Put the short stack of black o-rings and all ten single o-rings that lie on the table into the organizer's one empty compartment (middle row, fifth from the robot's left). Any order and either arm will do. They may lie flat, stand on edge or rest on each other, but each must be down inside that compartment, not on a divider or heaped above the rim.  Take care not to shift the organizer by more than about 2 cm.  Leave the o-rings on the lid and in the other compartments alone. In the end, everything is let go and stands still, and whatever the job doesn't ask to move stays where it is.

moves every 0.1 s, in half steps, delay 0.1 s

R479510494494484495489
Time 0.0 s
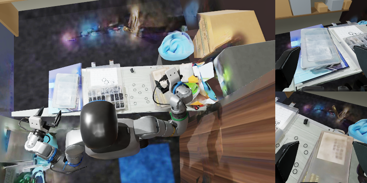C575 R535727328456559568585504552082e550725267 L405730288523527594597493478082e430737228

R457522487487468491489
R418542475482448484483
R389556466478436480488
R368564460481426474483e506480541
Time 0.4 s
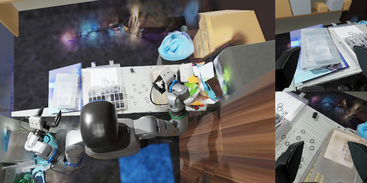C575 R526732326448567553574504567064e551723269 L405730288523527594597493478082e430737228

R364568457481422468488e501474564
R362580451481420466482
R369590450484420464488
R398606453486426462482
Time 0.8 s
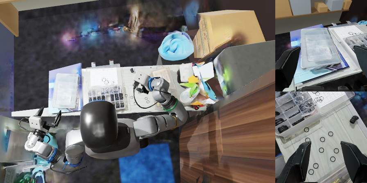C575 R502743320444580521535500593042e550720281 L405730288523527594597493478082e430737228

R428614462492430463488
R460598476495440467493
R481574488501448474500
R495546493502468484500
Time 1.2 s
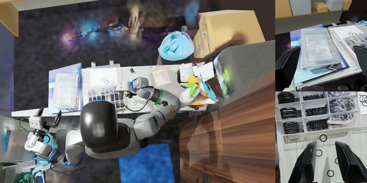C575 R490759315459591497496501600028e543719293 L405730288523527594597493478082e430737228

R496526498501484494500
R496508502
R495498506
R493494505
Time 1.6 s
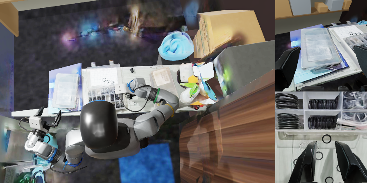C575 R490765314464593493486502599028e541719294 L405730288523527594597493478082e430737228

R493494505
R495494506
R495494506
R495494506
R495494506
R495494506
R495494506
R495494506
R495494506
R496496504
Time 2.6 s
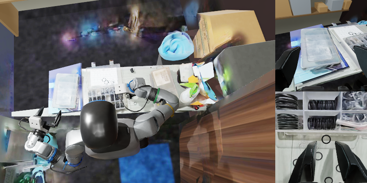C575 R490765314464593493486502599028e541719294 L405730288523527594597493478082e430737228

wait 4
R500504498
R502508496
R505512494
R504510496
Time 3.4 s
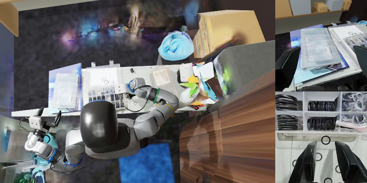C575 R489765314463593493485501599028e541719294 L405730288523527594597493478082e430737228

R504512498
R502514498
R502516498
R502514498
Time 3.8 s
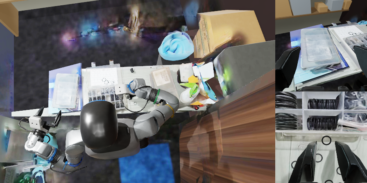C575 R489766314463593494485501599028e542719293 L405730288523527594597493478082e430737228

R502512498
R502512498
R502512496
R504514496
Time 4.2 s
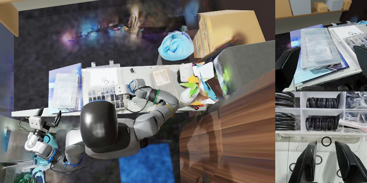C575 R489768314463593494485500599027e541720293 L405730288523527594597493478082e430737228

R500500500500500500500
hold
hold
hold
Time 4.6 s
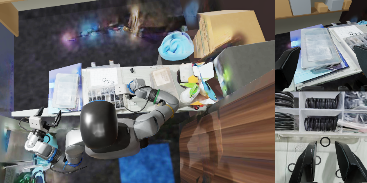C575 R489768314463593494485500599027e541720293 L405730288523527594597493478082e430737228

R500502498500500500482
R500504498500500500482
R500504498500500500490
R500504498500500500495
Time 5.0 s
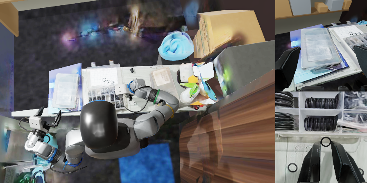C575 R489768314463593495485500599015e541720293 L405730288523527594597493478082e430737228

R500504498500500500495
R500504498500500500495
R500504498500500500505
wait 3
R506480499498496500500
R510458501498492500500
R500430498498486500500
R485418492498482502500
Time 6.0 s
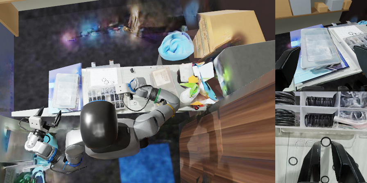C575 R490763315463593494482499598015e541718295 L405730288523527594597493478082e430737228

R448442478496482502500
R421472467496482500500
R404498458494482497500
R407508462497484494500
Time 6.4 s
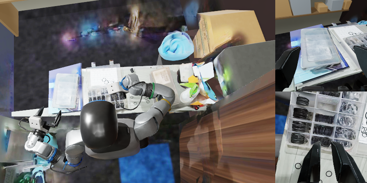C575 R478753312462592488469499595015e535715302 L405730288523527594597493478082e430737228

R432518475499490494500
R457526487501494494500
R482524498
R492518503
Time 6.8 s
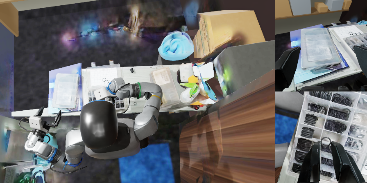C575 R466756306465592484461502592015e522717306 L405730288523527594597493478082e430737228

R498508504
R498504502
hold
hold
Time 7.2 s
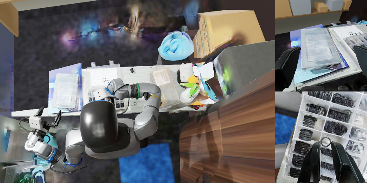C575 R466757306465592484461501592015e521718306 L405730288523527594597493478082e430737228

hold
R498502502
R496502502
hold
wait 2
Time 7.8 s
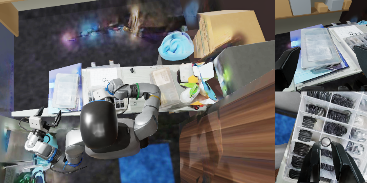C575 R465758306465592484461501592015e521718306 L405730288523527594597493478082e430737228

hold
R500500500500498500514
R500500500500498500513
R500500500500498500508
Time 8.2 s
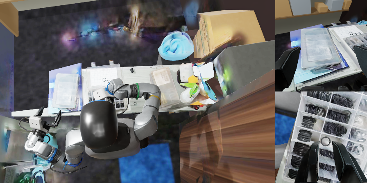C575 R465758306465592484461501592023e521718306 L405730288523527594597493478082e430737228

hold
hold
hold
R518484504500506498500
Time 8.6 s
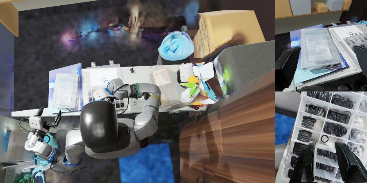C575 R465758306465592484460501592027e521718306 L405730288523527594597493478082e430737228

R533470508500512496500
R579472512500520496500
R613486514500522496500
R631508516500522496500
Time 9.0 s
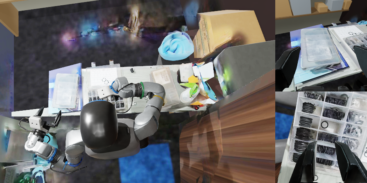C575 R475755309467594489470501595027e528716304 L405730288523527594597493478082e430737228

R619520515502518498500
R577534510502516500500
R541538510504516500500
R511530509504510500500
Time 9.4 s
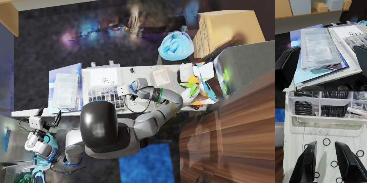C575 R495760311469595492483503598027e545714294 L405730288523527594597493478082e430737228

R507522507502508498500
R502512502
R504508498
R504504498
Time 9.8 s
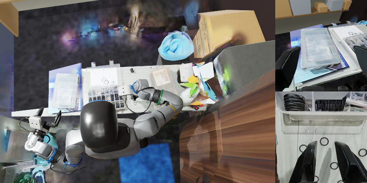C575 R496764312469595495487501599027e545716292 L405730288523527594597493478082e430737228

R502504496
R502504496
R502504496
R504502496
R504502496
hold
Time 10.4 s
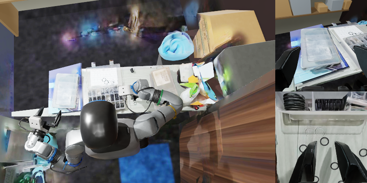C575 R496764312469595495487501599027e545716292 L405730288523527594597493478082e430737228

hold
R502506498
R502510496
R502512496
R502510496
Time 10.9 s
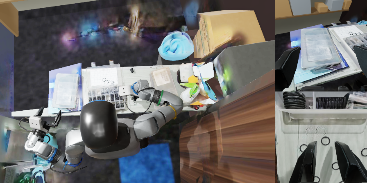C575 R497765312469595495487502599027e545717291 L405730288523527594597493478082e430737228

R500510498
R500512498
R500514498
R500512500
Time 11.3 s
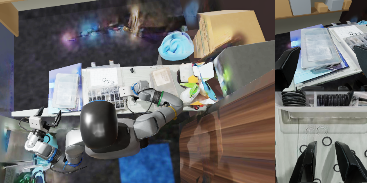C575 R497767311469595495487501599027e546717291 L405730288523527594597493478082e430737228

R498510500
R498510500
R500512498
R500500500
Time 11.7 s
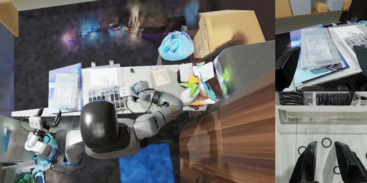C575 R497768312469595495487501599027e545718290 L405730288523527594597493478082e430737228

R500500500
hold
hold
R500502498500500500483
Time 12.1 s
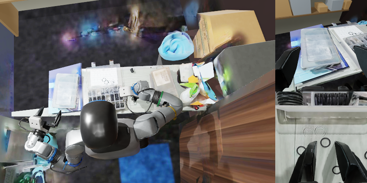C575 R497768312469595496487500599027e545718290 L405730288523527594597493478082e430737228

R500504498500500500483
R500504498500500500490
R500504496498500500495
R501504494498500500495
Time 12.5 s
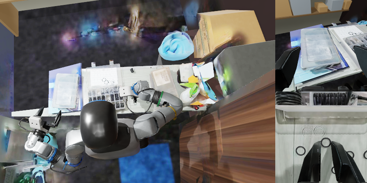C575 R497768312469595496487500599015e545718291 L405730288523527594597493478082e430737228

R500504496498500500495
R500504496498500500505
R501504494
R501504494
R500504496
R498480496498494500500
R496456496498490500500
R470430495498486500500
R447420492498484502500
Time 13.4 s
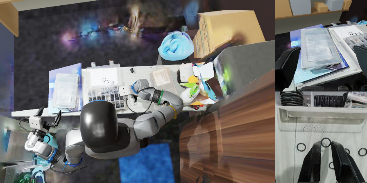C575 R496763313470595496484499599015e544716293 L405730288523527594597493478082e430737228

R409446488496482502500
R389480482494482497500
R383504488494482495500
R400514497497488492500
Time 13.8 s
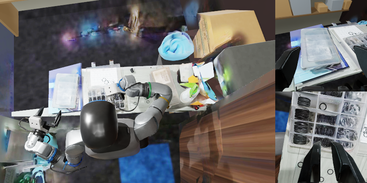C575 R477753311468594491470499595015e531714304 L405730288523527594597493478082e430737228

R429522503499490494500
R453524505500490496500
R479522508502494498500
R487514507
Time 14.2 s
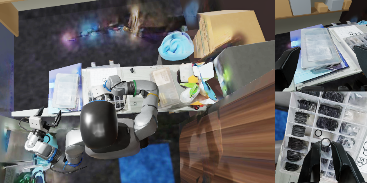C575 R465757310472595486463503593015e518715308 L405730288523527594597493478082e430737228

R495506506
R496502502
hold
hold
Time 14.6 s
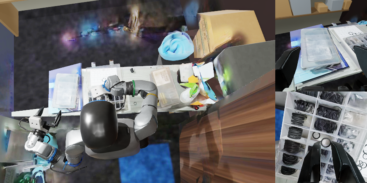C575 R464758311472595487462502593015e517716308 L405730288523527594597493478082e430737228

hold
hold
hold
hold
hold
hold
R502500500
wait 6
R500500500500500500514
R500500500500500500513
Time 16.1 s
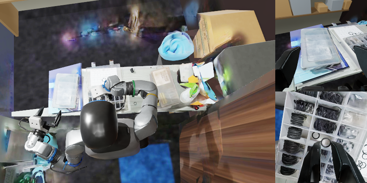C575 R464758311472595487462501593017e517716308 L405730288523527594597493478082e430737228

R500500500500500500508
hold
hold
hold
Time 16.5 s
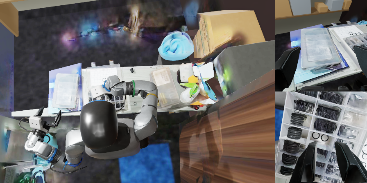C575 R464758311472595487462501592026e517715308 L405730288523527594597493478082e430737228

R512486497500504500500
R525472495500508500500
R564474485498514500500
R597484476498516500500
R622494467498518502500
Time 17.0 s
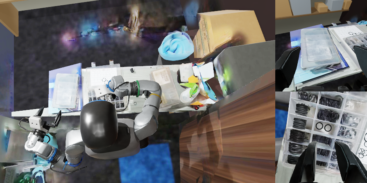C575 R472755310472595490468501595026e524714306 L405730288523527594597493478082e430737228

R627494463500516504500
R612512468500514504500
R593526478504512504500
R549532489505510507500
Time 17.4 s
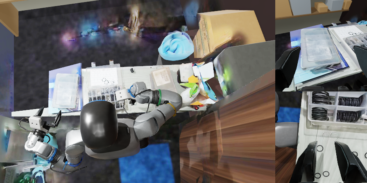C575 R496758304472596491481504598026e545714293 L405730288523527594597493478082e430737228

R522532498506510505500
R501522506506506503500
R504520502
R504512498
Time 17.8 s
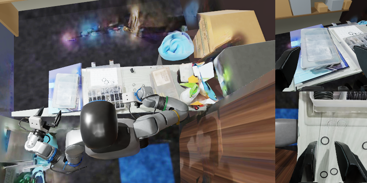C575 R501763303469595495486500599026e551715285 L405730288523527594597493478082e430737228

R504508496
R502506496
R504506496
R504504496
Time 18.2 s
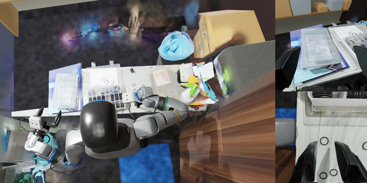C575 R501763303469595496486500599026e551716284 L405730288523527594597493478082e430737228

R504504496
R504504496
R504504496
R504504496
R504504496
R502504496
R502502496
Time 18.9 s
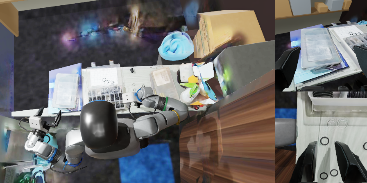C575 R501764303469595495486500599026e551716284 L405730288523527594597493478082e430737228

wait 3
R502506496
R501510494
R501512494
R500510498
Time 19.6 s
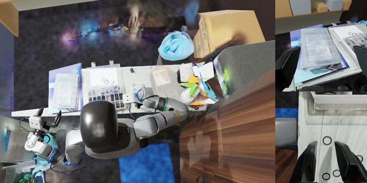C575 R501765302470595495487501599026e551716284 L405730288523527594597493478082e430737228

R500510498
R498512500
R498512500
R498510500
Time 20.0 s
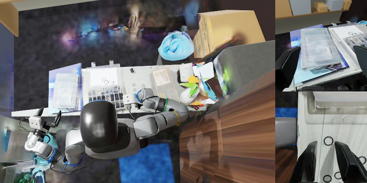C575 R502767302470595495487501599026e551717283 L405730288523527594597493478082e430737228

R498510500
R496510500
R498510500
R500500500
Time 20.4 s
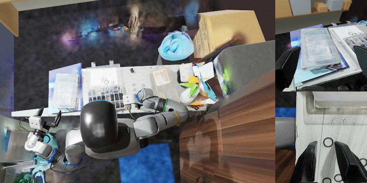C575 R501768302470595495486501599026e551717283 L405730288523527594597493478082e430737228

R500500500
hold
hold
R502502500500502500483
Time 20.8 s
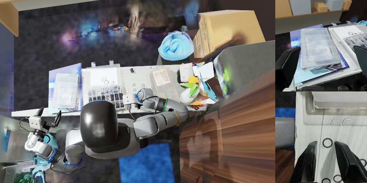C575 R501768302470595495486500599026e551717283 L405730288523527594597493478082e430737228

R502504500500502500483
R502504498500500500490
R500504496498500498495
R500504496498500498495
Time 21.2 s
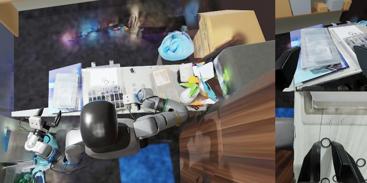C575 R501768303469595496486500599015e551717283 L405730288523527594597493478082e430737228

R502504496498500498495
R500504496500500500505
R500504496
R500504496
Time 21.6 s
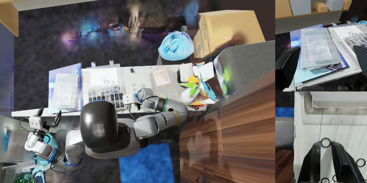C575 R501768303470595496486500599015e551717283 L405730288523527594597493478082e430737228

R500504496
R502504496
R498480498498496500500
R494456497498492500500
R460430500498486500500
R430420501498484502500
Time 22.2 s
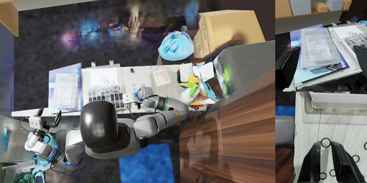C575 R500763304471595496483499599015e549716286 L405730288523527594597493478082e430737228

R393446501496482500500
R378480497492484497500
R377506501493484493500
R392516509495488491500
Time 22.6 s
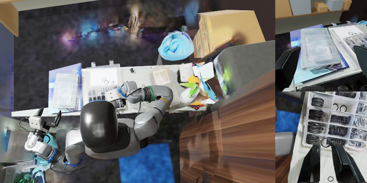C575 R479753305468594492470498595015e532715303 L405730288523527594597493478082e430737228

R426520512497490492500
R448522513498490496500
R473520509500492498500
R483514506
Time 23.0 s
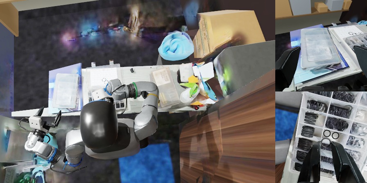C575 R466757306473595487464503593015e518716307 L405730288523527594597493478082e430737228

R491504505
R494500503
R494496501
R494496501
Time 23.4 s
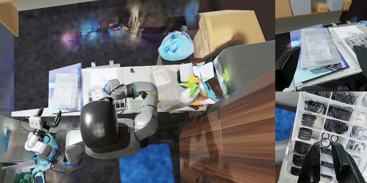C575 R465758306473595486463503593015e517717307 L405730288523527594597493478082e430737228

R494496501
R494496501
R494496501
R496496502
R496496502
R496496502
R498498502
hold
hold
R500498500
R500498498
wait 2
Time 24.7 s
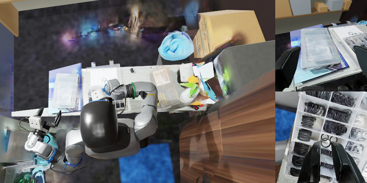C575 R465758306473595487462502592015e516717307 L405730288523527594597493478082e430737228

hold
hold
R500500500500500500514
R500500500500500500513
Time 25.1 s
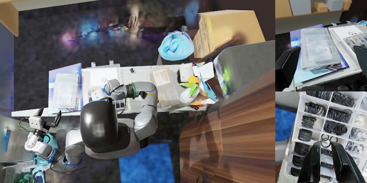C575 R465758306473595487462502592017e516717307 L405730288523527594597493478082e430737228

R500500500500500500508
hold
hold
hold
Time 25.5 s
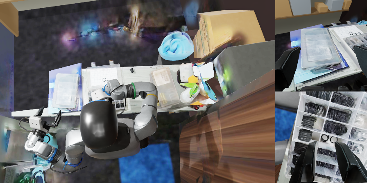C575 R465758306473595487462502592027e517716307 L405730288523527594597493478082e430737228

R513488507500504500500
R527474513500510500500
R563476529500516500500
R592484540498516502500
R616496548498516504500
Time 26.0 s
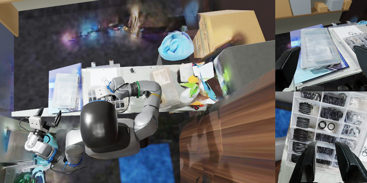C575 R473755310473596490470501595027e524714306 L405730288523527594597493478082e430737228

R619496553500514504500
R605512549501514506500
R591528550501514506500
R555538534501512506500
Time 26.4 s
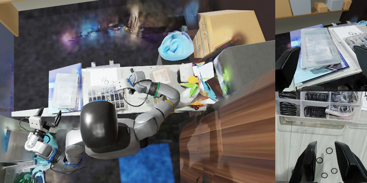C575 R495758319472596492481502598027e542712298 L405730288523527594597493478082e430737228

R530536525502512504500
R509526513502508502500
R505518507
R504508504
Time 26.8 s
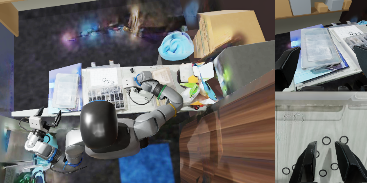C575 R500764322470595494486502599027e545714294 L405730288523527594597493478082e430737228

R504506500
R502504500
hold
hold
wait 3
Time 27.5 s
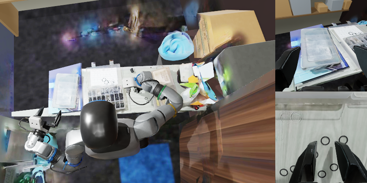C575 R501764322470595495487501599027e545714294 L405730288523527594597493478082e430737228

hold
hold
R502504496
R502508496
R501510494
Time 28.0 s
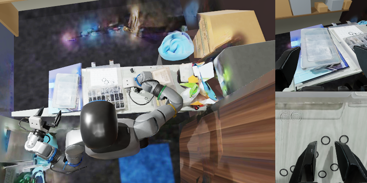C575 R501765322470595495487501599027e545714294 L405730288523527594597493478082e430737228

R500508496
R500510498
R500510500
R500510502
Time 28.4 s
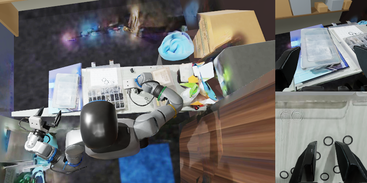C575 R501767321470595494487502599027e545715293 L405730288523527594597493478082e430737228

R500510500
R500510500
R500510500
R500500500
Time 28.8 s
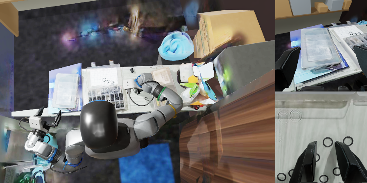C575 R501768322469595495486501599027e545716293 L405730288523527594597493478082e430737228

R500500500
hold
hold
R502502500500500500483
R502504500500500500483
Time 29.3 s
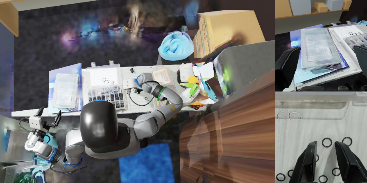C575 R501768322469595495487500599024e545716293 L405730288523527594597493479082e430737228

R502504498500500500490
R500504496498500500495
R502504496498500500495
R503504494498500500495
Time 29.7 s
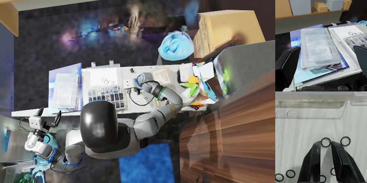C575 R501768323469595496487500599015e545716293 L405730288523527594597493479082e430737228

R501504494498500500505
R501504494
R503504494
R503504494
R499478494498496498500
R495454493498492498500
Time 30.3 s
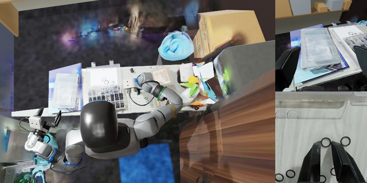C575 R501767323469595496487500599015e545715294 L405730288523527594597493479082e430737228

R459430486498486500500
R426420476498482502500
R389446462498480502500
R373478450496482500500
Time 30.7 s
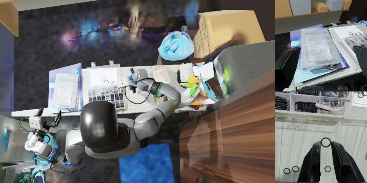C575 R492756321469595494478499597015e540712299 L405730288523527594597493479082e430737228

R374500452496484498500
R388506460499486494500
R426516478501490494500
R451520489503490494500
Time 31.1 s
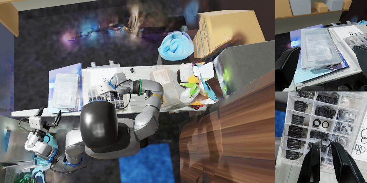C575 R469754312470594487465502594015e522714307 L405730288523527594597493479082e430737228

R478520500502494496500
R484514500
R496506504
R496502502
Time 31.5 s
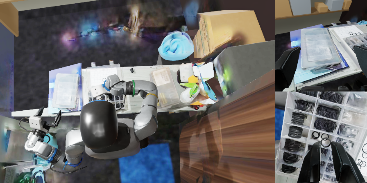C575 R464758311472595486462503593015e516716308 L405730288523527594597493479082e430737228

R496498502
R498498502
R496498502
R496498502
R496498502
R498498502
R498498502
R498498502
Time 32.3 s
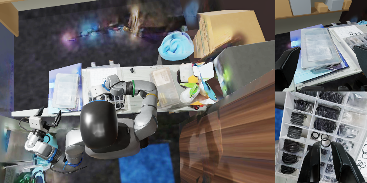C575 R464758311472595486462503593015e516716308 L405730288523527594597493479082e430737228

hold
hold
R498498500502500502514
R498498502502500502513
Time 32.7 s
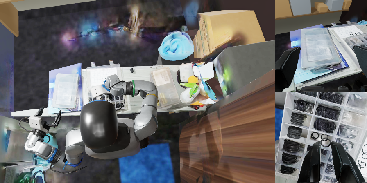C575 R464758311472595486462502592017e516716308 L405730288523527594597493479082e430737228

R498498500502500500508
R498496500
R498496502
R498496500
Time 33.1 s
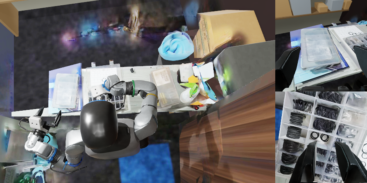C575 R464758311472595487463502593027e517716308 L405730288523527594597493479082e430737228

R511484507500504502500
R525474515500508502500
R561474533500512502500
R590484544500514502500
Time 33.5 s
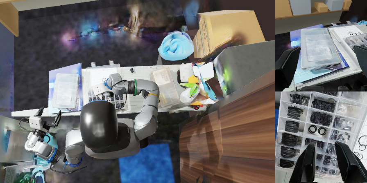C575 R468756314472595489466501594027e520714307 L405730288523527594597493479082e430737228

R611492556500514502500
R612494560500512504500
R600510559500514504500
R591528554500514504500e552488469
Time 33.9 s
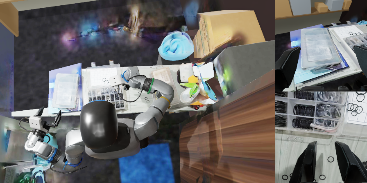C575 R489756324473596492478502597027e536712303 L405730288523527594597493479082e430737228

R555536536502514504500e526498481
R530538523502514504500
R508530505500508504500
R504520502
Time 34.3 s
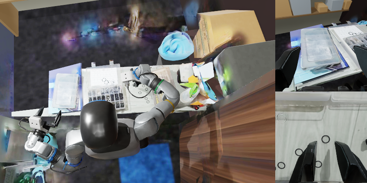C575 R499763330471596494486502599027e541711299 L405730288523527594597493479082e430737228

R500508502
hold
hold
hold
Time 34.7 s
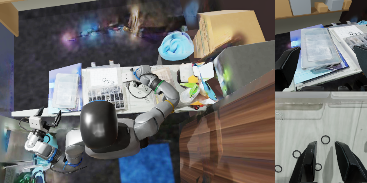C575 R500765330470595494487502599027e541713299 L405730288523527594597493479082e430737228

hold
R500502498
R499504494
R499506492
R499506494
R498508496
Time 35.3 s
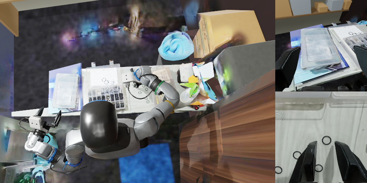C575 R500765329470595495487501599027e541713298 L405730288523527594597493479082e430737228

R498510496
R500512498
R502512498
R502512500
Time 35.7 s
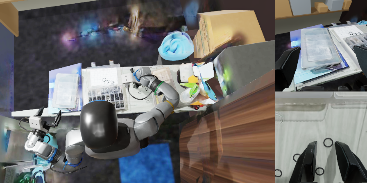C575 R499767329470595494487502599027e541714298 L405730288523527594597493479082e430737228

R502512500
R502510500
R500500500
R500500500
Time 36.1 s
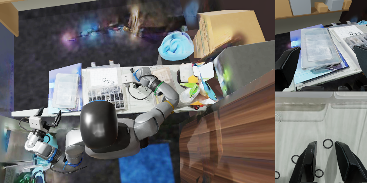C575 R499768329469595494486501599027e541714298 L405730288523527594597493479082e430737228

hold
hold
R502502498500500500483
R502504498500500500483
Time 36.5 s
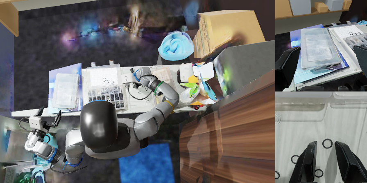C575 R499768329469595495487501599024e541714298 L405730288523527594597493479082e430737228

R502504498500500500490
R502504498498500500495
R502504498498500500495
R502504496498500500495
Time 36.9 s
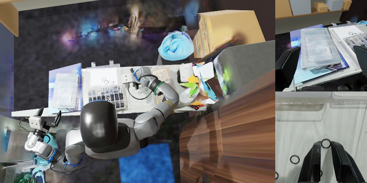C575 R499768330469595495487501599015e541714298 L405730288523527594597493479082e430737228

R502504496498500500505
R502504496
R502504496
R502504496
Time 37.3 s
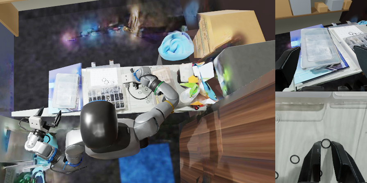C575 R499768330469595495486501599015e541714298 L405730288523527594597493479082e430737228

R499478494500496500500
R495452491500492500500
R461428472500486500500
R426420454500484502500
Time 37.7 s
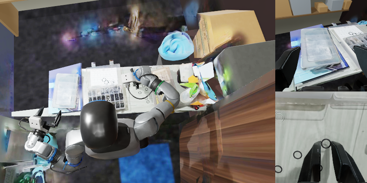C575 R498763329470595494483500599015e540712299 L405730288523527594597493479082e430737228

R397448427498482500500
R383478411496482500500
R385498409498482498500
R396504421500486496500
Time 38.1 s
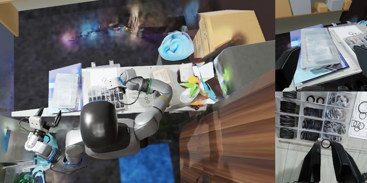C575 R478754317469594489470501596015e531712305 L405730288523527594597493479082e430737228

R427514444503490494500
R451520465502490496500
R481520488502496496500
R490516497
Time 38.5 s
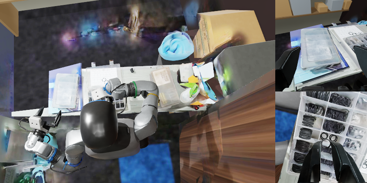C575 R465756306471595486463502593015e517715308 L405730288523527594597493479082e430737228

R496508502
R498504502
hold
hold
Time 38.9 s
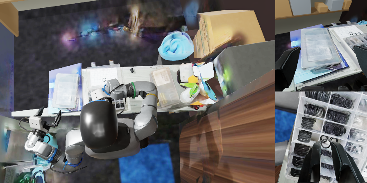C575 R464757306472595487462502593015e516716308 L405730288523527594597493479082e430737228

hold
R498502500502500500514
R498500500500500500513
R500500500500500500508
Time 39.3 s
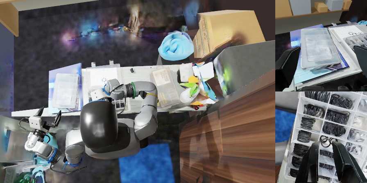C575 R464757306472595487462501593022e516716307 L405730288523527594597493479082e430737228

hold
hold
hold
R518488504500504500500
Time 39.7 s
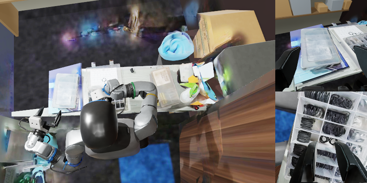C575 R464757306472595487462501593026e517716307 L405730288523527594597493479082e430737228

R533476508500508498500
R575476516500512498500
R608486522500514496500
R634492530500516496500
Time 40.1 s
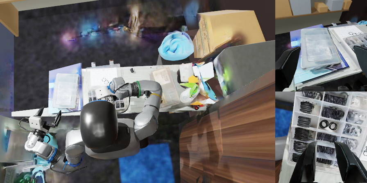C575 R474755310473596490470501595026e524713306 L405730288523527594597493479082e430737228

R636492530502514498500
R625506531502512500500
R609520530504510502500
R568534525504510502500
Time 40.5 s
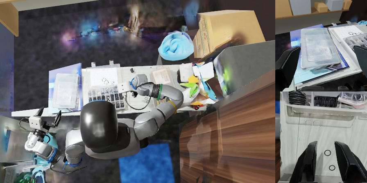C575 R500757315477597493481503598026e545709296 L405730288523527594597493479082e430737228

R538538522504512500500
R509530513504506500500
R507522507
R504512500
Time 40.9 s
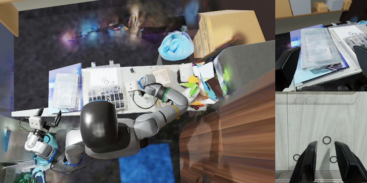C575 R507763318476597496487501599026e549710291 L405730288523527594597493479082e430737228

R504506500
R504502500
R502502500
hold
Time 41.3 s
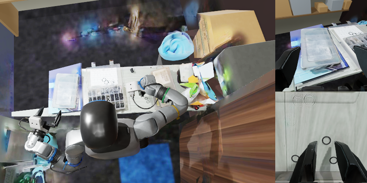C575 R507764318477597496486501599026e549710291 L405730288523527594597493479082e430737228

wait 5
R502506498
R502510496
R500514498
R498510498
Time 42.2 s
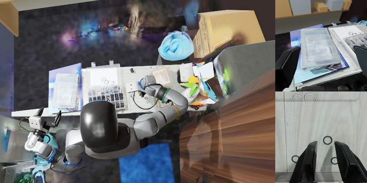C575 R508765317477597496487501599026e549710290 L405730288523527594597493479082e430737228

R498510500
R500510500
R500510500
R500510498
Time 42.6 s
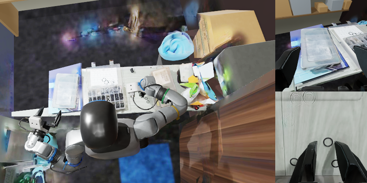C575 R508767317477597496487501599026e549711290 L405730288523527594597493479082e430737228

R498508500
R498508500
R500500500
R500500500
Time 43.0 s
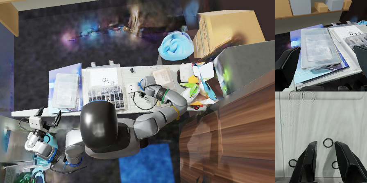C575 R508768317477597496487501599026e549712290 L405730288523527594597493479082e430737228

hold
hold
R500502500500502500483
R500504500500500500483
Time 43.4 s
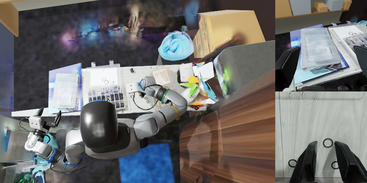C575 R508768318477597497487500599023e549712290 L405730288523527594597493479082e430737228

R500502498498500500490
R500502496498500500495
R500502496498500500495
R500502496498500500495
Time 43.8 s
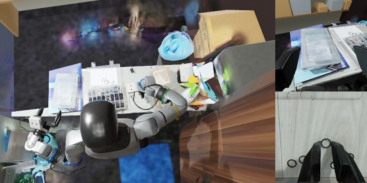C575 R508768318477597497487500599015e549712291 L405730288523527594597493479082e430737228

R500502496498500500505
R500502496
R500502496
R500502496
hold
R496476498500496500500
R490448497500492500500
R449424491500486500500
R409418486500482502500
R374448475498480500500
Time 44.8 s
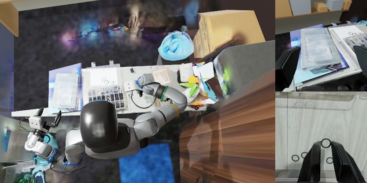C575 R502759318477597496481499598015e546709295 L405730288523527594597493479082e430737228

R361482467496482498500
R362502469496484496500
R374508479499488494500
R408514492501492494500
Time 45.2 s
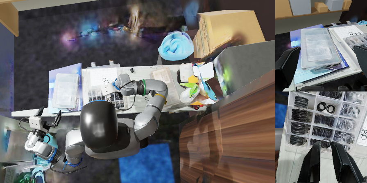C575 R475754312476597490466501594015e526711307 L405730288523527594597493479082e430737228

R434520499502492496500
R467518507
R479512506
R493504507
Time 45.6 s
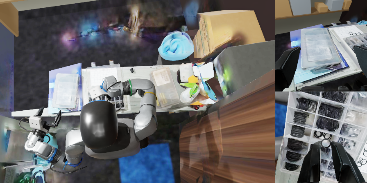C575 R465757310479597488462503593015e513713309 L405730288523527594597493479082e430737228

R494500503
R494496503
R494496503
R496496504
R496496504
R496496504
R494494503
R494494503
R496494504
R496496504
R496496504
R496496504
R496496504
R496496504
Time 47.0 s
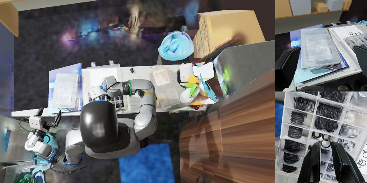C575 R464758311479597489462502592015e513713309 L405730288523527594597493479082e430737228

R496496504
R496496504
R496496502
R496496502
R496494502
R496496502
R496496502
R496496502
R496496502
R496496502
R498496502
R498496502
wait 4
R500500500500500500514
R500500500500500500512
R500500500500500500508
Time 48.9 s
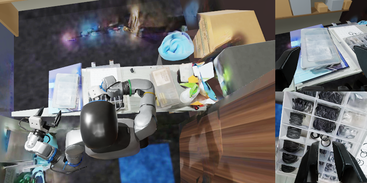C575 R464758311479597490462501592023e513713309 L405730288523527594597493479082e430737228

hold
hold
hold
R514488503500504498500
R527476509500510498500
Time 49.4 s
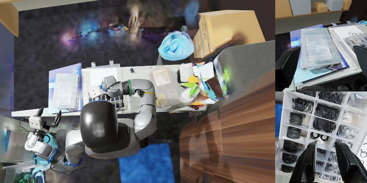C575 R464757311479597490462501593027e514713309 L405730288523527594597493479082e430737228

R566478521500516498500
R598488528498518498500
R621496533498518498500
R625496535500516498500
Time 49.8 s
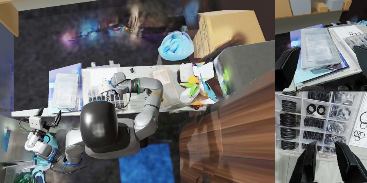C575 R478755317480598494474500596027e525710308 L405730288523527594597493479082e430737228

R627498538500516498500
R626500542500518500500
R610516540500518500500
R597534536500518500500
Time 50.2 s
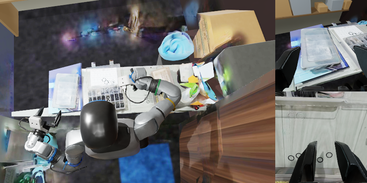C575 R502756324483598497486501599027e542707300 L405730288523527594597493479082e430737228

R558540526500514500500
R535540516500514500500
R513530507500508500500
R510522501
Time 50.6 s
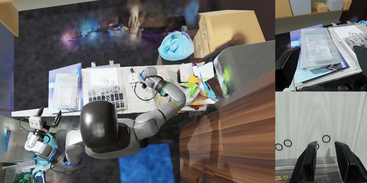C575 R512762328483598498494501600027e547708295 L405730288523527594597493479082e430737228

R506512501
R506508499
R506506499
R506504499
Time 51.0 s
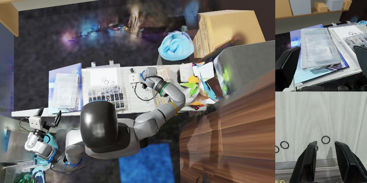C575 R512764328483598498495501600027e546709295 L405730288523527594597493479082e430737228

R506504497
R504504496
R504504496
R504504496
R504504496
R504504496
R504502498
R504502498
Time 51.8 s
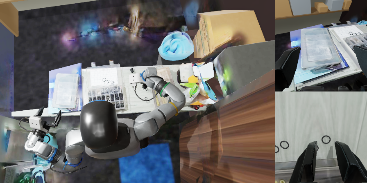C575 R513764328483599498495501600027e547709295 L405730288523527594597493479082e430737228

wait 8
R498504498
R498508498
R496512496
R496510496
R496510498
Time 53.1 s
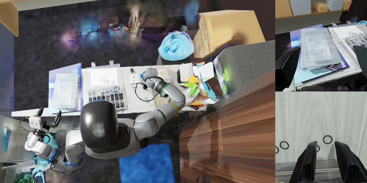C575 R513766327483599498496502600027e547709295 L405730288523527594597493479082e430737228

R498512500
R498512500
R498510500
R498510502
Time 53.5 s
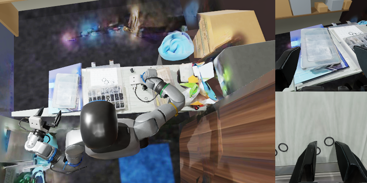C575 R513767327483599498496502600027e546710294 L405730288523527594597493479082e430737228

R498510502
R498510500
R500500500
hold
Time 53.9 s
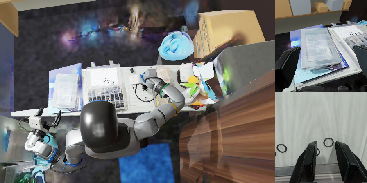C575 R513768327483598498495501600027e546711295 L405730288523527594597493479082e430737228

hold
hold
R500502500500500500483
R500504500500500500483
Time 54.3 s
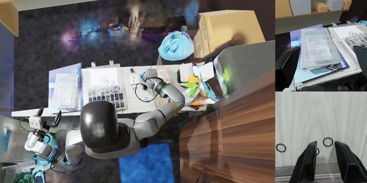C575 R513768328483599498495501600024e546710295 L405730288523527594597493479082e430737228

R500504498498500500490
R498504498498500500495
R498502498498500500495
R498502498500500500495
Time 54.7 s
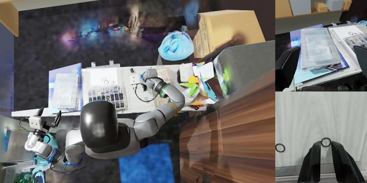C575 R513768328483599498495501600015e546710295 L405730288523527594597493479082e430737228

R498504498500500500504
R500504498
R500504496
R498504496
R498504496
R496478496498496500500
R493454493498490500500
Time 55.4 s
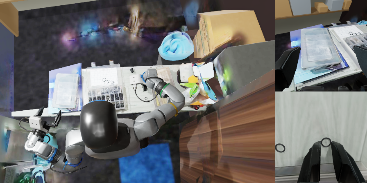C575 R513768328483599498496501600015e546710295 L405730288523527594597493479082e430737228

R458430481498482502500
R427420470500480502500
R389444450500478502500
R372476432498478500500
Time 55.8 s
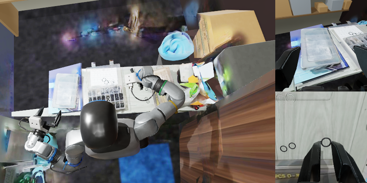C575 R505756326483598498486500599015e543706298 L405730288523527594597493479082e430737228

R365498427496478498500
R372500434500482496500
R384504441501484494500
R395506449503484494500
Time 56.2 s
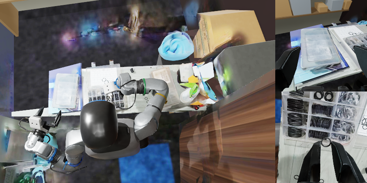C575 R479754313482598493470502595015e526710308 L405730288523527594597493479082e430737228

R427512468502488496500
R448518480502490498500
R474516495
R484514498
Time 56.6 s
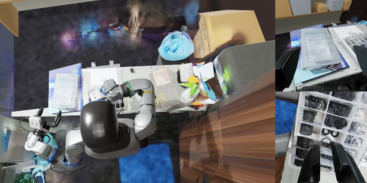C575 R466756306484598491463503593015e511712310 L405730288523527594597493479082e430737228

R494506503
R494502499
R496500500
R496498500
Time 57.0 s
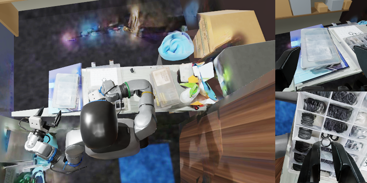C575 R465757306484598491463502593015e510713309 L405730288523527594597493479082e430737228

R496498500
R496498500
R496498500
R496498500
R496498500
R496498500
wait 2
R498498500500498500514
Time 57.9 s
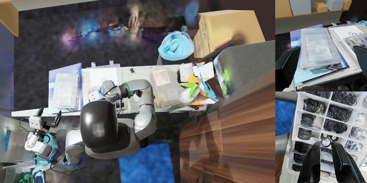C575 R465757306484598492462502593015e510713309 L405730288523527594597493479082e430737228

R498498500500498500513
R498500500500500500508
hold
hold
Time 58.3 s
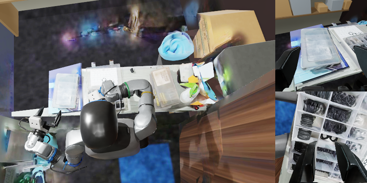C575 R464757306484598492462501592027e510712309 L405730288523527594597493479082e430737228

hold
R515488506500504498500
R531478511500508498500
R572478522500510500500
R602488527498512502500
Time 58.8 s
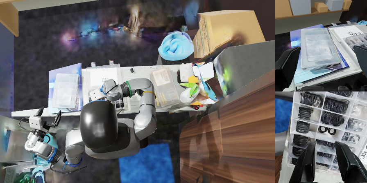C575 R469755309485599494465500594027e514711309 L405730288523527594597493479082e430737228

R625494533498512502500
R625494531498508504500
R631494538500508504500
R631494540499508506500
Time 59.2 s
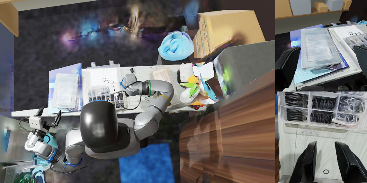C575 R493755316486599495477502597027e536708304 L405730288523527594597493479082e430737228

R614510540501508506500
R598526541501508508500
R557536530503508506500
R534536522504508504500
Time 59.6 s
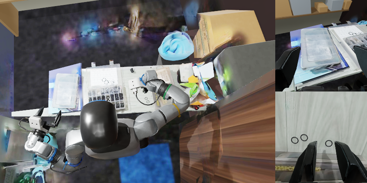C575 R514759321485599495484503599027e550705292 L405730288523527594597493479082e430737228

R511528511502506502500
R508520505
R506510501
R506504499
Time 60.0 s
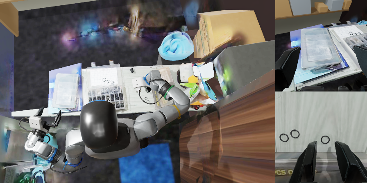C575 R517764323483599497487501599027e550706291 L405730288523527594597493479082e430737228

R504502498
R504502498
R504502498
R504500498
R504500498
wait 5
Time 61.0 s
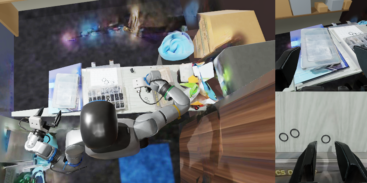C575 R517764323484599496487501599027e551707291 L405730288523527594597493479082e430737228

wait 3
R498504498
R498510496
R496512496
R496512496
R498512498
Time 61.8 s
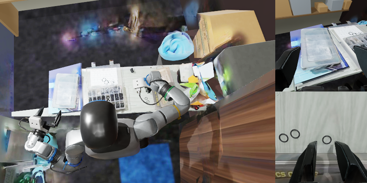C575 R517765323483598496487502599027e551707290 L405730288523527594597493479082e430737228

R500514498
R498514500
R498512500
R498512500
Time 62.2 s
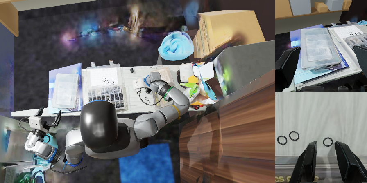C575 R517767322483598496488502599027e550708290 L405730288523527594597493479082e430737228

R500512500
R500512498
R500500500
hold
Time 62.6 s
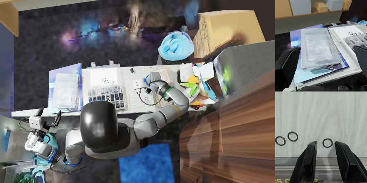C575 R517768323483598496487502599027e550708290 L405730288523527594597493479082e430737228

hold
hold
R500502500500500500483
R500504500500500500483
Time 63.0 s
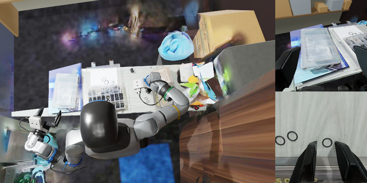C575 R517768323483599496487501599024e550708290 L405730288523527594597493479082e430737228

R500504500500500500490
R500504498500500500495
R498504498500500500495
R498504498500500500495
R500504498500500500505
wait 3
R496478498500496500500
R492452497500490500500
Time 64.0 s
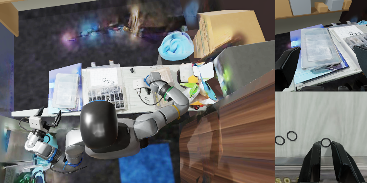C575 R517768323483599497487501599015e550708291 L405730288523527594597493479082e430737228

R453428489500484502500
R418422481500480502500
R379448469498478502500
R362478457496478500500
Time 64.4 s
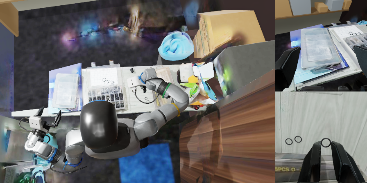C575 R508756322482598497478499597015e547705295 L405730288523527594597493479082e430737228

R358500457496480496500
R366504460499482494500
R371508464501482494500
R386510474501486494500
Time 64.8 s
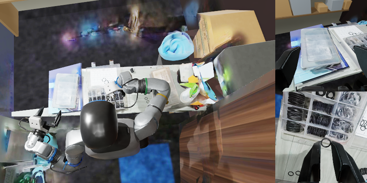C575 R480753315482598492462501592015e528709307 L405730288523527594597493479082e430737228

R417516485503488494500
R441520490502490496500
R470518499504494498500e468496501
R482514502504496500500e484494502
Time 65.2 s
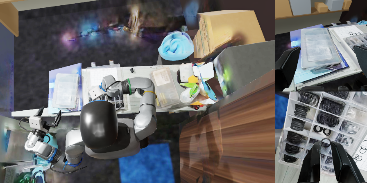C575 R465756311485598491455502589015e512710310 L405730288523527594597493479082e430737228

R494508499
R494504497
R494500497
R494498497
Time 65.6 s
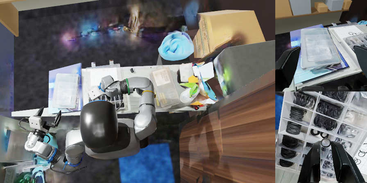C575 R464758311485598491455501589015e511710310 L405730288523527594597493479082e430737228

R496498500
R496498498
R494498499
R496498500
R496498500
R494498497
R494498497
R494498497
R496498498
R496498498
R496498500
R496498500
R496498500
R496498500
R496498500
R496498500
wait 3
R500498500500498500514
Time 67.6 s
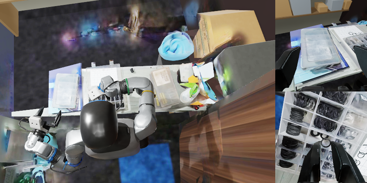C575 R464758311485598491455501589015e510710310 L405730288523527594597493479082e430737228

R500498500500498500513
R500500500500500500508
hold
hold
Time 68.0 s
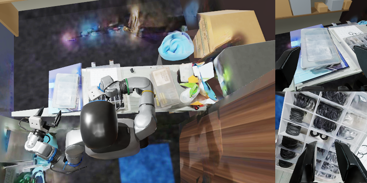C575 R464757311485598491454501589027e510709310 L405730288523527594597493479082e430737228

hold
R516488500
R530476499
R571478495
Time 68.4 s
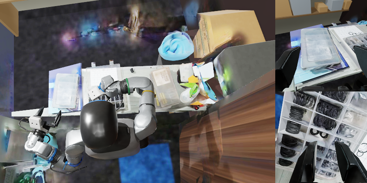C575 R465757312485599492455500589027e513709310 L405730288523527594597493479082e430737228

R602486491
R628494487498504502500
R628494483498508504500
R630496484500526504500
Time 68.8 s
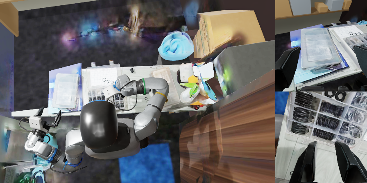C575 R486755312486599492460502592027e531706306 L405730288523527594597493479082e430737228

R632496490502542504500
R611512492501556506500
R595526500503564506500
R554534506506564505500
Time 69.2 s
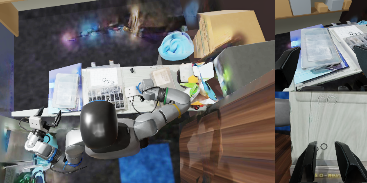C575 R511758309485599495489503599027e551704291 L405730288523527594597493479082e430737228

R531532513506566503500
R513524511504554500500
R514518503500542496500
R512508501500522496500
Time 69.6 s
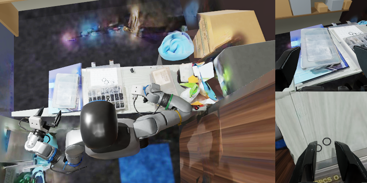C575 R515763310482598503523501597027e553710284 L405730288523527594597493479082e430737228

R511506495498510498500
R509504495
R505502494
R504502496
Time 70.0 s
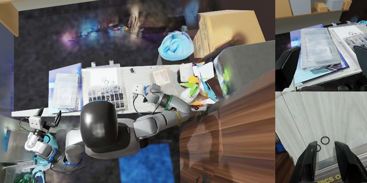C575 R516764310483598505530500595027e553712283 L405730288523527594597493479082e430737228

R505502494
R505502494
R505502494
R505502494
R505502494
R502502496
R502502496
R502502496
R502502496
R502502496
R502502496
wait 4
R500504498
R500510498
R498512498
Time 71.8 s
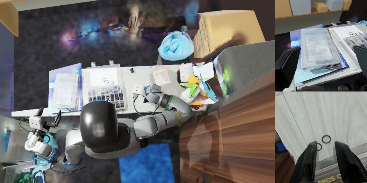C575 R516764310483598504530501595027e553712283 L405730288523527594597493479082e430737228

R498510500
R500510502
R500512502
R500512502
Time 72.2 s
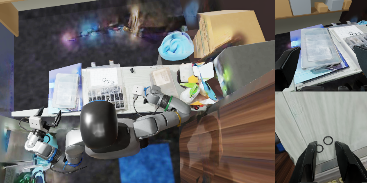C575 R516766309483599504530501595027e553713282 L405730288523527594597493479082e430737228

R500510502
R500508502
R498508502
R498510502
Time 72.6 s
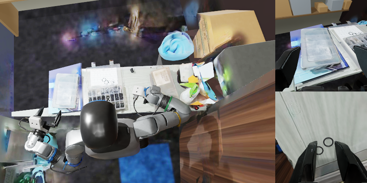C575 R516768309483599504530501595027e553714282 L405730288523527594597493479082e430737228

R500500500
R500500500
R500498498
hold
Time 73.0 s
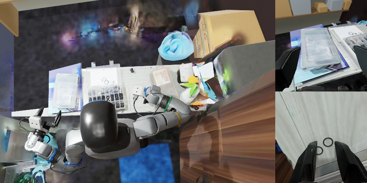C575 R516768309483598504530501596027e553714282 L405730288523527594597493479082e430737228

R502500500500502500483
R502502500498502500483
R500502500498500500490
R500502500498500500495
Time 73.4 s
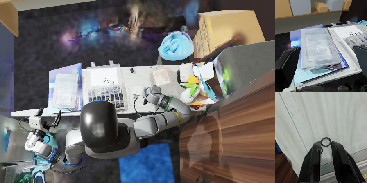C575 R516768309483598504530501595015e553714282 L405730288523527594597493479082e430737228

R500502498500500500495
R500502498500500500495
R500502500500500500504
hold
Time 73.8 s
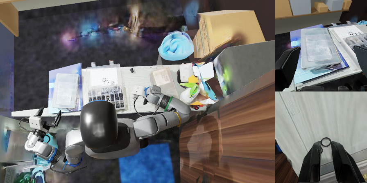C575 R516768309483598504530501595015e553713282 L405730288523527594597493479082e430737228

hold
R496478500500488500500
R492452499500474498500
R458428494500458500500
R423424488498448502500
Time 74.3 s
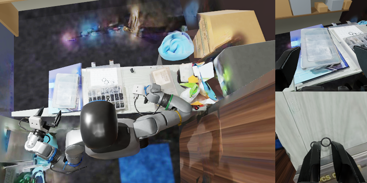C575 R516762311484599504521499598015e552710286 L405730288523527594597493479082e430737228

R387452480496442500500
R370482472492440497500
R362504471493440493500
R371512482497444490500
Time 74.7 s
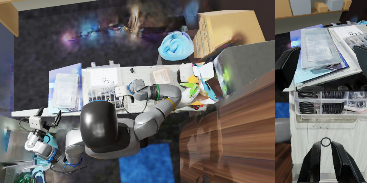C575 R493753309480598498482499598015e539707301 L405730288523527594597493479082e430737228

R380514489499448492500
R384512492499448494500
R414516499500456496500
R438518501500462498500
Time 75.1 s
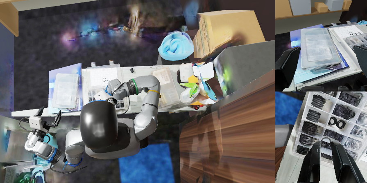C575 R470754306485598490450501586015e518706311 L405730288523527594597493479082e430737228

R469518505502478500500
R481512504502490500500
R491504505
R492498503
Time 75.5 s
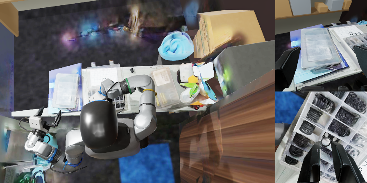C575 R465757306487598488440502580015e512706312 L405730288523527594597493479082e430737228

R494496503
R494496503
R494496503
R494496503
R494496503
R494496503
R494496503
R496496504
R496496504
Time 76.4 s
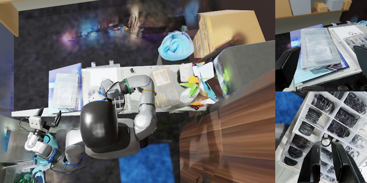C575 R465758306487599488440502580015e511706312 L405730288523527594597493479082e430737228

R496496502
R498496502
R498496500
R498498500
hold
R498496500
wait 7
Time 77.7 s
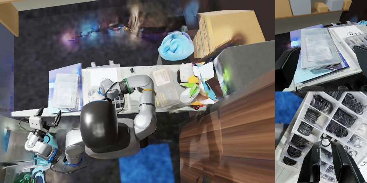C575 R465757306487599489440501580015e511706312 L405730288523527594597493479082e430737228

hold
R500500500500498500514
R500500500500498500513
R500502500500500500508
hold
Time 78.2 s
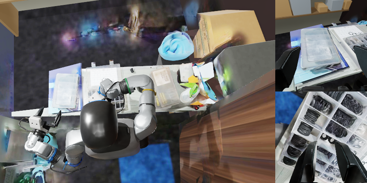C575 R464757306487599489439501579027e511705312 L405730288523527594597493479082e430737228

hold
hold
R516490500500506500500
R532478499500514500500
R573480496498522500500
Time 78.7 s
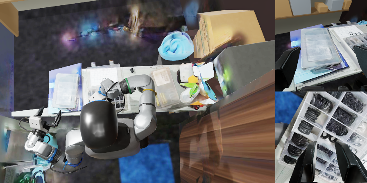C575 R466756307487599490441500581027e514705311 L405730288523527594597493479082e430737228

R606488491498526502500
R634494490498530502500
R638494487500528502500
R638496487502526502500
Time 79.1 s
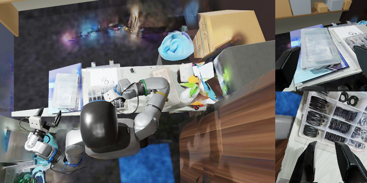C575 R487755307486599492459502591027e532704306 L405730288523527594597493479082e430737228

R634496488502524504500
R617514492502524504500
R595528494501520508500
R552538502503518508500
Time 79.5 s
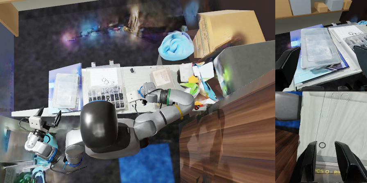C575 R513757304486599494477502597027e553697289 L405730288523527594597493479082e430737228

R527540507503518506500
R504532504502510504500
R510526497498508500500
R509514495
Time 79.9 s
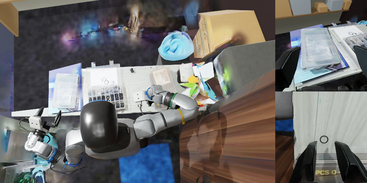C575 R518763306482598498486499599027e556696283 L405730288523527594597493479082e430737228

R507508495
R505506492
R507506493
R507504493
R507504493
R507504493
R507504493
R507504493
R507504493
R505504494
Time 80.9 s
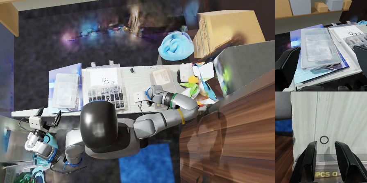C575 R518763306483598498487500599027e556697283 L405730288523527594597493479082e430737228

R502504496
R502502498
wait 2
R500506498
R498510498
R498514498
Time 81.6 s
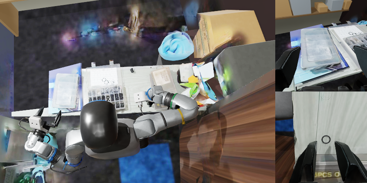C575 R518764305483598497487501599027e556697283 L405730288523527594597493479082e430737228

R500510500
R504510500
R504512500
R502514500
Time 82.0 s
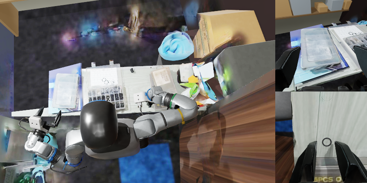C575 R518766305483598497487501599027e556698283 L405730288523527594597493479082e430737228

R500512500
R500510500
R500510500
R500510500
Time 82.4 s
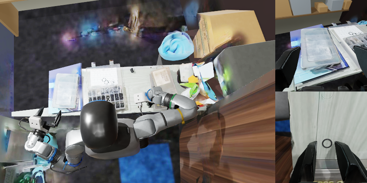C575 R518768305483598497487501599027e556699283 L405730288523527594597493479082e430737228

R500500500
hold
R500498498
hold
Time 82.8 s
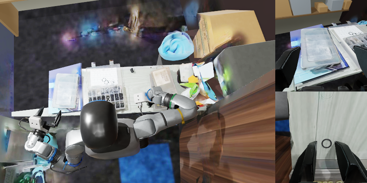C575 R519768305483599497487500599027e556700283 L405730288523527594597493479082e430737228

R500500500500500500483
R498502500500500500483
R498502500500500500490
R500502500500500500495
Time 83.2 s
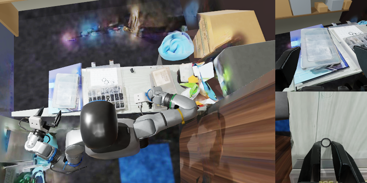C575 R519768305483599497487500599015e556699283 L405730288523527594597493479082e430737228

R500502500500500500495
R500502500500500500495
R496476500500496500505
R492450501500490500500
R453426503498484500500
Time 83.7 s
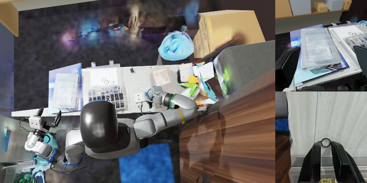C575 R519766306484599498486499599015e555699285 L405730288523527594597493479082e430737228

R417422503498482502500
R379448503496480502500
R369478500494482495500
R365500506497482492500
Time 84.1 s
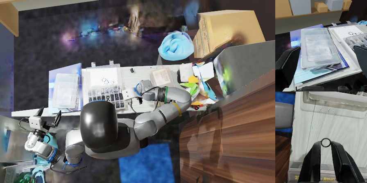C575 R500753308480598496472498596015e547700295 L405730288523527594597493479082e430737228

R374506515499488490500
R379510519499490490500
R379508521499488494500
R410512519500488496500
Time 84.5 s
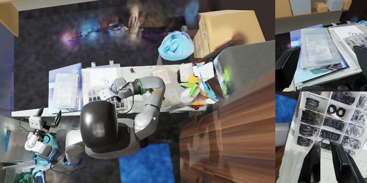C575 R475754309483598492459500591015e522706310 L405730288523527594597493479082e430737228

R436516517502490498500
R466516515502494498500
R481510510
R491504507
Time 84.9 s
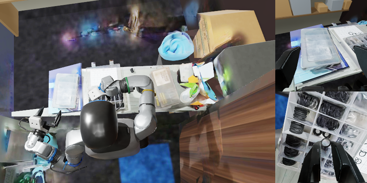C575 R465757311486599491455502589015e511707311 L405730288523527594597493479082e430737228

R492498503
R494496503
R494496501
R494496503
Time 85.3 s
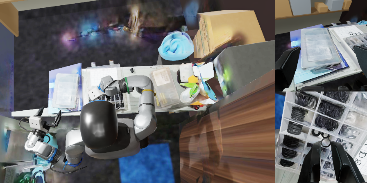C575 R464758311486599491454502589015e510707311 L405730288523527594597493479082e430737228

R494496501
R494496501
R494494501
R494494501
R494494501
R494494501
R494494503
R494494501
R494494501
R494494503
R494494503
R494494501
R494494503
R494494503
R494494501
R494494503
R494494503
R494494503
R494494503
R494494503
R496496502
R496496502
R498498500
hold
hold
R500500498
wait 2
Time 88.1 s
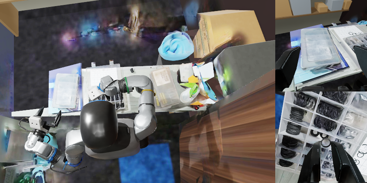C575 R464757311486599491454501589015e510707311 L405730288523527594597493479082e430737228

hold
hold
R502500498500500502514
R500500500500500500513
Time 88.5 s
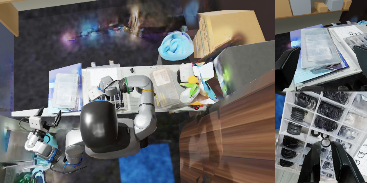C575 R464757311486599491454501589017e510707311 L405730288523527594597493479082e430737228

R500498500500500500508
hold
hold
hold
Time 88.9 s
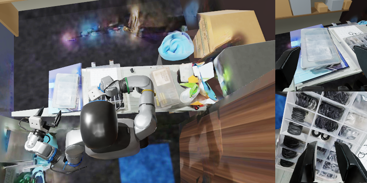C575 R464757311485599491454501589026e511706311 L405730288523527594597493479082e430737228

R509488513
R518476524502502498500
R541478553502502498505
R559490571500502498505
R577498591498500498505
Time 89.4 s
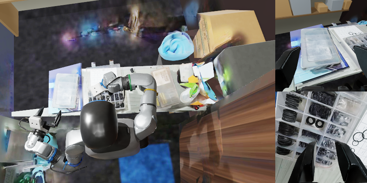C575 R469754317486599493456500590029e515703312 L405730288523527594597493479082e430737228

R586502604500500496500
R589504610500500496500
R589506610500500496500
R584518601500502496505
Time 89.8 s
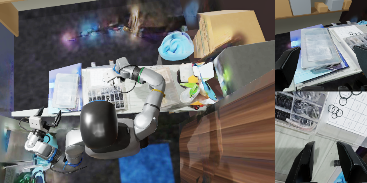C575 R484754336488599494457500590033e523700311 L405730288523527594597493479082e430737228

R579528591500502496505
R556534560500502496500
R540534536
R524526517
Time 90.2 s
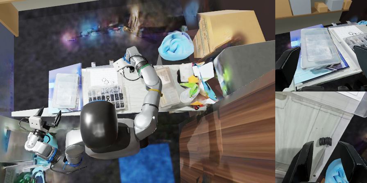C575 R494759349489599494458501591037e520702312 L405730288523527594597493479082e430737228

R513520507
R512510505
R506504503
R506502501
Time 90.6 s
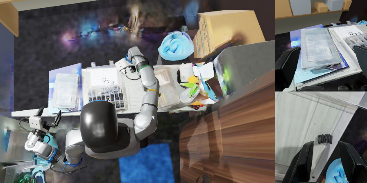C575 R496762351490599494458501591037e517704312 L405730288523527594597493479082e430737228

R506500501
R506500501
R504502500
R504500500
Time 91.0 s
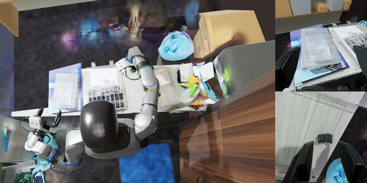C575 R496762351490599494459501591037e517704312 L405730288523527594597493479082e430737228

R506502501
R504502500
R506502503
R506500503
R506500501
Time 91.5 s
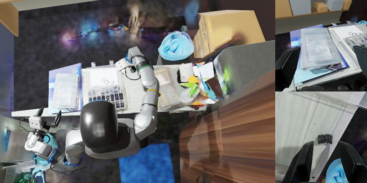C575 R496762351490599494458501591037e517704312 L405730288523527594597493479082e430737228

R504500500
R506500501
hold
hold
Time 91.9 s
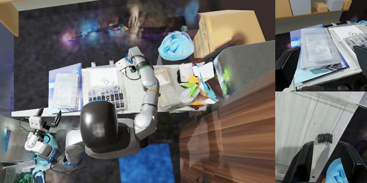C575 R496762351490599494459501591037e517704312 L405730288523527594597493479082e430737228

R504500500
R504500500
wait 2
R504506500500496498500
R502514498502492498500
R502520498502492500500
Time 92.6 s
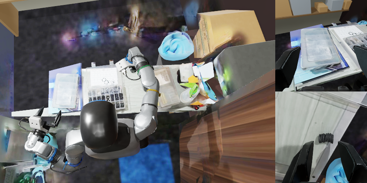C575 R497762350491599494457501590037e517705312 L405730288523527594597493479082e430737228

R502522498500494500500
R500520500
R502518500
R506512501
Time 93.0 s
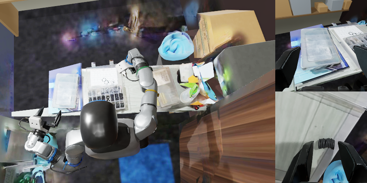C575 R496766350490599494454501589037e515706311 L405730288523527594597493479082e430737228

R506508501
R504506498500498498481
R502504498500498498481
R502504498500500498489
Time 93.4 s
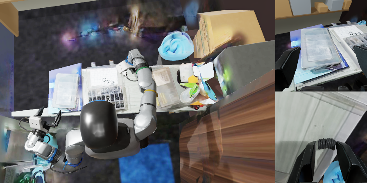C575 R497767350490599494454501589027e514707311 L405730288523527594597493479082e430737228

R502502498500500500494
R502502498500500500494
R500504498498500500494
R502504500500500498504
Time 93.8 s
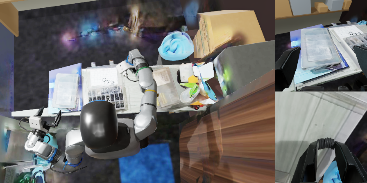C575 R497767350491599495454501589024e514707311 L405730288523527594597493479082e430737228

R502502500
R500504498
R500504498
hold
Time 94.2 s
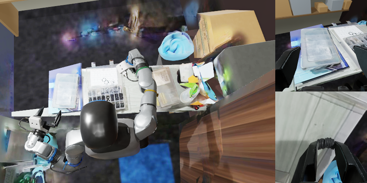C575 R497767350491599495454500589024e514707311 L405730288523527594597493479082e430737228

R502502498
hold
R502504498
R502504498
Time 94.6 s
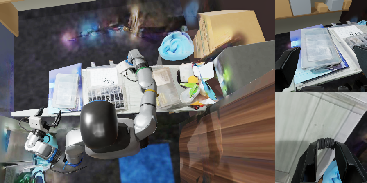C575 R497767350491599495454500589024e514707311 L405730288523527594597493479082e430737228

R502502498
hold
R502502498
R502504498
R502504498
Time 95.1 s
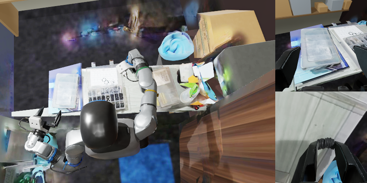C575 R497767350491599495454500589024e514707311 L405730288523527594597493479082e430737228

R502504498
R502504498
R502502498
R502502498
R502504498
R502504500
R504502500
R502502498
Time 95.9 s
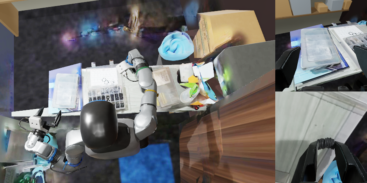C575 R497767350491599495454501589024e514707311 L405730288523527594597493479082e430737228

hold
R504502498
R502504500
R502504500
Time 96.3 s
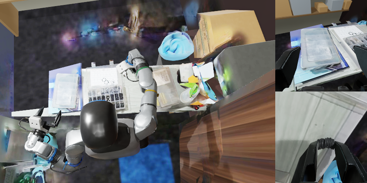C575 R497767350491600495454500589024e515707311 L405730288523527594597493479082e430737228

R496478496495504506500
R495452493495510510500
R472428465492516515500
R437420435490516519500
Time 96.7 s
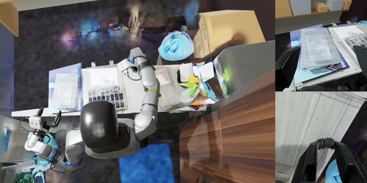C575 R498762350489599495458500591024e519705311 L405730288523527594597493479082e430737228

R408444398490516523500
R392470378489518525500
R389488368491522525500
R393490370491524525500
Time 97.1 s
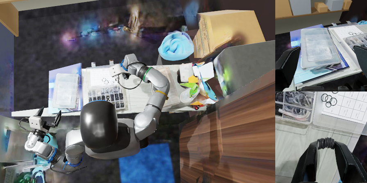C575 R484754334476597492469500595024e528702310 L405730288523527594597493479082e430737228

R404494379493524523500
R415496394496522522500
R440504425498520518500
R464512458501518514500
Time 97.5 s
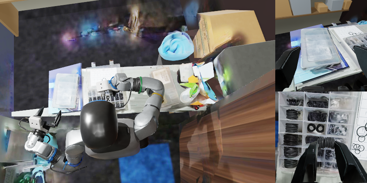C575 R467755312462592490481502598024e524712308 L405730288523527594597493479082e430737228

R485514486503512508500
R488510497503506506500
R494504501
R494500499
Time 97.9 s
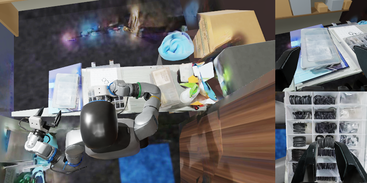C575 R465757309458591493487501599024e521719305 L405730288523527594597493479082e430737228

R494498499
R494498497
R494498497
R494498497
R494498497
R494498497
R496498500
R496496500
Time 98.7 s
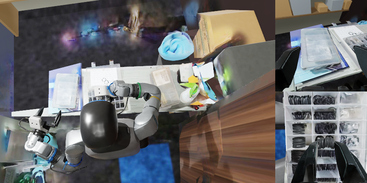C575 R464758309458590494488501599024e521719305 L405730288523527594597493479082e430737228

R496498498
R496498498
R496498500
R496498500
R496498500
R496498500
R496498500
R496498500
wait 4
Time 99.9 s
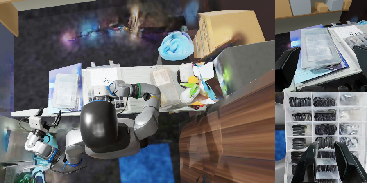C575 R464757309457590494488501599024e521720305 L405730288523527594597493479082e430737228

R500498500500500500514
R500498500500500500507
hold
hold
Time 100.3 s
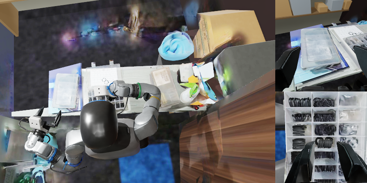C575 R464757309457590494488501599032e521720305 L405730288523527594597493479082e430737228

hold
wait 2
R502482500500498502500
R504464500499498506500
R526446503497500508500
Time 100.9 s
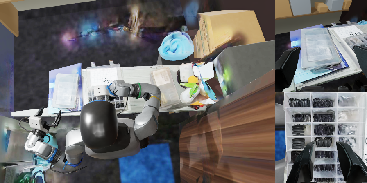C575 R464755309456590495487500599031e522719305 L405730288523527594597493479082e430737228

R544438503497500510500
R550452505497500508500
R546474501497498508500
R524490499497498506500
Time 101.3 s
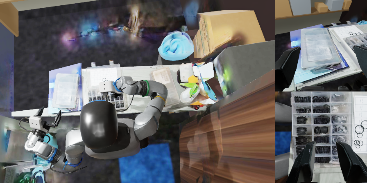C575 R472747311452588495489500599031e529714305 L405730288523527594597493479082e430737228

R508494497
R496496498
hold
hold
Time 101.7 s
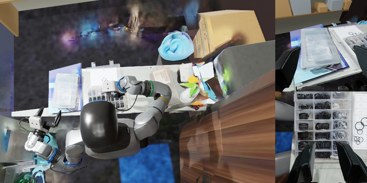C575 R474746311451587494488500599031e533713304 L405730288523527594597493479082e430737228

hold
hold
hold
hold
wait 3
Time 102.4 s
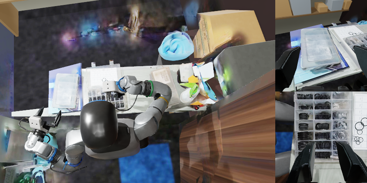C575 R474746311451587494488500599031e533713304 L405730288523527594597493479082e430737228

hold
hold
hold
hold
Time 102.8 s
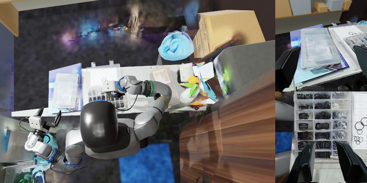C575 R474746311451587494488500599031e533713304 L405730288523527594597493479082e430737228

done
